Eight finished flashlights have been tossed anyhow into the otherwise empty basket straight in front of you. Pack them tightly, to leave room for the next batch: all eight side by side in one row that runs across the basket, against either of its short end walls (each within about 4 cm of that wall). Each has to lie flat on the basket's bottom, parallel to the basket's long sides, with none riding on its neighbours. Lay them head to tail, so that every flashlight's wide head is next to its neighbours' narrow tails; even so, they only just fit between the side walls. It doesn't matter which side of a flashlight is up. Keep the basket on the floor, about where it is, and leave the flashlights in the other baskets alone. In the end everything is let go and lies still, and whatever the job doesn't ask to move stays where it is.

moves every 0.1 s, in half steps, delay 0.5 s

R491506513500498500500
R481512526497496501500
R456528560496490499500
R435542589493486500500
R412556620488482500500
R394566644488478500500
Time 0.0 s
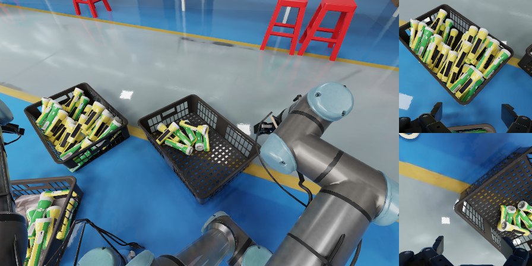C549 R561626357502588548400500503088 L328629363503588547600498498088

R383572658486476500500
R375576667487476498500
R372578670487474498500
R370580671485474497500
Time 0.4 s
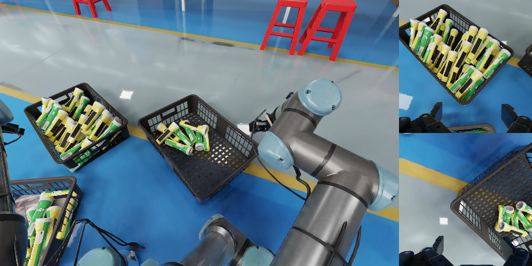C549 R556629365500589546400500499088 L328629363503588547600498498088

R369580672485474497500
R369580672485474497500
R369580672485474497500
R369582672486474496500
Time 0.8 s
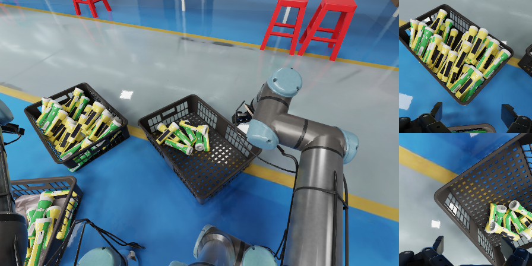C549 R542638384496591541401500489088 L328629363503588547600498498088

R370582673486474496500
R371582672486474496500
R371582672486474496500
R371582672486474496500
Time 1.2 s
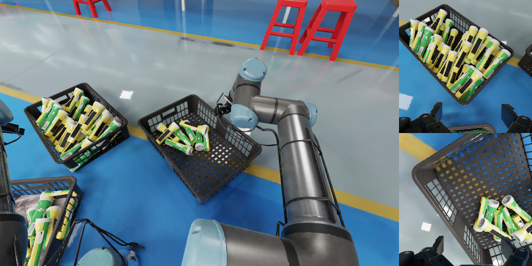C549 R527647404492594534402500478088 L328629363503588547600498498088

R378580662486476496500
R383576653487476494500
R397568633489480495500
R410558616491482496500
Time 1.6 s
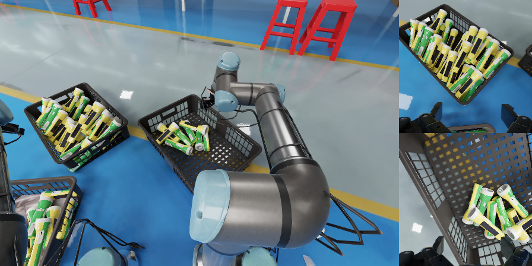C549 R512657425491596528405500468088 L328629363503588547600498498088

R430546588492486497500
R446536568495490497500
R464524544497492498500
R478516526
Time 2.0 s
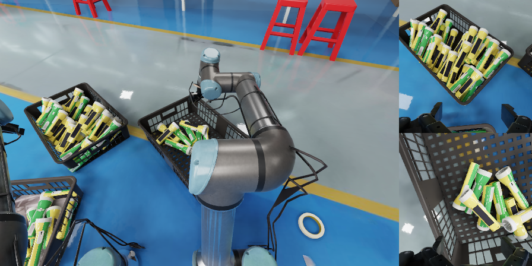C549 R498666445490597521409500459088 L328629363503588547600498498088

R487508516
R493506507
R495504504
R496502502
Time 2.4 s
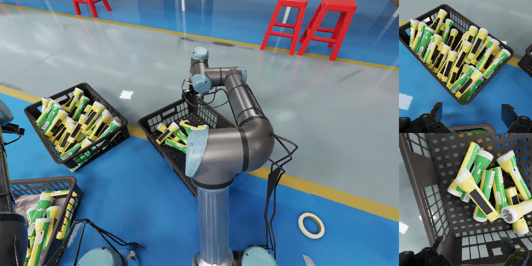C549 R490671455490598518411500454088 L328629363503588547600498498088

hold
hold
R501518491494486501470
R503534481492472502470
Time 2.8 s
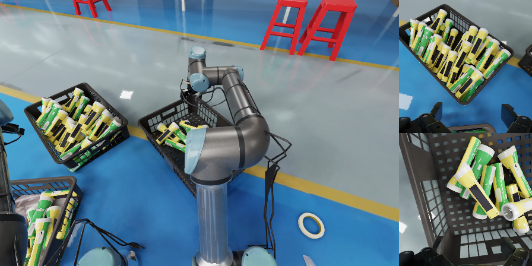C549 R489672457490598517412500453088 L328629363503588547600498498088

R511570457482440502470
R519604438472414503490
R521618428467402503482
R522620426467398500500
R518602435471414500500
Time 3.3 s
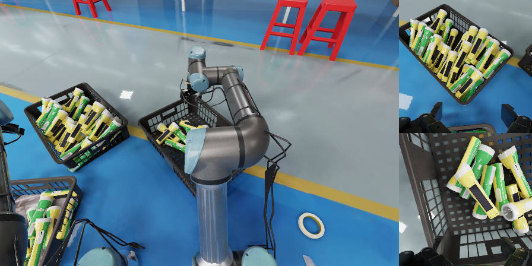C549 R488672456490598516413499450088 L328629363503588547600498498088

R515582448477430499500
R511556464484454499500
R509534479491472499500
R505518492496486499500
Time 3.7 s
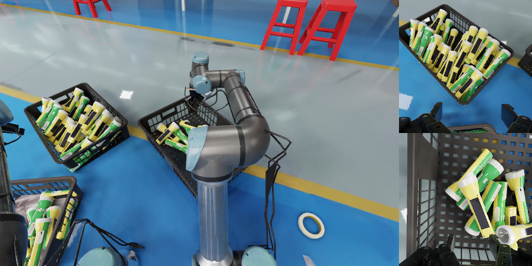C549 R490684449487599501436492424058 L328629363503588547600498498088

R502510497498492499500
R501506498
hold
hold
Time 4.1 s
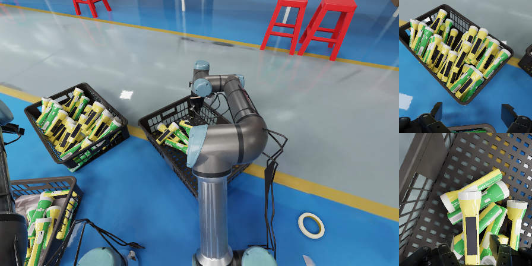C549 R492693443488599488458485410058 L328629363503588547600498498088

hold
hold
R497518498
R496534495
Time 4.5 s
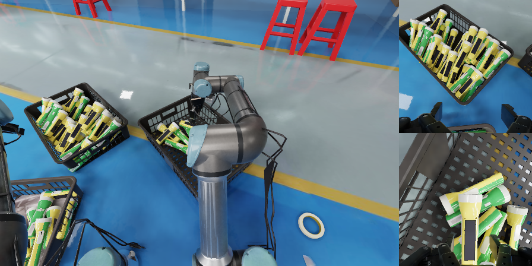C549 R492694443489599487461484409058 L328629363503588547600498498088

R493562493
R490586489
R489592488
R489590488
R490576489
R494562491
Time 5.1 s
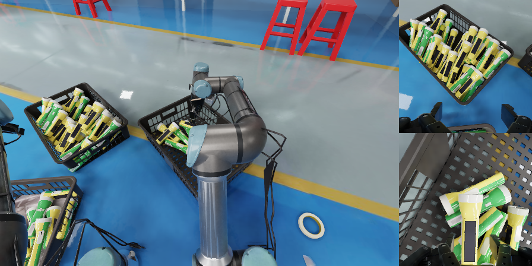C549 R492697442489599487462484409058 L328629363503588547600498498088

R496542495500502500460
R498526496500502500460
R498512499500502500460
R498504499
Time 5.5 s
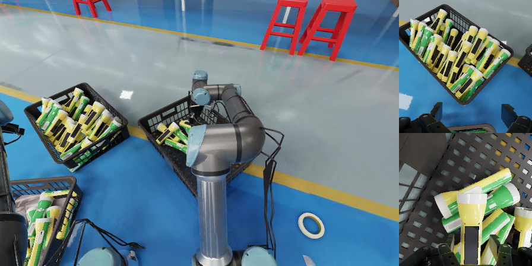C549 R491707441489599487462484409058 L328629363503588547600498498088

R500500500499502502460
R500498500499500502465
R504482501500502500465
R509466501500502500465
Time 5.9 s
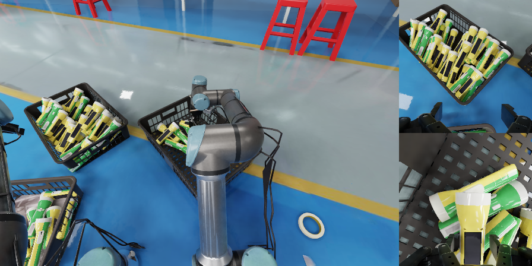C549 R490712440489599487461484409048 L328629363503588547600498498088

R540454486508508495490
R571444468515514491490
R615448437527524484490
R651458412533532479490
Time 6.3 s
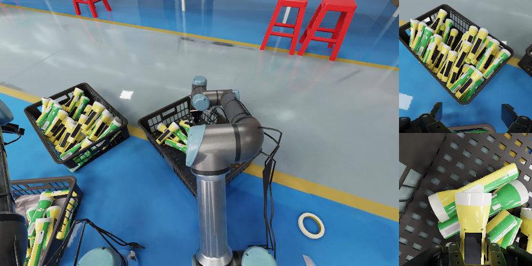C549 R490712440489599487461484409035 L328629363503588547600498498088

R675470392539538473490
R690480380541540470490
R698488372542542465490
R701492368541542462490
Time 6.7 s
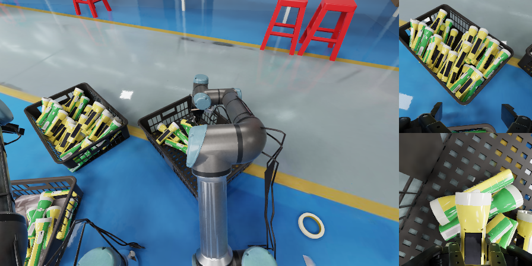C549 R495707438491599491458488410035 L328629363503588547600498498088

R694496371538542463490
R686498376536540464490
R663504389531536468490
R644508403526530471490
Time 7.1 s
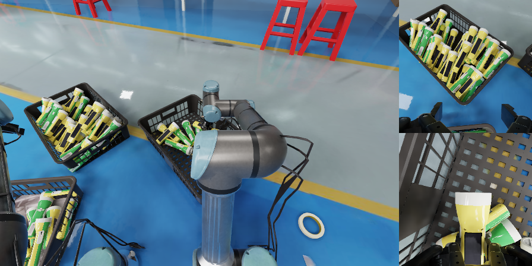C549 R516704425502600507444507417035 L328629363503588547600498498088

R609512425520524477490
R582516444514518483490
R552512465509512489490
R530508479504506493490
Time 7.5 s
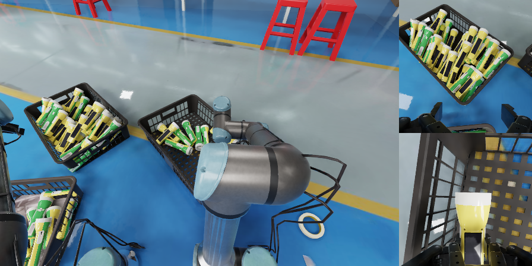C549 R539704410520596521434529430035 L328629363503588547600498498088

R517504489502504497490
R510500495
R507498497
R504498498
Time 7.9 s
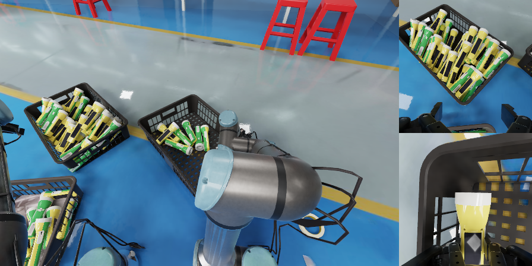C549 R552706402531592525431540439035 L328629363503588547600498498088

R503498499
hold
R502496501
R502496501
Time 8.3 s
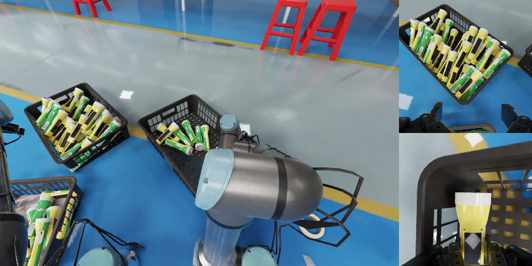C549 R554707401532591526431541440035 L328629363503588547600498498088

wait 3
R502512501
R502526501
R502550501
R501574498501500498490
R501578498
R501576498
R498566499
R498554499
R498540499500498500514
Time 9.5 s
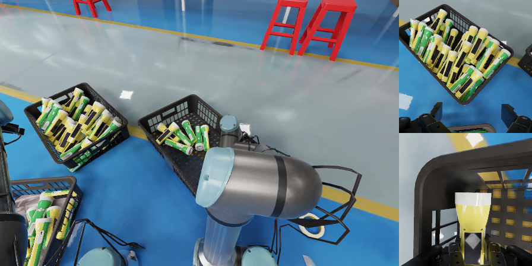C549 R554710401533591526431542441035 L328629363503588547600498498088

R497528498499498502505
R493498496499498502505
R489472491499500502505
R473436494
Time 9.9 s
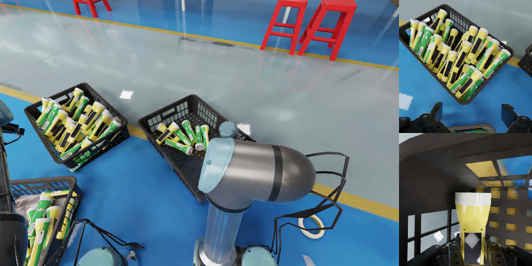C549 R554718401533590527431543441035 L328629363503588547600498498088

R454404497496504502500
R410398528491510506512
R374400554483514511512
R340424584477520516512
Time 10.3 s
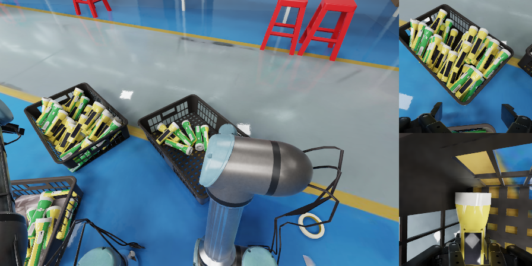C549 R554720400533591527431542441043 L328629363503588547600498498088

R319444606474524519512
R304468621471528522500
R297484628471530522500
R294492633470532524500
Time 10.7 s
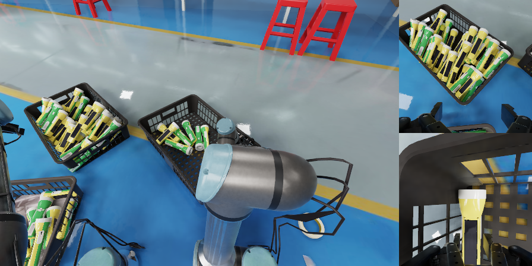C549 R547710402532592523429540442040 L328629363503588547600498498088

R293498635470532524500
R301502630472530525500
R305504626472530525500
R328504610476526522500
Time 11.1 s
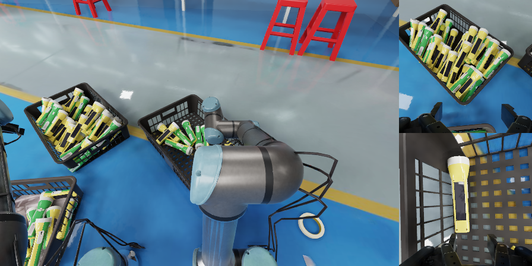C549 R526703415526596511420527446052 L328629363503588547600498498088

R348506597480524520500
R381506573485520516500
R408506557488514511500
R439506534493510507500
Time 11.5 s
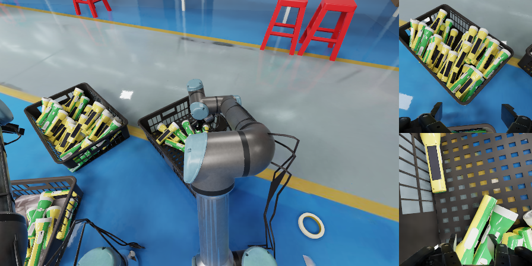C549 R502702432516599496412513455052 L328629363503588547600498498088

R462506521495506504500
R479506510
R488506504
R492506502
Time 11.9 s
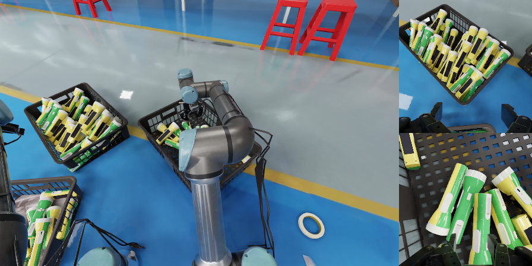C549 R485702444508599488407503463052 L328629363503588547600498498088

R493506500
R496506499
R497504498
R498504499
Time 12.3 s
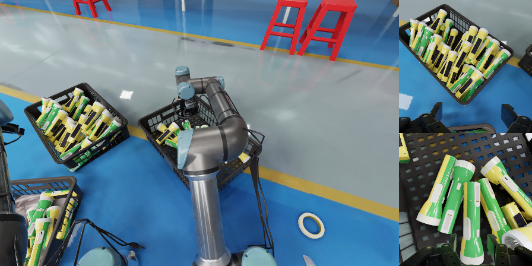C549 R481702446506599486406500465052 L328629363503588547600498498088

hold
hold
hold
hold
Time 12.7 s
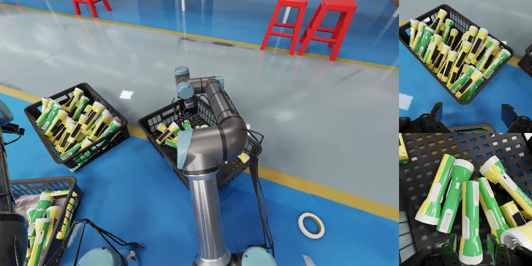C549 R481703446506599485406500465052 L328629363503588547600498498088

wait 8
R501516498
R501532496
R503560492
R503584488
R504590486
R504588486
R505574489
R504560491
R503540495500500500460
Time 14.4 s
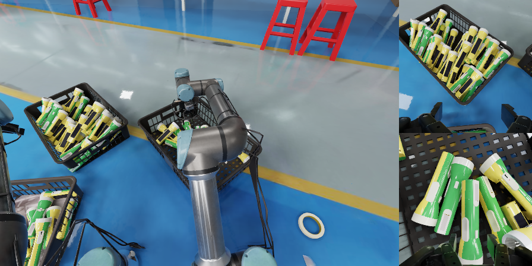C549 R481708446506599485406500465052 L328629363503588547600498498088

R502524497500500500460
R503512499500500500460
R503504499
R502500501500500500460
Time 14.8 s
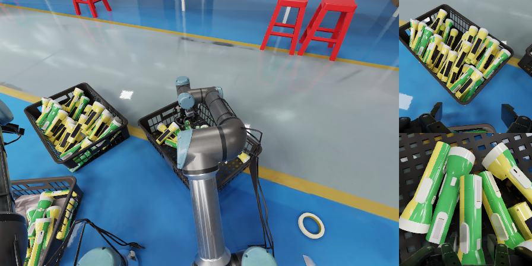C549 R481718444506599485406500465052 L328629363503588547600498498088

R502496501500500500463
R503478502500500500463
R502458504500500500463
R528432487502496501490
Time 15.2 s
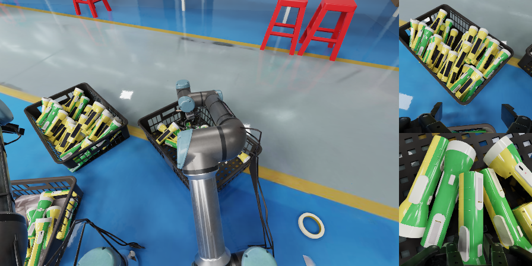C549 R481721443506599485406500465040 L328629363503588547600498498088

R551410469503492502490
R596412434508486503490
R633424403509480504490
R661444378511476505490
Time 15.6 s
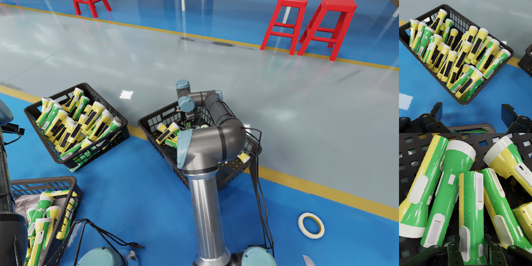C549 R481720443506599485406500465038 L328629363503588547600498498088

R678462363511474505490
R684478353511472505490
R689488349513472506490
R683492352513472506490
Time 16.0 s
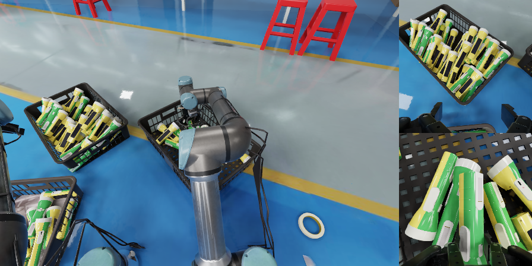C549 R488711439505599487408500461038 L328629363503588547600498498088

R678494356513474506490
R655496372510476507490
R636496386508480505490
R606496411507484504490
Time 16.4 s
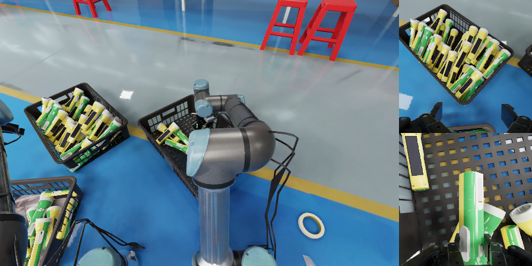C549 R509707422504600491413499451038 L328629363503588547600498498088

R581496434505488503490
R554496457503492502490
R534496474
R518496488
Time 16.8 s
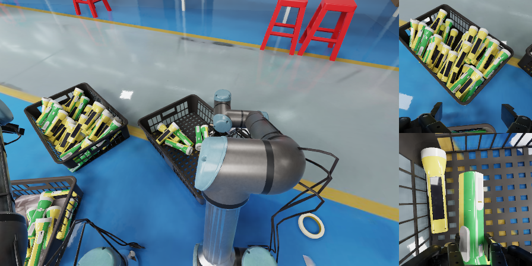C549 R530707406502600496419499442038 L328629363503588547600498498088

R510496495
R506496499
R504496501
R503496499
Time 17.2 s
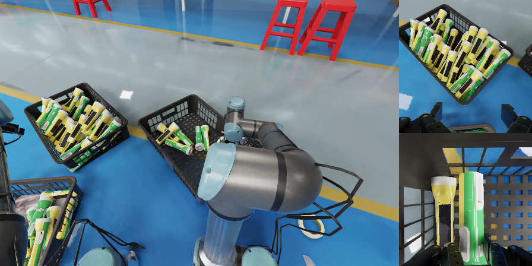C549 R539707398501600498422499438038 L328629363503588547600498498088

R502496501
R502496501
hold
hold
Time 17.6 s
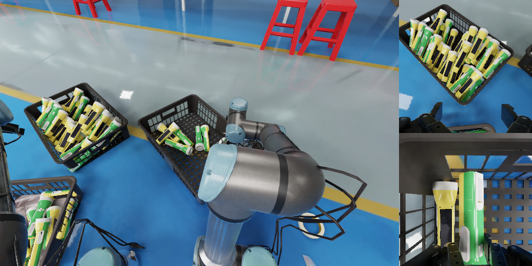C549 R540706397501600498422499437038 L328629363503588547600498498088

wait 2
R502514501501504498490
R503530502501506498490
R502556501501506498490
R503578499
R501580498
R501578498
R506564502
R508552505
R508536505497502501514
R506524502497500501505
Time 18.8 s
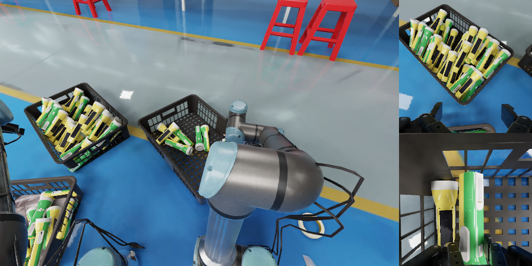C549 R540713398501600499421500439038 L328629363503588547600498498088

R503500499499500502505
R500476500500500500505
R489446502500498500505
R481420504
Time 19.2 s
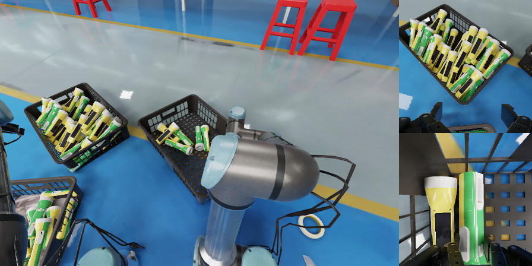C549 R541720398501600499420500440038 L328629363503588547600498498088

R435414512500490500500
R393416521500482500500
R350434529500476500500
R318450534500470500500
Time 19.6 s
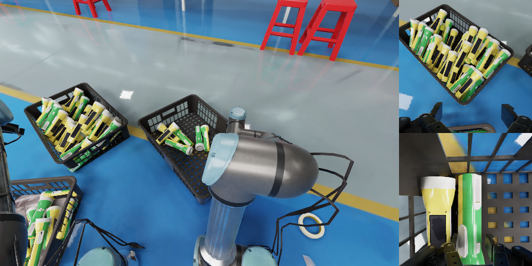C549 R541719398501600499420500440043 L328629363503588547600498498088

R298468538502466501500
R287484538500464500500
R281494539499464502500
R279500539499464502500
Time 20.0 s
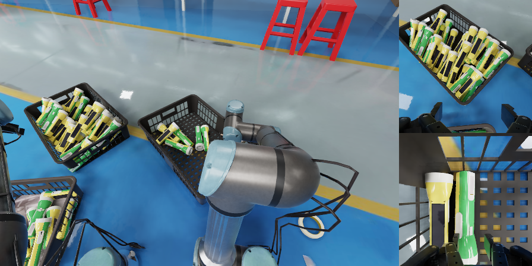C549 R533709400501600499423500436043 L328629363503588547600498498088

R290502537499466502500
R301504535500468500500
R326504530500472500500
R348504525500474500500
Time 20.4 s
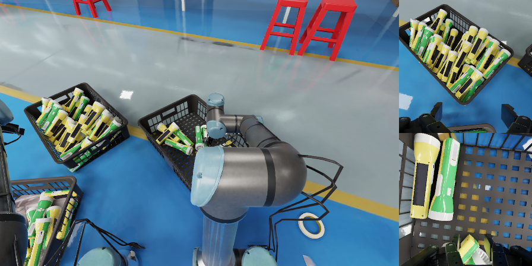C549 R509705405501600500433500426043 L328629363503588547600498498088

R381506518500480500500
R407506514500484500500
R440506508500490500500
R463504505500494500500
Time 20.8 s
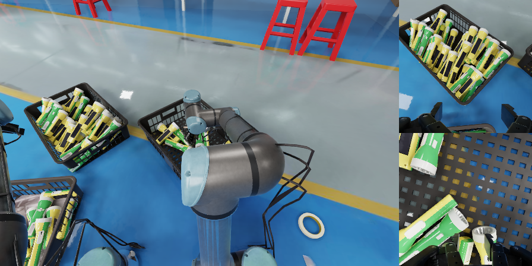C549 R485705410500600500444500417043 L328629363503588547600498498088

R480504501
R488504500
R494504498
R496506499
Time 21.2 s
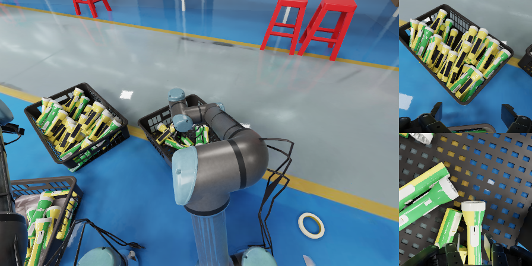C549 R471705412500600500450500413043 L328629363503588547600498498088

R497506498
R497504498
R498504499
hold
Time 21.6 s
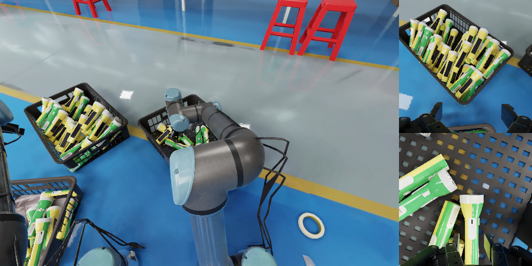C549 R469705413500600501452501413043 L328629363503588547600498498088

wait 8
R498516496500500500508
R496532495500500500508
R494562494500500500508
R495588492497500501508
R497594493
R499592494
R501578496
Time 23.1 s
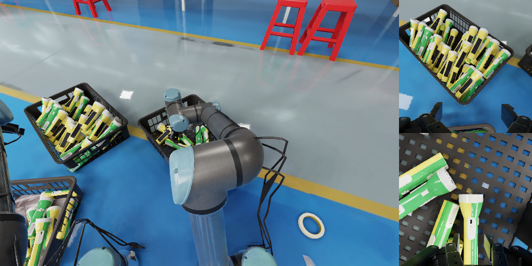C549 R468706413500600500452500412043 L328629363503588547600498498088

R499564497
R501542498500500500460
R501526498500500500460
R501514498500500500460
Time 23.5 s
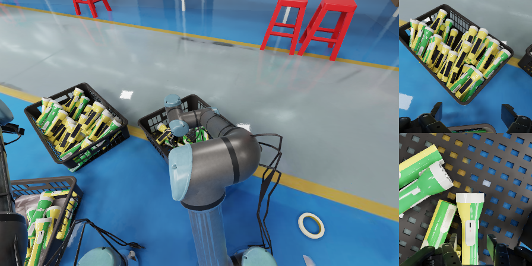C549 R468716412500600500452500412051 L328629363503588547600498498088

R501506498
R501500498500500500461
R501498498500500500469
R501478498500500500469
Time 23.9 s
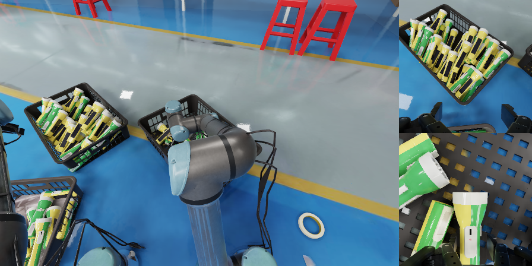C549 R468723412500600499452499412051 L328629363503588547600498498088

R503458499500500500469
R527420489500504500490
R549386484503508499490
R599382465503516499490
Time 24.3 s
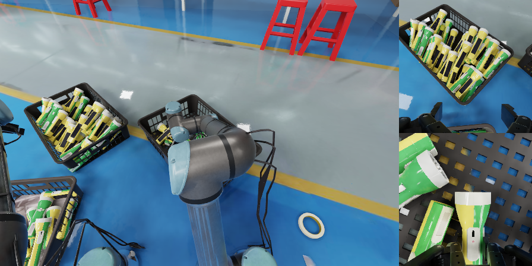C549 R468723412500600499452499412032 L328629363503588547600498498088

R643390445501524498490
R682418430500530500490
R706442419500534500490
R719464413500536500490
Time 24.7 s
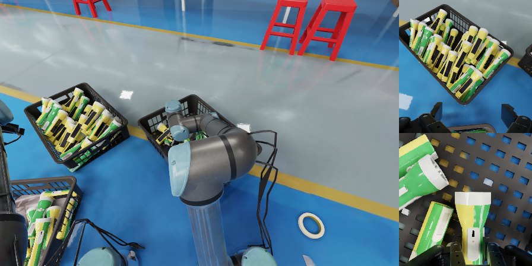C549 R469718411500600499451499413032 L328629363503588547600498498088

R724480410500536500490
R718492411500536500490
R713500412500536500490
R689506423500532500490
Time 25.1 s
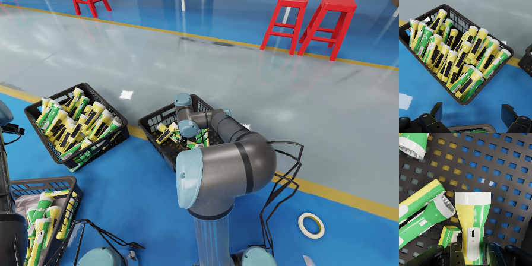C549 R487706404500600499443500418032 L328629363503588547600498498088

R666512432500528500490
R625516448501520498490
R592522462503516499490
R559516476503510499490
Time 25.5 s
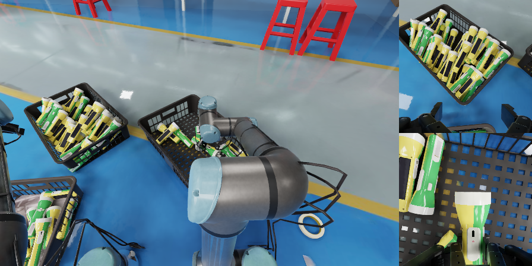C549 R513704394500600499431499428032 L328629363503588547600498498088

R535512487
R519504493
R509500497
R506498499
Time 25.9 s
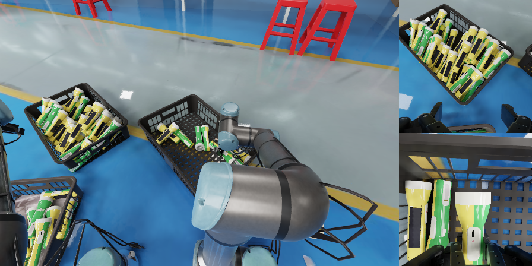C549 R532706386500600499424499436032 L328629363503588547600498498088

R503498499
R503498499
hold
hold
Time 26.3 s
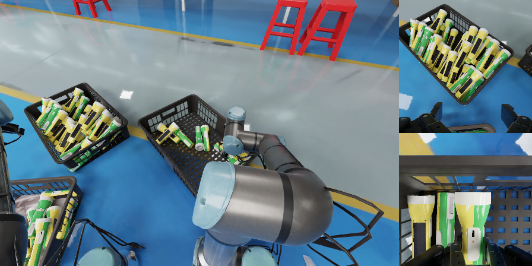C549 R536707385500600500422500438032 L328629363503588547600498498088

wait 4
R501518503
R501538503
R501562503
R501582503
R502582501
R502578501
R508560505
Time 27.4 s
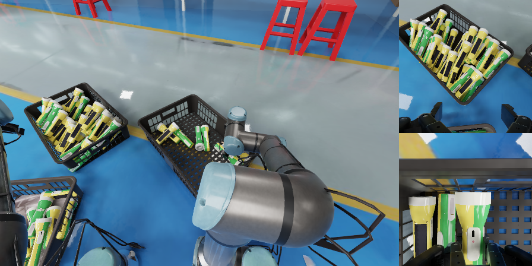C549 R536708385500600500422500438032 L328629363503588547600498498088

R517546511
R515530510497500501514
R510520507497500501505
R504494505497500501505
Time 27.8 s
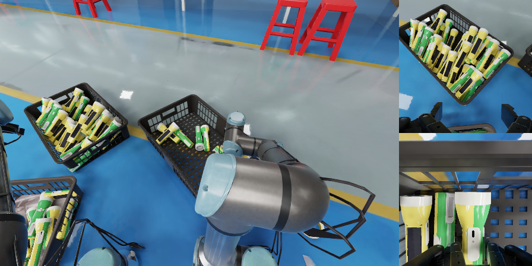C549 R536717385500600500422500438032 L328629363503588547600498498088

R502472504500500500505
R492432505500504500505
R485394509502508501500
R445380526505526503522
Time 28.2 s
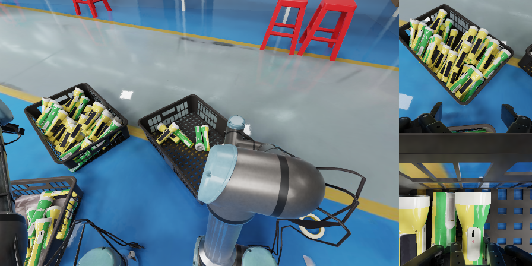C549 R538722386500600500422500438032 L328629363503588547600498498088

R408374543507542504522
R365396560511562505522
R335418574514576507522
R314446584517586506511
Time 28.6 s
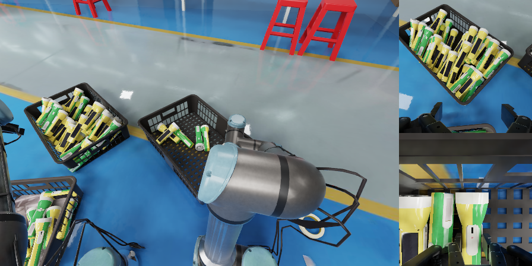C549 R538717387500600499421500438036 L328629363503588547600498498088

R301468590517592506500
R294484593521594504500
R291494593521596501500
R288498594522596500500
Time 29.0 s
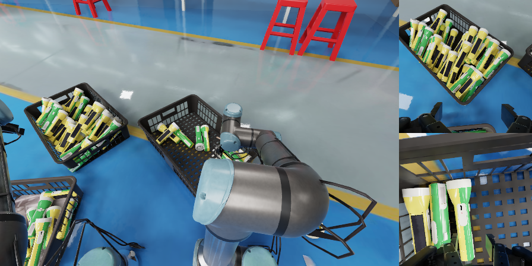C549 R526703392499600503411500454059 L328629363503588547600498498088

R288500594520598499500
R288502594521598497500
R288502594520598494500
R298504586519592493500
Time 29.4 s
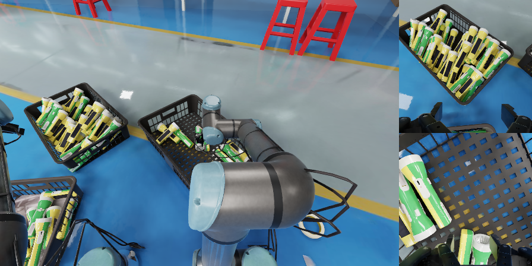C549 R503699403499599512400500491059 L328629363503588547600498498088

R308504582518588490500
R333504570515576491500
R354504560513566492500
R387504546510552492500
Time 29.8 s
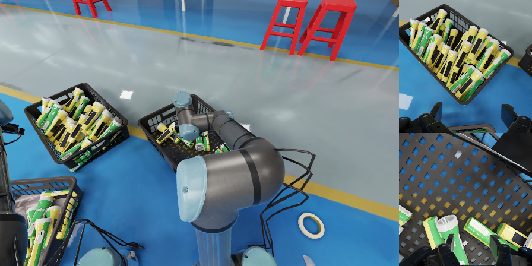C549 R478699415507598519405500532059 L328629363503588547600498498088

R413504534506540494500
R443504522503526495500
R465504513502516497500
R481504507501508498500
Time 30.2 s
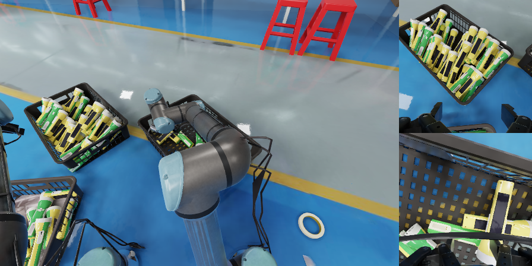C549 R456699425518596521422500563059 L328629363503588547600498498088

R489504502
R494504501
R496504499
R498504499
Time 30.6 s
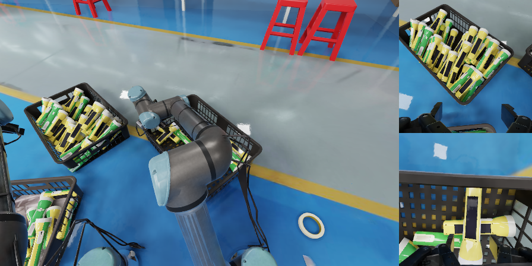C549 R447699429523595521433500574059 L328629363503588547600498498088

R498504499
hold
hold
hold
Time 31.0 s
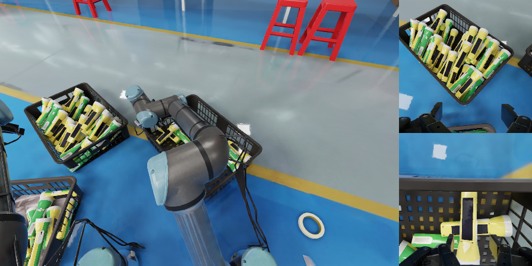C549 R446699429523595521434500575059 L328629363503588547600498498088

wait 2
R505516503
R511530505501502498500
R520556510502504497500
R528580516
R530586520
R528584519
R523572515
R520558513
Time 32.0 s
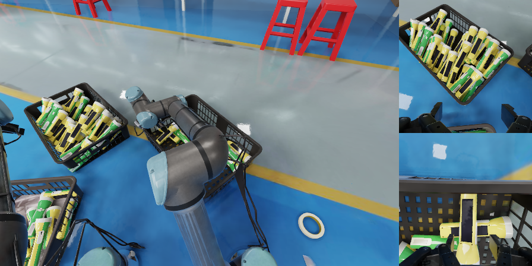C549 R446701429524595521434500575059 L328629363503588547600498498088

R513540509500500500460
R510524507500500500460
R506512502500500500460
R504504501
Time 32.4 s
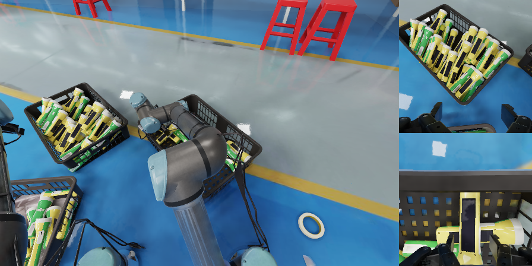C549 R449711431525594521435500576059 L328629363503588547600498498088

R503500499500500500460
R503498499500500500463
R504480501500500500463
R504462501500500500463
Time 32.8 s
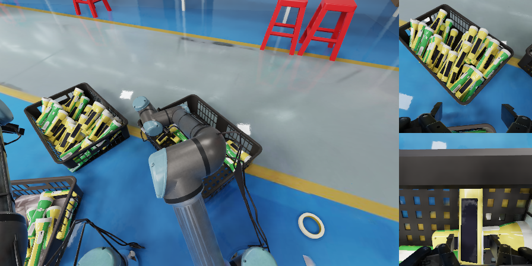C549 R450715432525594521435500576048 L328629363503588547600498498088

R512414496500496500490
R516370494501490503490
R532338469502472508490
R545320441502456516490
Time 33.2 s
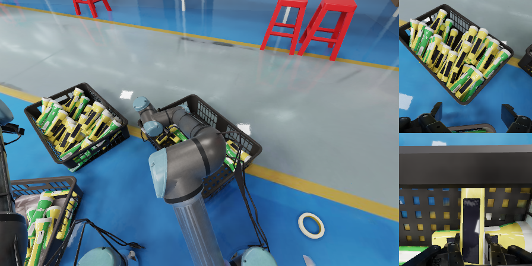C549 R450716432525594521435500576038 L328629363503588547600498498088

R565338397502432523490
R578360362500412529490
R586400332496396536490
R591434309494386539490
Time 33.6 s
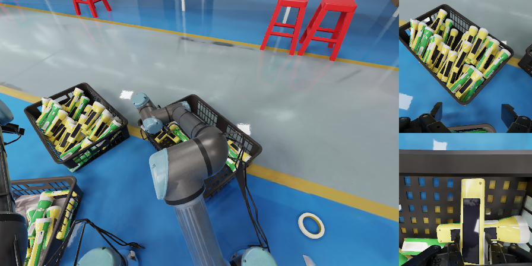C549 R451705432524595522433500575038 L328629363503588547600498498088

R594462297489380538490
R594478289487376539490
R595490285480376537490
R594498282477376535490
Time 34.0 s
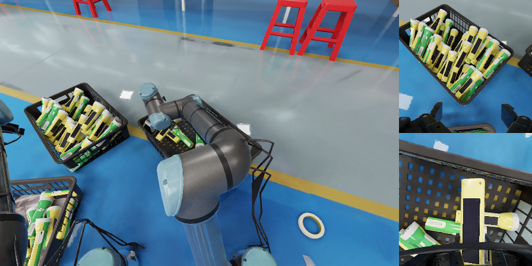C549 R459687419508596526415493552038 L328629363503588547600498498088

R593518284472380532490
R591538287469384530490
R582570312472398525490
R571598336474412519490
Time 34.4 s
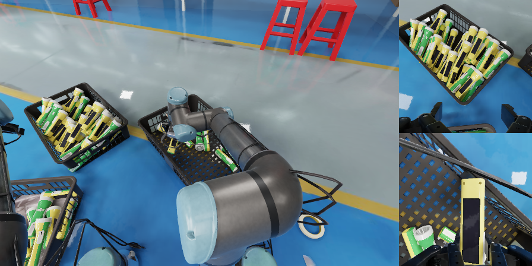C549 R471682395481597516402480505038 L328629363503588547600498498088

R553612379481436514490
R537618414486454510490
R523602446491472506490
R514586468495484504490
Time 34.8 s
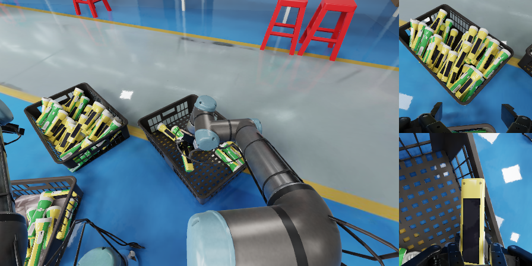C549 R482686369468594491414467461038 L328629363503588547600498498088

R508558484497492501490
R505536492
R502520497
R501510498
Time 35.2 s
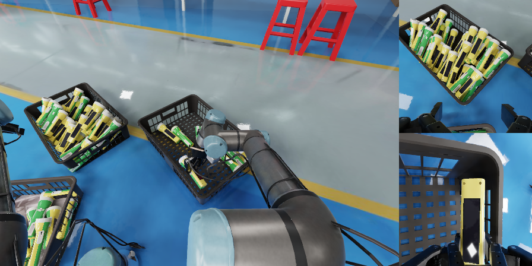C549 R488699355467591475429459444038 L328629363503588547600498498088

R501504498
hold
hold
hold
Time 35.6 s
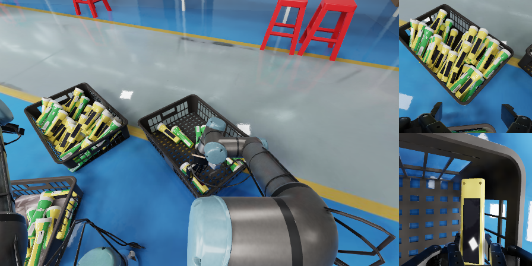C549 R489706353468591472431458442038 L328629363503588547600498498088

R498514499
R497528498501498503490
R496552499
R496574499
R497578501
R498576499
R498564499
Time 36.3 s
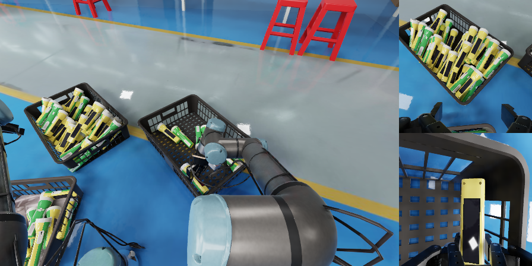C549 R489707353468591472431458442038 L328629363503588547600498498088

R500554500
R500536500500500500514
R500524500500500500505
R503498502500500500505
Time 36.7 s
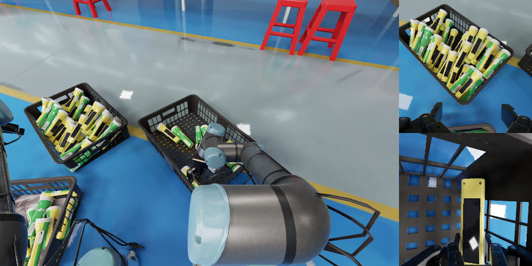C549 R489715353467590472432457441038 L328629363503588547600498498088

R508476505500500500505
R512446518503500499505
R517418533
R509412575507500493515
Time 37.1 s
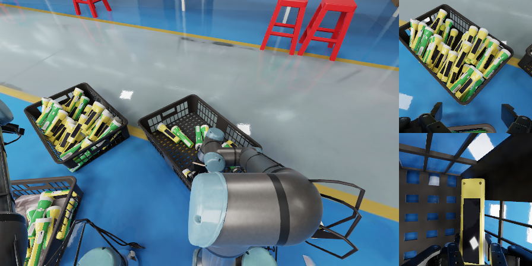C549 R489721353467590472432457441038 L328629363503588547600498498088

R499412614512500486515
R483430654516500479515
R470446681518500476515
R461466699522500474505
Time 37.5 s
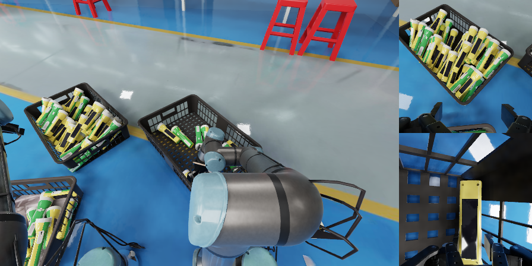C549 R490718354467590472432457441043 L328629363503588547600498498088

R452480710523500472500
R448490715524500470500
R446494715524500470500
R448498705523500472500
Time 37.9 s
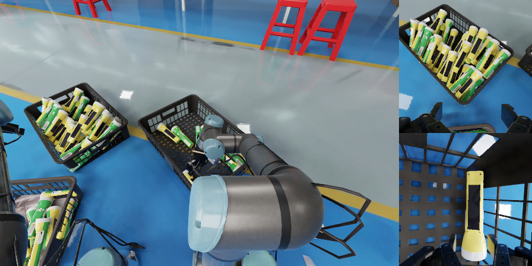C549 R490708368473594477429465439058 L328629363503588547600498498088

R450500694522500474500
R456500670520500477500
R462500647516500479500
R470500612513500484500
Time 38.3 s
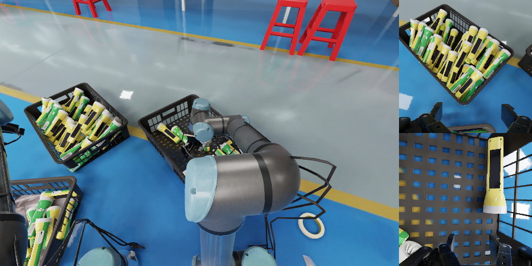C549 R484706393485598486426479436058 L328629363503588547600498498088

R478500586510500488500
R486500555505500492500
R490500534503500495500
R495500518
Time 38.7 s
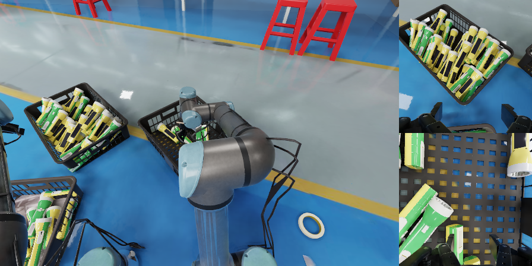C549 R479705416495600494425493435058 L328629363503588547600498498088

R496500509
R499500504
R499500502
hold
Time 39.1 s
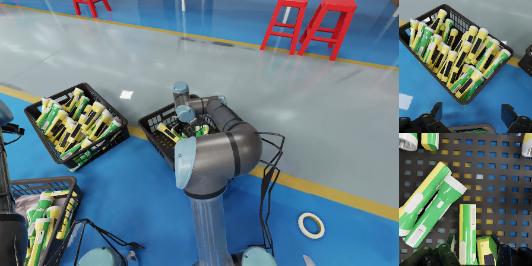C549 R476705425500600498424499434058 L328629363503588547600498498088

hold
R499518502
R500534500
R500562500
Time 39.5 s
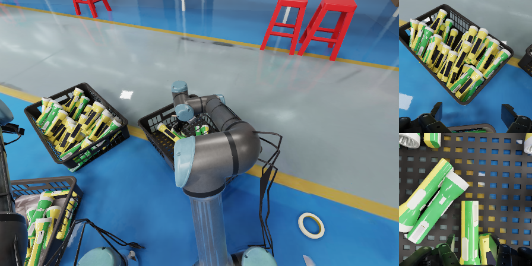C549 R476706426501600498424500434058 L328629363503588547600498498088

R501588498
R501594498
R501592498
R501578498
R501564498
R501544498500498500460
R501526498500498500460
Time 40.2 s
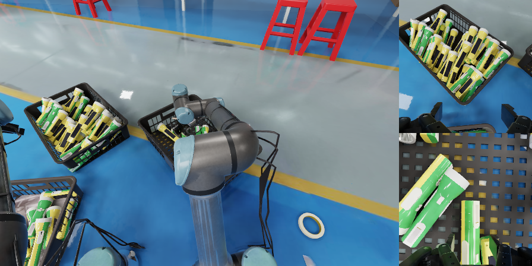C549 R476713427501600498424500434058 L328629363503588547600498498088

R501514498500498500460
R501506498
R500500500500500500460
R500498500500500500463
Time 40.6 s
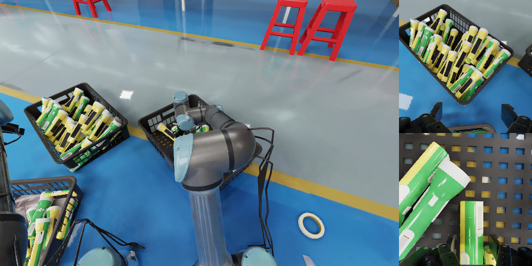C549 R476722426501600498424500434058 L328629363503588547600498498088

R501482498500500500462
R501466498500500500463
R513430487
R526398479
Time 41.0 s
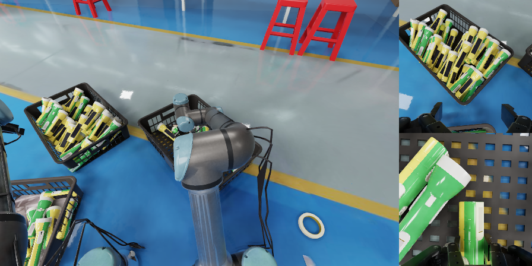C549 R476723426501600499425500434038 L328629363503588547600498498088

R559388450
R590388420500502500490
R620410392
R640432374500504500490
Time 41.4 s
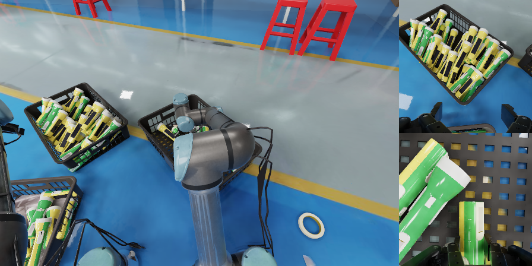C549 R476722426501600498425499434038 L328629363503588547600498498088

R652456363
R658474357502506501490
R660486354
R661494352
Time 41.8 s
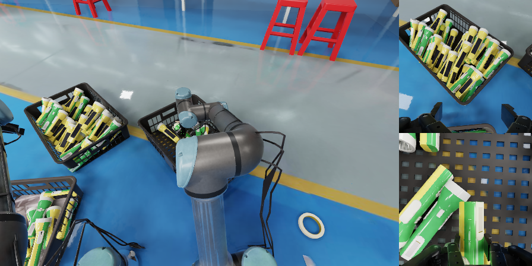C549 R483709419501600498425499434038 L328629363503588547600498498088

R652500358
R642506366500504500490
R624510383
R606514400
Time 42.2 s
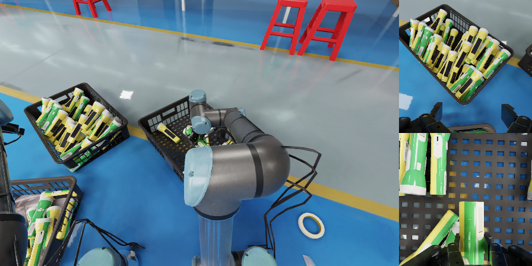C549 R502704403501600498424499435038 L328629363503588547600498498088

R581518424
R559520446
R537516465
R522512481
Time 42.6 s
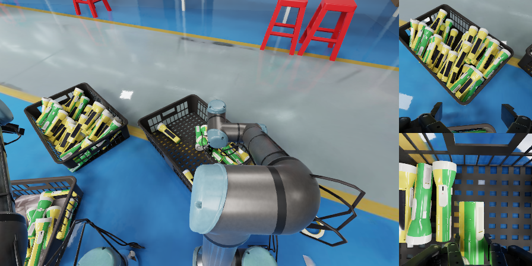C549 R520704386501600498423499436038 L328629363503588547600498498088

R513506492
R507502497
R504500498
hold
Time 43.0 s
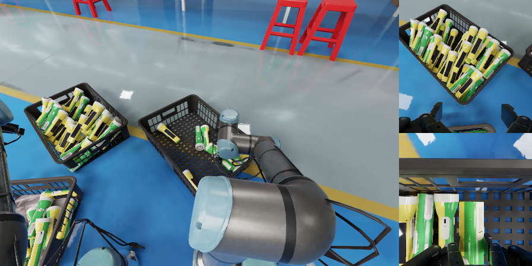C549 R529706377501600498422499437038 L328629363503588547600498498088

hold
hold
hold
hold
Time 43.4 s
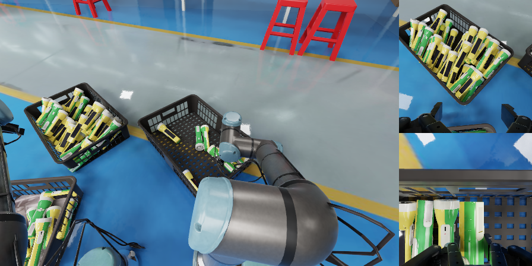C549 R531707376501600498422499437038 L328629363503588547600498498088

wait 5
R499518502500502500490
R497536501
R497560501
R497578498
R498578499
R498576499
R504560505
R511546509
R509532508498502499514
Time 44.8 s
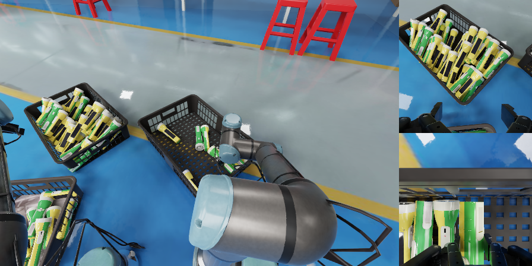C549 R531712376501600498422500438038 L328629363503588547600498498088

R508520505498502499505
R503496502498502499505
R502472501500502500505
R492440509500500500505
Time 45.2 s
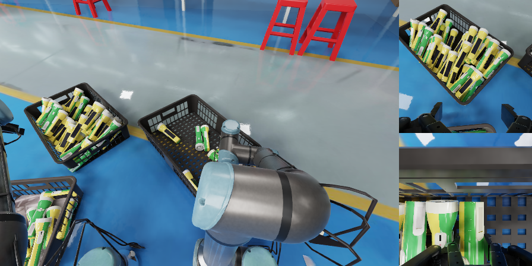C549 R531719376501600498422500438038 L328629363503588547600498498088

R483414515
R444408542500496500516
R407412569500494500516
R371430595502494501515
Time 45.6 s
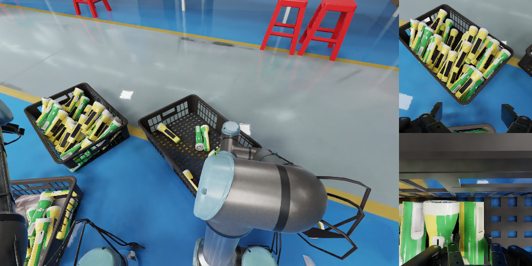C549 R532721377501600498421500438046 L328629363503588547600498498088

R346448615502492501515
R330468625502492501505
R319482631502492501500
R316492633502490501500
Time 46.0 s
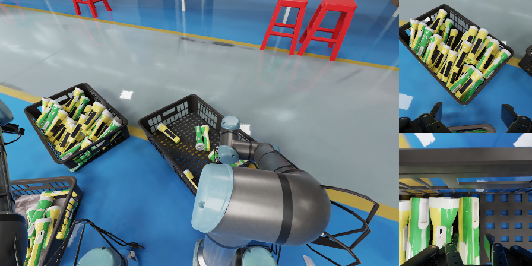C549 R528712380501600498422500438043 L328629363503588547600498498088

R313498633499490502500
R312502635499490502500
R312504635499490502500
R312504635499490502500
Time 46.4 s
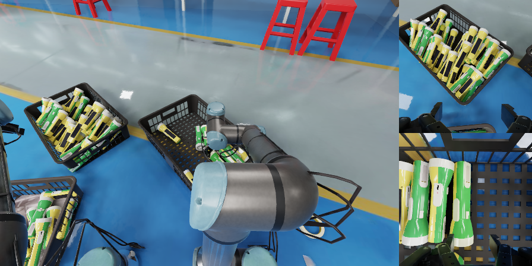C549 R511705394501600499424500435058 L328629363503588547600498498088

R313504633502492501500
R322504627502492501500
R329504620502492501500
R351504604500492500500
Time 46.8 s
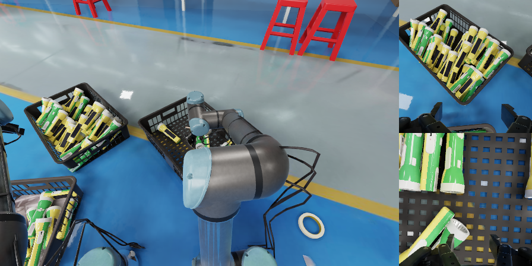C549 R489705411501600499426500432058 L328629363503588547600498498088

R370504590499494502500
R398504569
R421506551
R448506533
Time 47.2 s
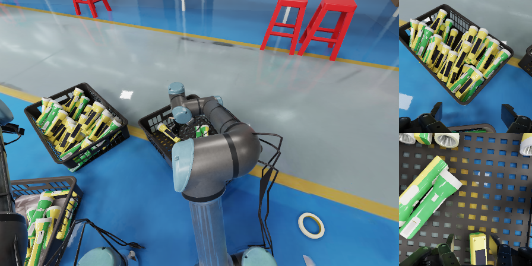C549 R467705427500600500429500430058 L328629363503588547600498498088

R466506519
R480504509
R489504502
R493504500
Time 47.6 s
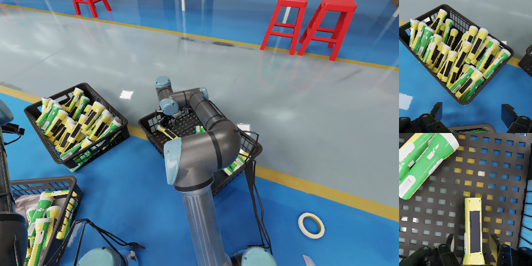C549 R453705438500600500431500428058 L328629363503588547600498498088

R496504499
R496504499
R497504498
R497504498
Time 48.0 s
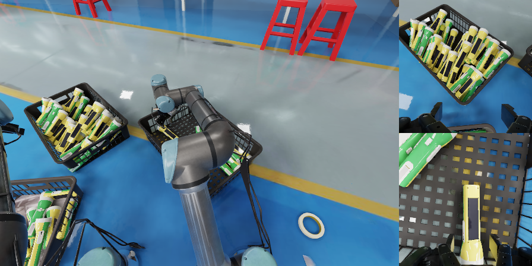C549 R449705440499600500431500428058 L328629363503588547600498498088

R497504498
R497504498
R497504498
R497504498
R497504498
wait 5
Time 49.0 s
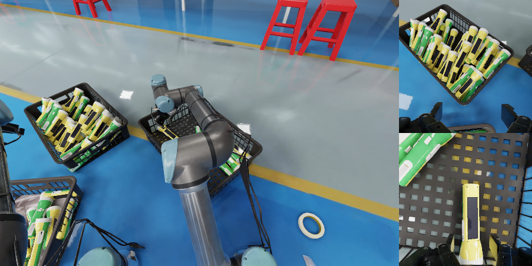C549 R449705440499600500431499428058 L328629363503588547600498498088

R502516501501498498500
R501532498
R501562498501496498500
R502588497
R502594497
R502592497
R501578498
R501564498
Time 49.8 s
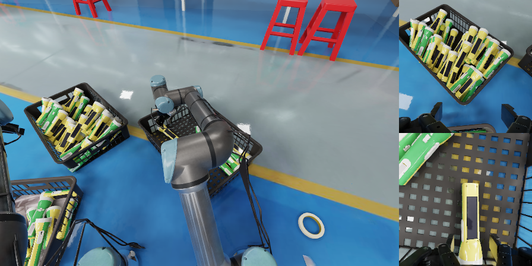C549 R448708440500600500431500427058 L328629363503588547600498498088

R501542498500500500460
R501526498500500500460
R501514498500500500460
R501506498
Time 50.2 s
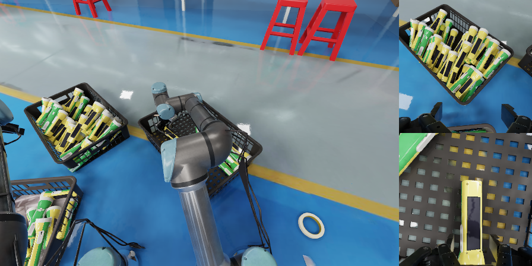C549 R449718440500600500432500427058 L328629363503588547600498498088

R501502498500500500460
R501498498500500500462
R501480498500498500462
R501460498500498500462
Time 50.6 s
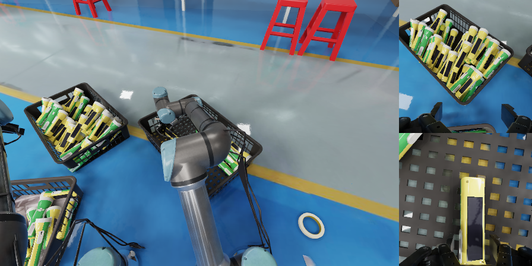C549 R448723440500600500432500427047 L328629363503588547600498498088

R515422481500480500490
R525386466502462501490
R551378428502422501490
R574386393500388500490
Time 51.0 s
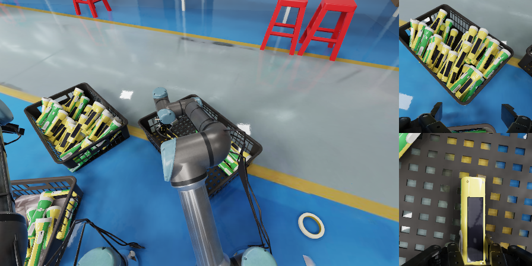C549 R448723440500600500432500427038 L328629363503588547600498498088

R595414366500358500490
R604438348500340500490
R610462338500330500490
R614478333500324500490
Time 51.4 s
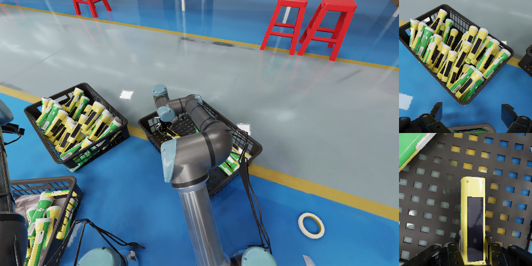C549 R450714437500600500440500420038 L328629363503588547600498498088

R617486328500318500490
R620492323500314500490
R624494321500310500490
R627496316500304500490
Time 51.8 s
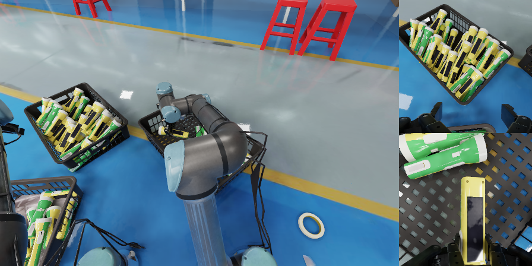C549 R461705421500600499494499400038 L328629363503588547600498498088

R631496311500298500490
R633498303500294500490
R632502305500294500490
R632504305500296500490
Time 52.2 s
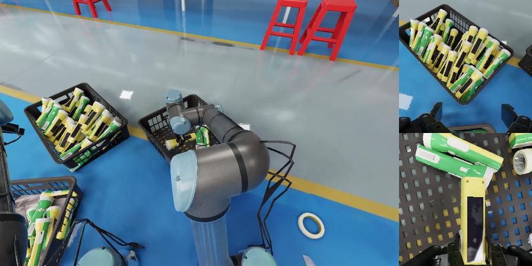C549 R473704403500600499557499418038 L328629363503588547600498498088

R622510320500310500490
R612516332500324500490
R593522360500354500490
R575528389500382500490
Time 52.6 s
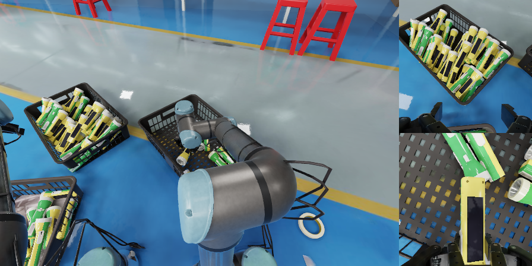C549 R485703385501600499595499470038 L328629363503588547600498498088

R550524423500418500490
R529516455500452500490
R517508478500476500490
R509502489502488501490
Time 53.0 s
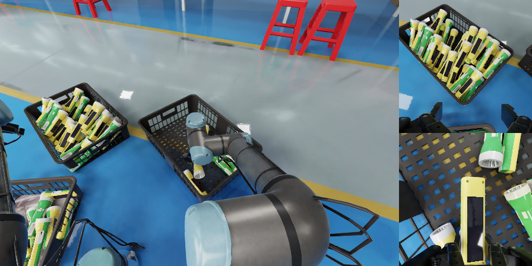C549 R497704368501600499595499532038 L328629363503588547600498498088

R505498496
R503498499
hold
hold
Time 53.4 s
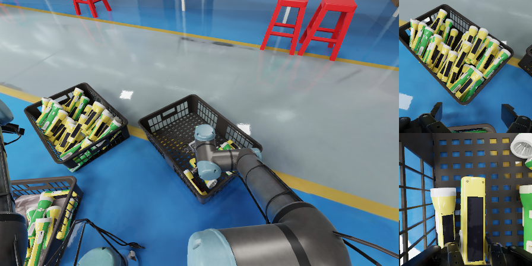C549 R503707359501600499579500561038 L328629363503588547600498498088

hold
R502496501
hold
hold
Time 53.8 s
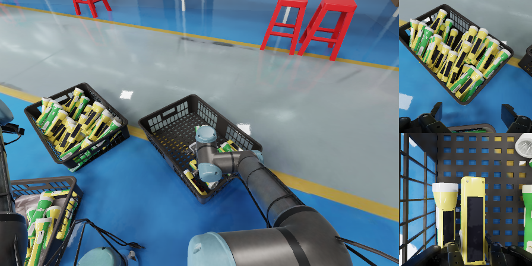C549 R503707358501600500577500563038 L328629363503588547600498498088

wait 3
R501518498498502499490
R502536497
R502560497
R504578498
R502580497
R501576498
R494562494
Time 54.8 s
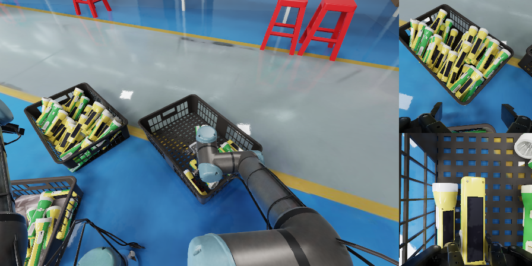C549 R504708358500600500577500563038 L328629363503588547600498498088

R490548489
R489532491500500500514
R493522493500500500505
R495492497500500500505
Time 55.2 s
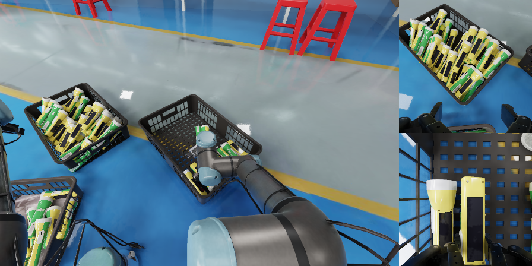C549 R504716358501600499578500563038 L328629363503588547600498498088

R497468498500500500505
R497434515501504498505
R494404534501508498500
R488402588503520495508
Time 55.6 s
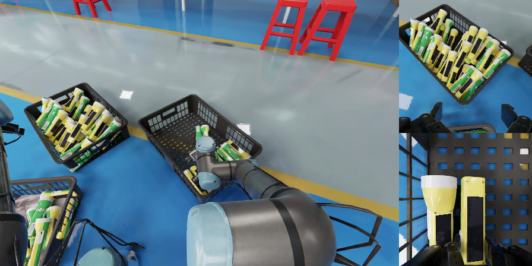C549 R503722357501600500578500563038 L328629363503588547600498498088

R484406635504532493508
R477430681507544490508
R475452710506552487508
R473472728506556487500
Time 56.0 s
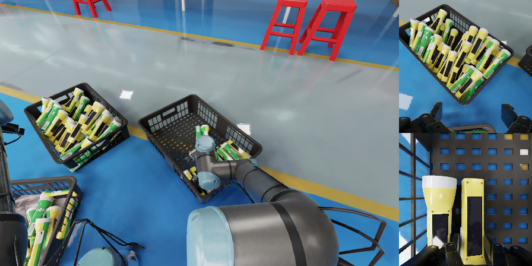C549 R503717357501600499578500562043 L328629363503588547600498498088

R472486737507558486500
R471496734506558487500
R473502728504556486500
R475504703503550488500
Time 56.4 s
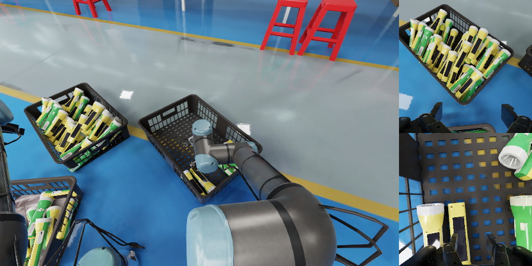C549 R501706374504600501586496550051 L328629363503588547600498498088

R479504679503544488500
R481504638501534491500
R486504606503526492500
R490504567501516496500
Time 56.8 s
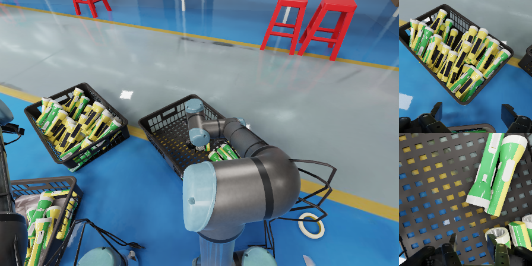C549 R498704403510599502595490528051 L328629363503588547600498498088

R493504541499510497500
R496504521
R498504511
R497504505
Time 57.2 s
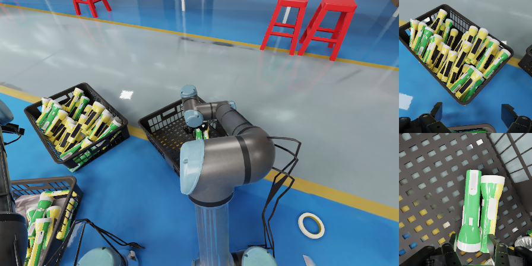C549 R496704423515599501598485511051 L328629363503588547600498498088

R498504503
R499504502
R499504502
R499504502
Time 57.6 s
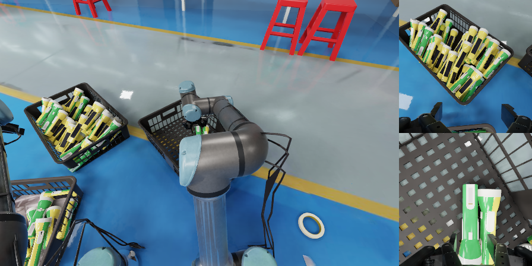C549 R495704428516599500599484507051 L328629363503588547600498498088

R500520500
R503538499
R507562500
R510580499501498498500
R512578500
R512570500
R507550500
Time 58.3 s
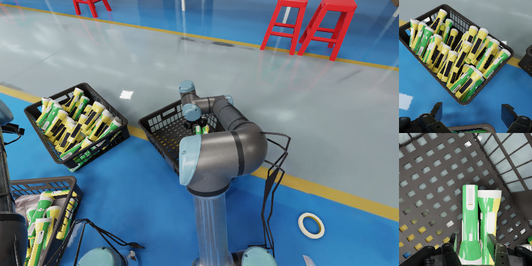C549 R495705428516599500599484507051 L328629363503588547600498498088

R506534499
R503520499
R503512499
R501508498
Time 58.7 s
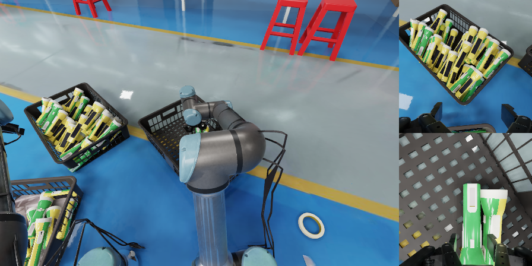C549 R496714428516599501598484507051 L328629363503588547600498498088

R501506498
R501504498
R501504498
R501506498
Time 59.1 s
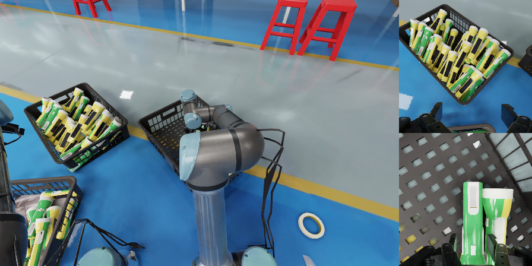C549 R496717428516599501598484507051 L328629363503588547600498498088

R503508499
R502508501
R502508501
R502508501
R500508500
R500508500
R500508500
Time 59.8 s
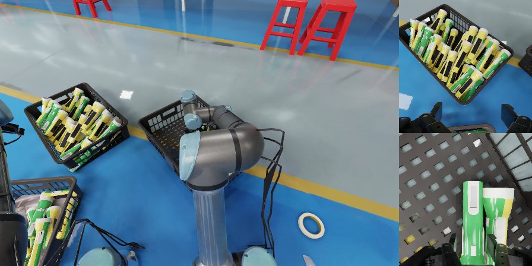C549 R497718428516599501598484507051 L328629363503588547600498498088

R503508499
R503508499
R503508499
R502508501
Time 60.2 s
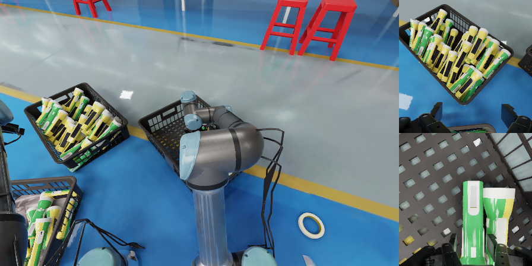C549 R497719428516599501598484507051 L328629363503588547600498498088

R500508500
R500508500
R500508500
R500508500
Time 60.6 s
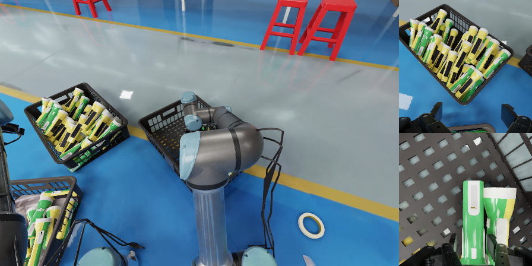C549 R497720428516599501598484507051 L328629363503588547600498498088

R502508501
R502508501
R503508499
R503508499
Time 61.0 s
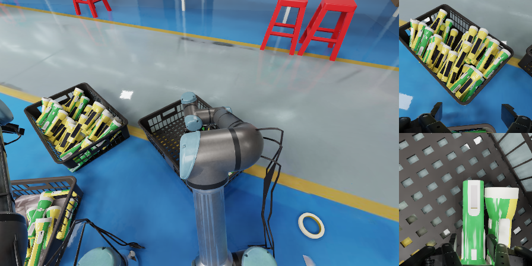C549 R497720428516599501598484507051 L328629363503588547600498498088

R503508499
R500508500
R500508500
R500508500
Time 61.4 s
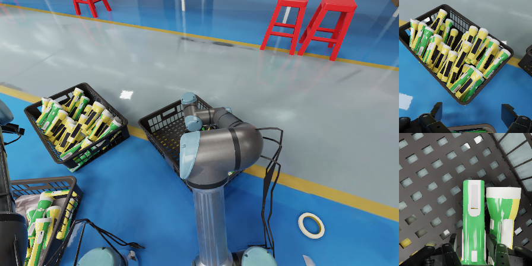C549 R497721428516599501598484507051 L328629363503588547600498498088

R500506500
R500504500
hold
hold
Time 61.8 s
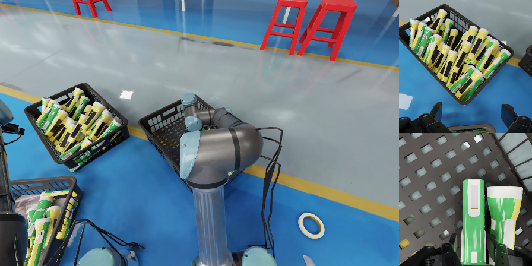C549 R497722428516599501598484507051 L328629363503588547600498498088

hold
R500502500500500500460
R500502500500500500460
R500500500500500500460
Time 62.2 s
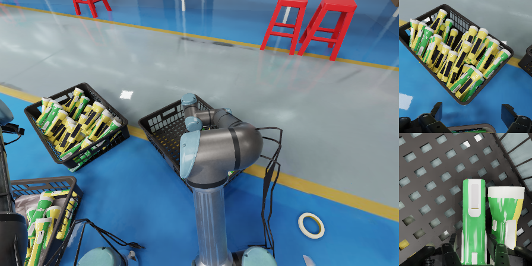C549 R497723428516599501598484507051 L328629363503588547600498498088

hold
R500498500500500500460
R500496500500500500464
R498480499500500500464
R497464498500500500464
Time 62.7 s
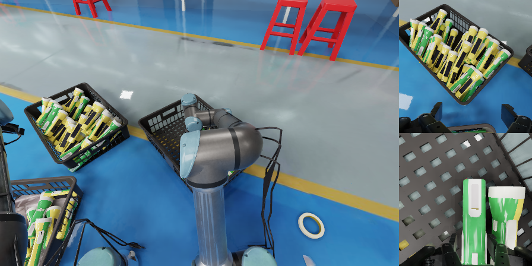C549 R497723428516599501598484507040 L328629363503588547600498498088

R498434477501494503490
R501408458501488503490
R513406411500476507490
R527414367498464511490
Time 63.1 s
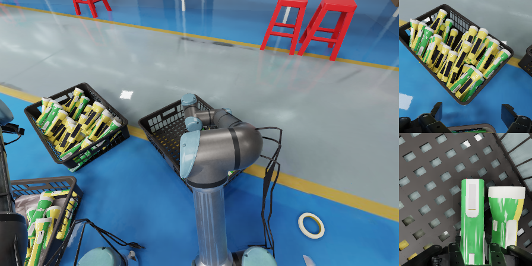C549 R497723428516599501598484507036 L328629363503588547600498498088

R540434333497454512490
R549452312496448514490
R555470299496444514490
R556482293494442513490
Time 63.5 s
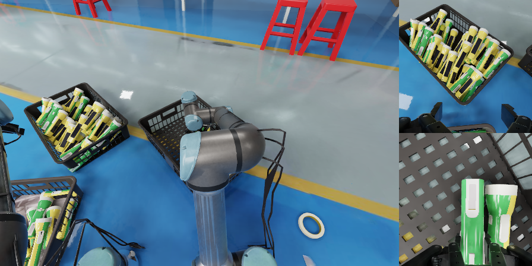C549 R497715425516599501598484511036 L328629363503588547600498498088

R553490301494446513490
R552496310494448513490
R545498336493454510490
R539498356495460508490
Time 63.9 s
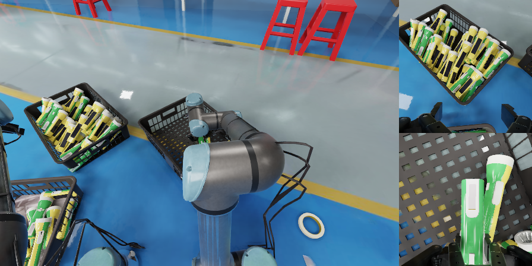C549 R503708404510599501595490529036 L328629363503588547600498498088

R529498390496470507490
R522498414497476505490
R513500444498486503490
R507498467499492502490
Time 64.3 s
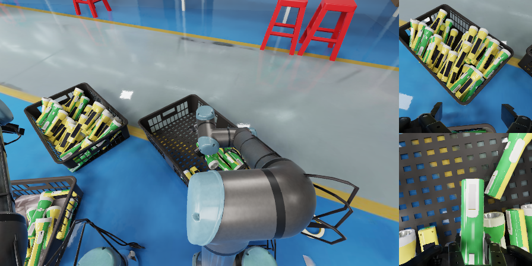C549 R509707381505600500586496550036 L328629363503588547600498498088

R504498483
R501498491
R501498496
hold
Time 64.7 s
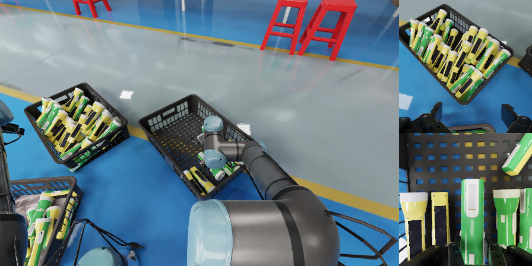C549 R513707368503600499579499561036 L328629363503588547600498498088

hold
hold
hold
hold
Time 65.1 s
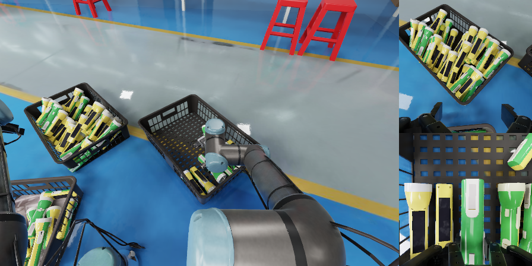C549 R513707366502600498578499562036 L328629363503588547600498498088

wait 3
R501522503501498503490
R502542504
R501566506
R501586503
R497584498
R492576495
R484556487
R476536482
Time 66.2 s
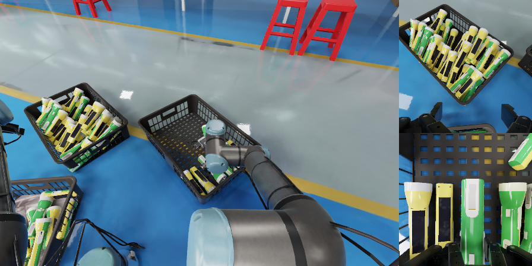C549 R513708366502600499578500562036 L328629363503588547600498498088

R489522491
R504512505
R526508522
R544506536
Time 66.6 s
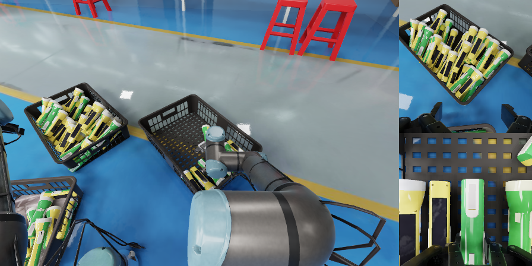C549 R513719366501600499578500563036 L328629363503588547600498498088

R554502545
R558502550
R551502543
R543502537
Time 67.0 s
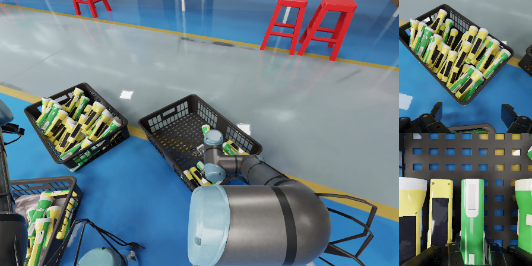C549 R512721365501600499578500563036 L328629363503588547600498498088

R530502524500498500514
R516502515500498500505
R509486508500498500505
R504470505500500500505
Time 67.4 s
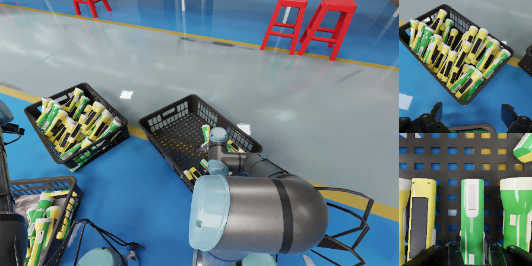C549 R518721370501600499578500563036 L328629363503588547600498498088

R500442512500502500505
R496418521500506500500
R487412563500518500516
R478414603500530500516
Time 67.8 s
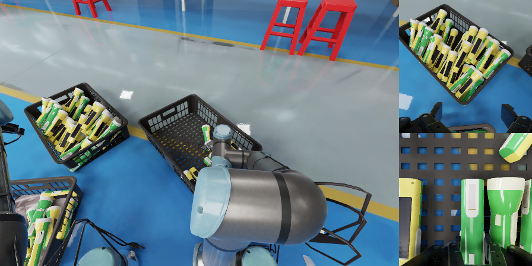C549 R522721373501600499577500563036 L328629363503588547600498498088

R469432647500544500516
R461450677500554500516
R458468697502560501506
R456482707502562501500
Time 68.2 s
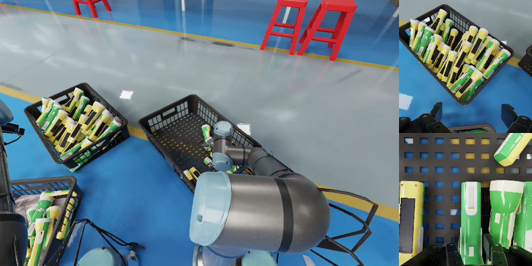C549 R522715374501600499578500562041 L328629363503588547600498498088

R457492701502560501500
R458498692500558500500
R462502668500550500500
R467502646500544500500
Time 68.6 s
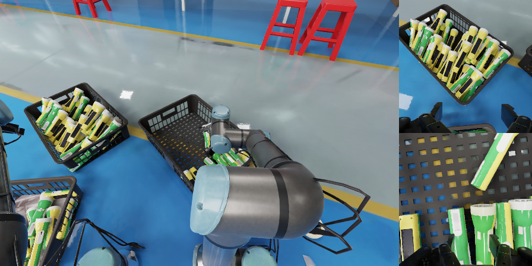C549 R518706392500600499589500546057 L328629363503588547600498498088

R473504614500534500500
R479504587500526500500
R484504557500516500500
R490504534500510500500
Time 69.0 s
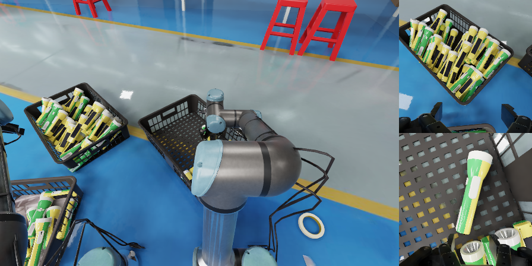C549 R513705416500600499597500523057 L328629363503588547600498498088

R494502517
R496502509
R497502505
R496502502
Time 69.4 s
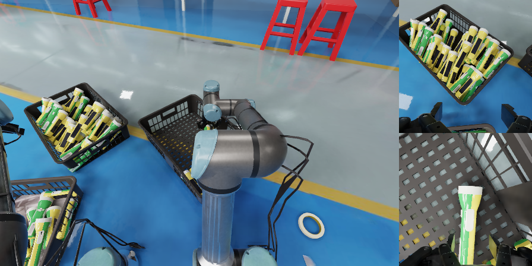C549 R511705429500600499600500509057 L328629363503588547600498498088

R497504501
R497504501
hold
hold
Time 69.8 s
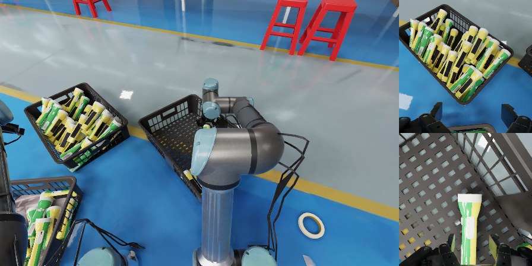C549 R510705431500600500600500507057 L328629363503588547600498498088

R499518502
R499534502
R500564500
R499588497
R499594497
R499592497
R499578497
R501564498
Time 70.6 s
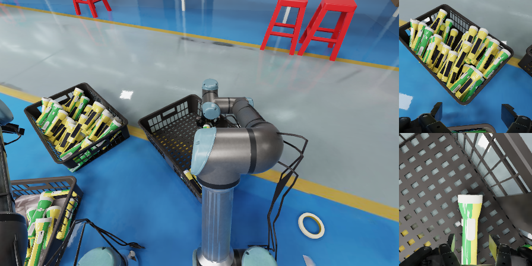C549 R510707432500600500600500507057 L328629363503588547600498498088

R501544498498500499460
R501526498498500499460
R501514498498500499460
R501506498
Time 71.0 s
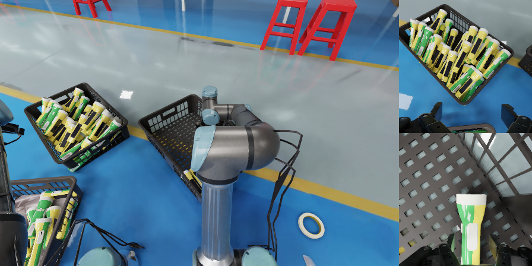C549 R510718432500600500600500507057 L328629363503588547600498498088

R501500498500500500460
R500496500500500500467
R500478500500500500467
R501458498500500500467
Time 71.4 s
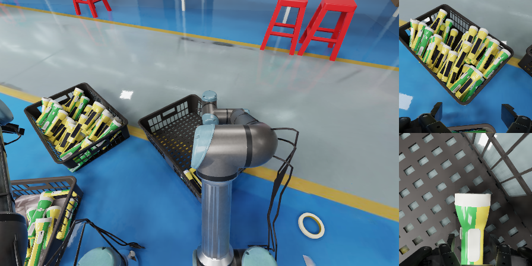C549 R510723432500600499600500507046 L328629363503588547600498498088

R500416488500496500490
R500376478503494499490
R499376442503484499490
R500386409503474499490
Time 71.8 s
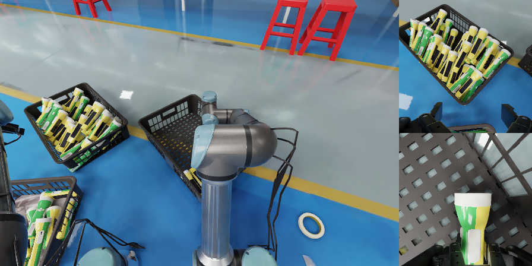C549 R510723431500600499600500507033 L328629363503588547600498498088

R499420359500460500490
R498450320500450500490
R498472291500442500490
R497486274500436500490
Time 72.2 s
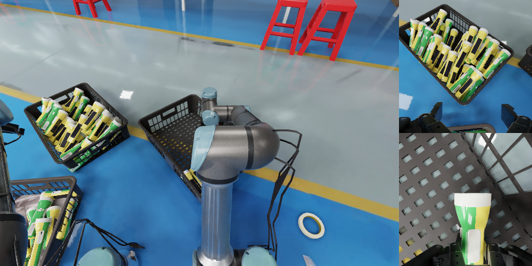C549 R510713430500600499600500508033 L328629363503588547600498498088

R495494273502436501490
R497498278502438501490
R497504303503444499490
R498510327500452500490
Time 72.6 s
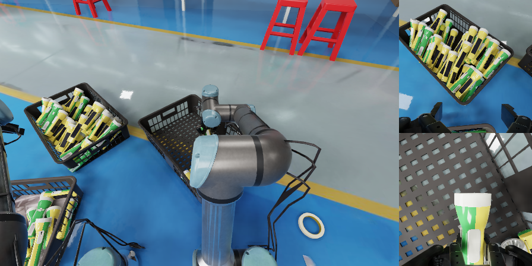C549 R510704412500600499597500525033 L328629363503588547600498498088

R498520372500464500490
R498528408500474500490
R498524444500484500490
R499516468501490498490
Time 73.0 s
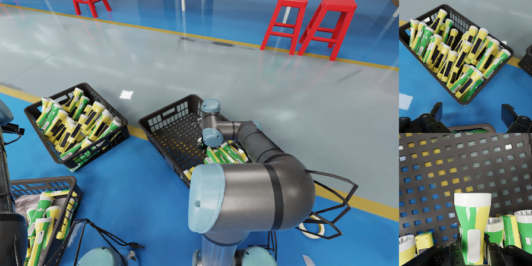C549 R509703385500600499587500549033 L328629363503588547600498498088

R501508484
R501504491
hold
hold
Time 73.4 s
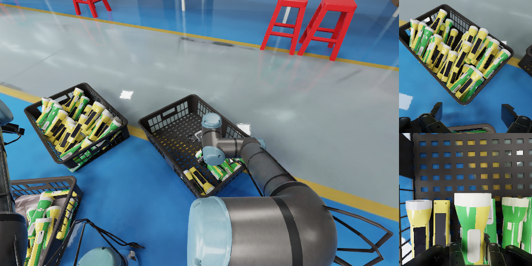C549 R509706371500600499579500561033 L328629363503588547600498498088

hold
hold
hold
hold
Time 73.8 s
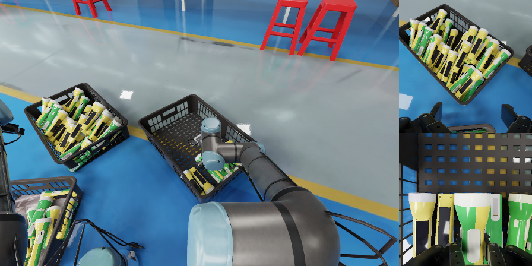C549 R509707369501600499578500563033 L328629363503588547600498498088

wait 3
R499514502
R496528502501500503490
R496552502
R497572501
R497578501
R500576500
R500564500
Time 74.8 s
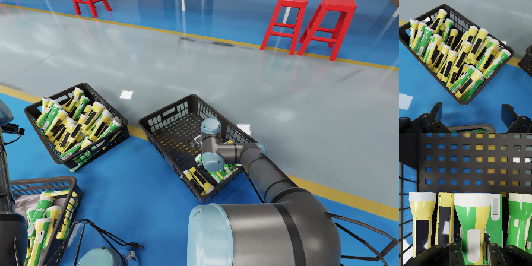C549 R509708369501600500577499563033 L328629363503588547600498498088

R500554500
R500538500500502500514
R500526500498502499505
R500500500498502499505
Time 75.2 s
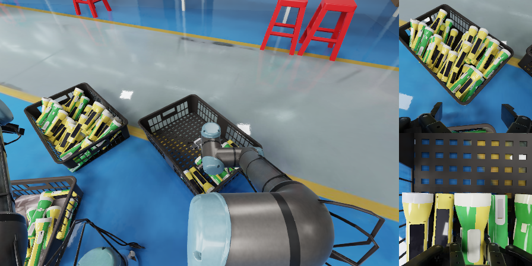C549 R508716369500600500577500564033 L328629363503588547600498498088

R501480498498500499505
R501436498500500500505
R502396501
R508356498500500500540
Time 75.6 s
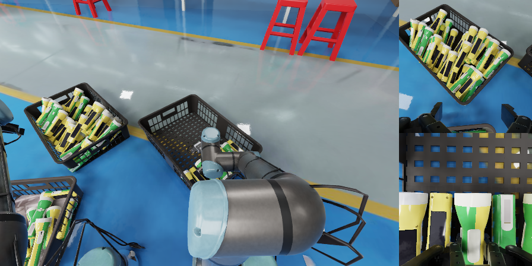C549 R508721369500600500577500563033 L328629363503588547600498498088

R514328497500500500540
R529324495500500500540
R542328491500502500540
R555358488500502500539
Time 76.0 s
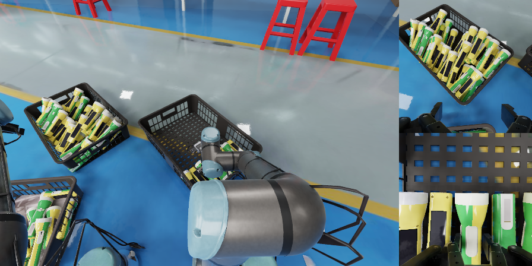C549 R508718369500600500577500563038 L328629363503588547600498498088

R565386485500502500524
R564424487500500500510
R558452488500500500510
R542472491
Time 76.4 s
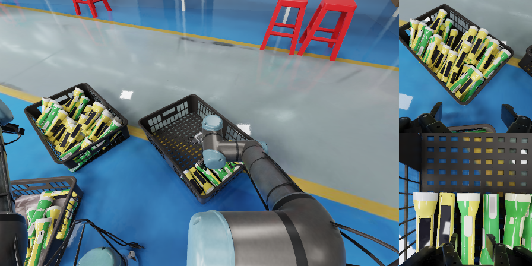C549 R510698368500600500577500563064 L328629363503588547600498498088

R527486496
R516492498
R507496500
R504498501
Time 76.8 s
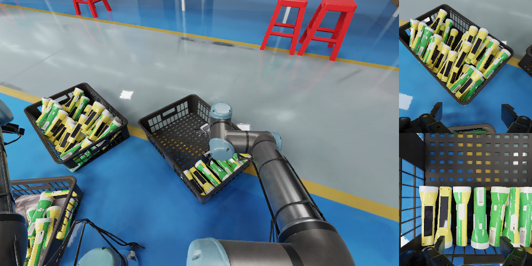C549 R518685367500600500578500563088 L328629363503588547600498498088

hold
hold
hold
hold
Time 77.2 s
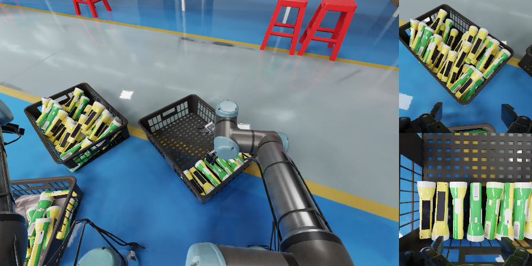C549 R521683366500600500577500563088 L328629363503588547600498498088

hold
hold
hold
hold
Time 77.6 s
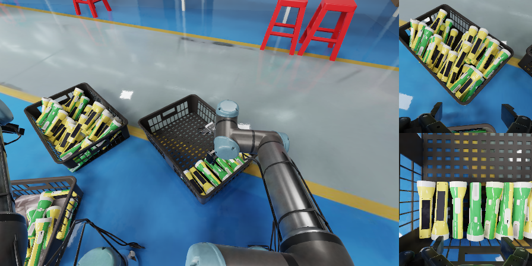C549 R521683366500600500577500563088 L328629363503588547600498498088

hold
hold
hold
hold
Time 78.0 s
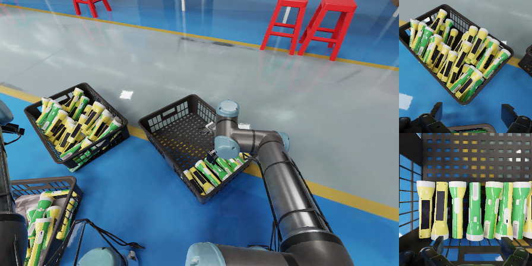C549 R521683366500600500578500563088 L328629363503588547600498498088

done
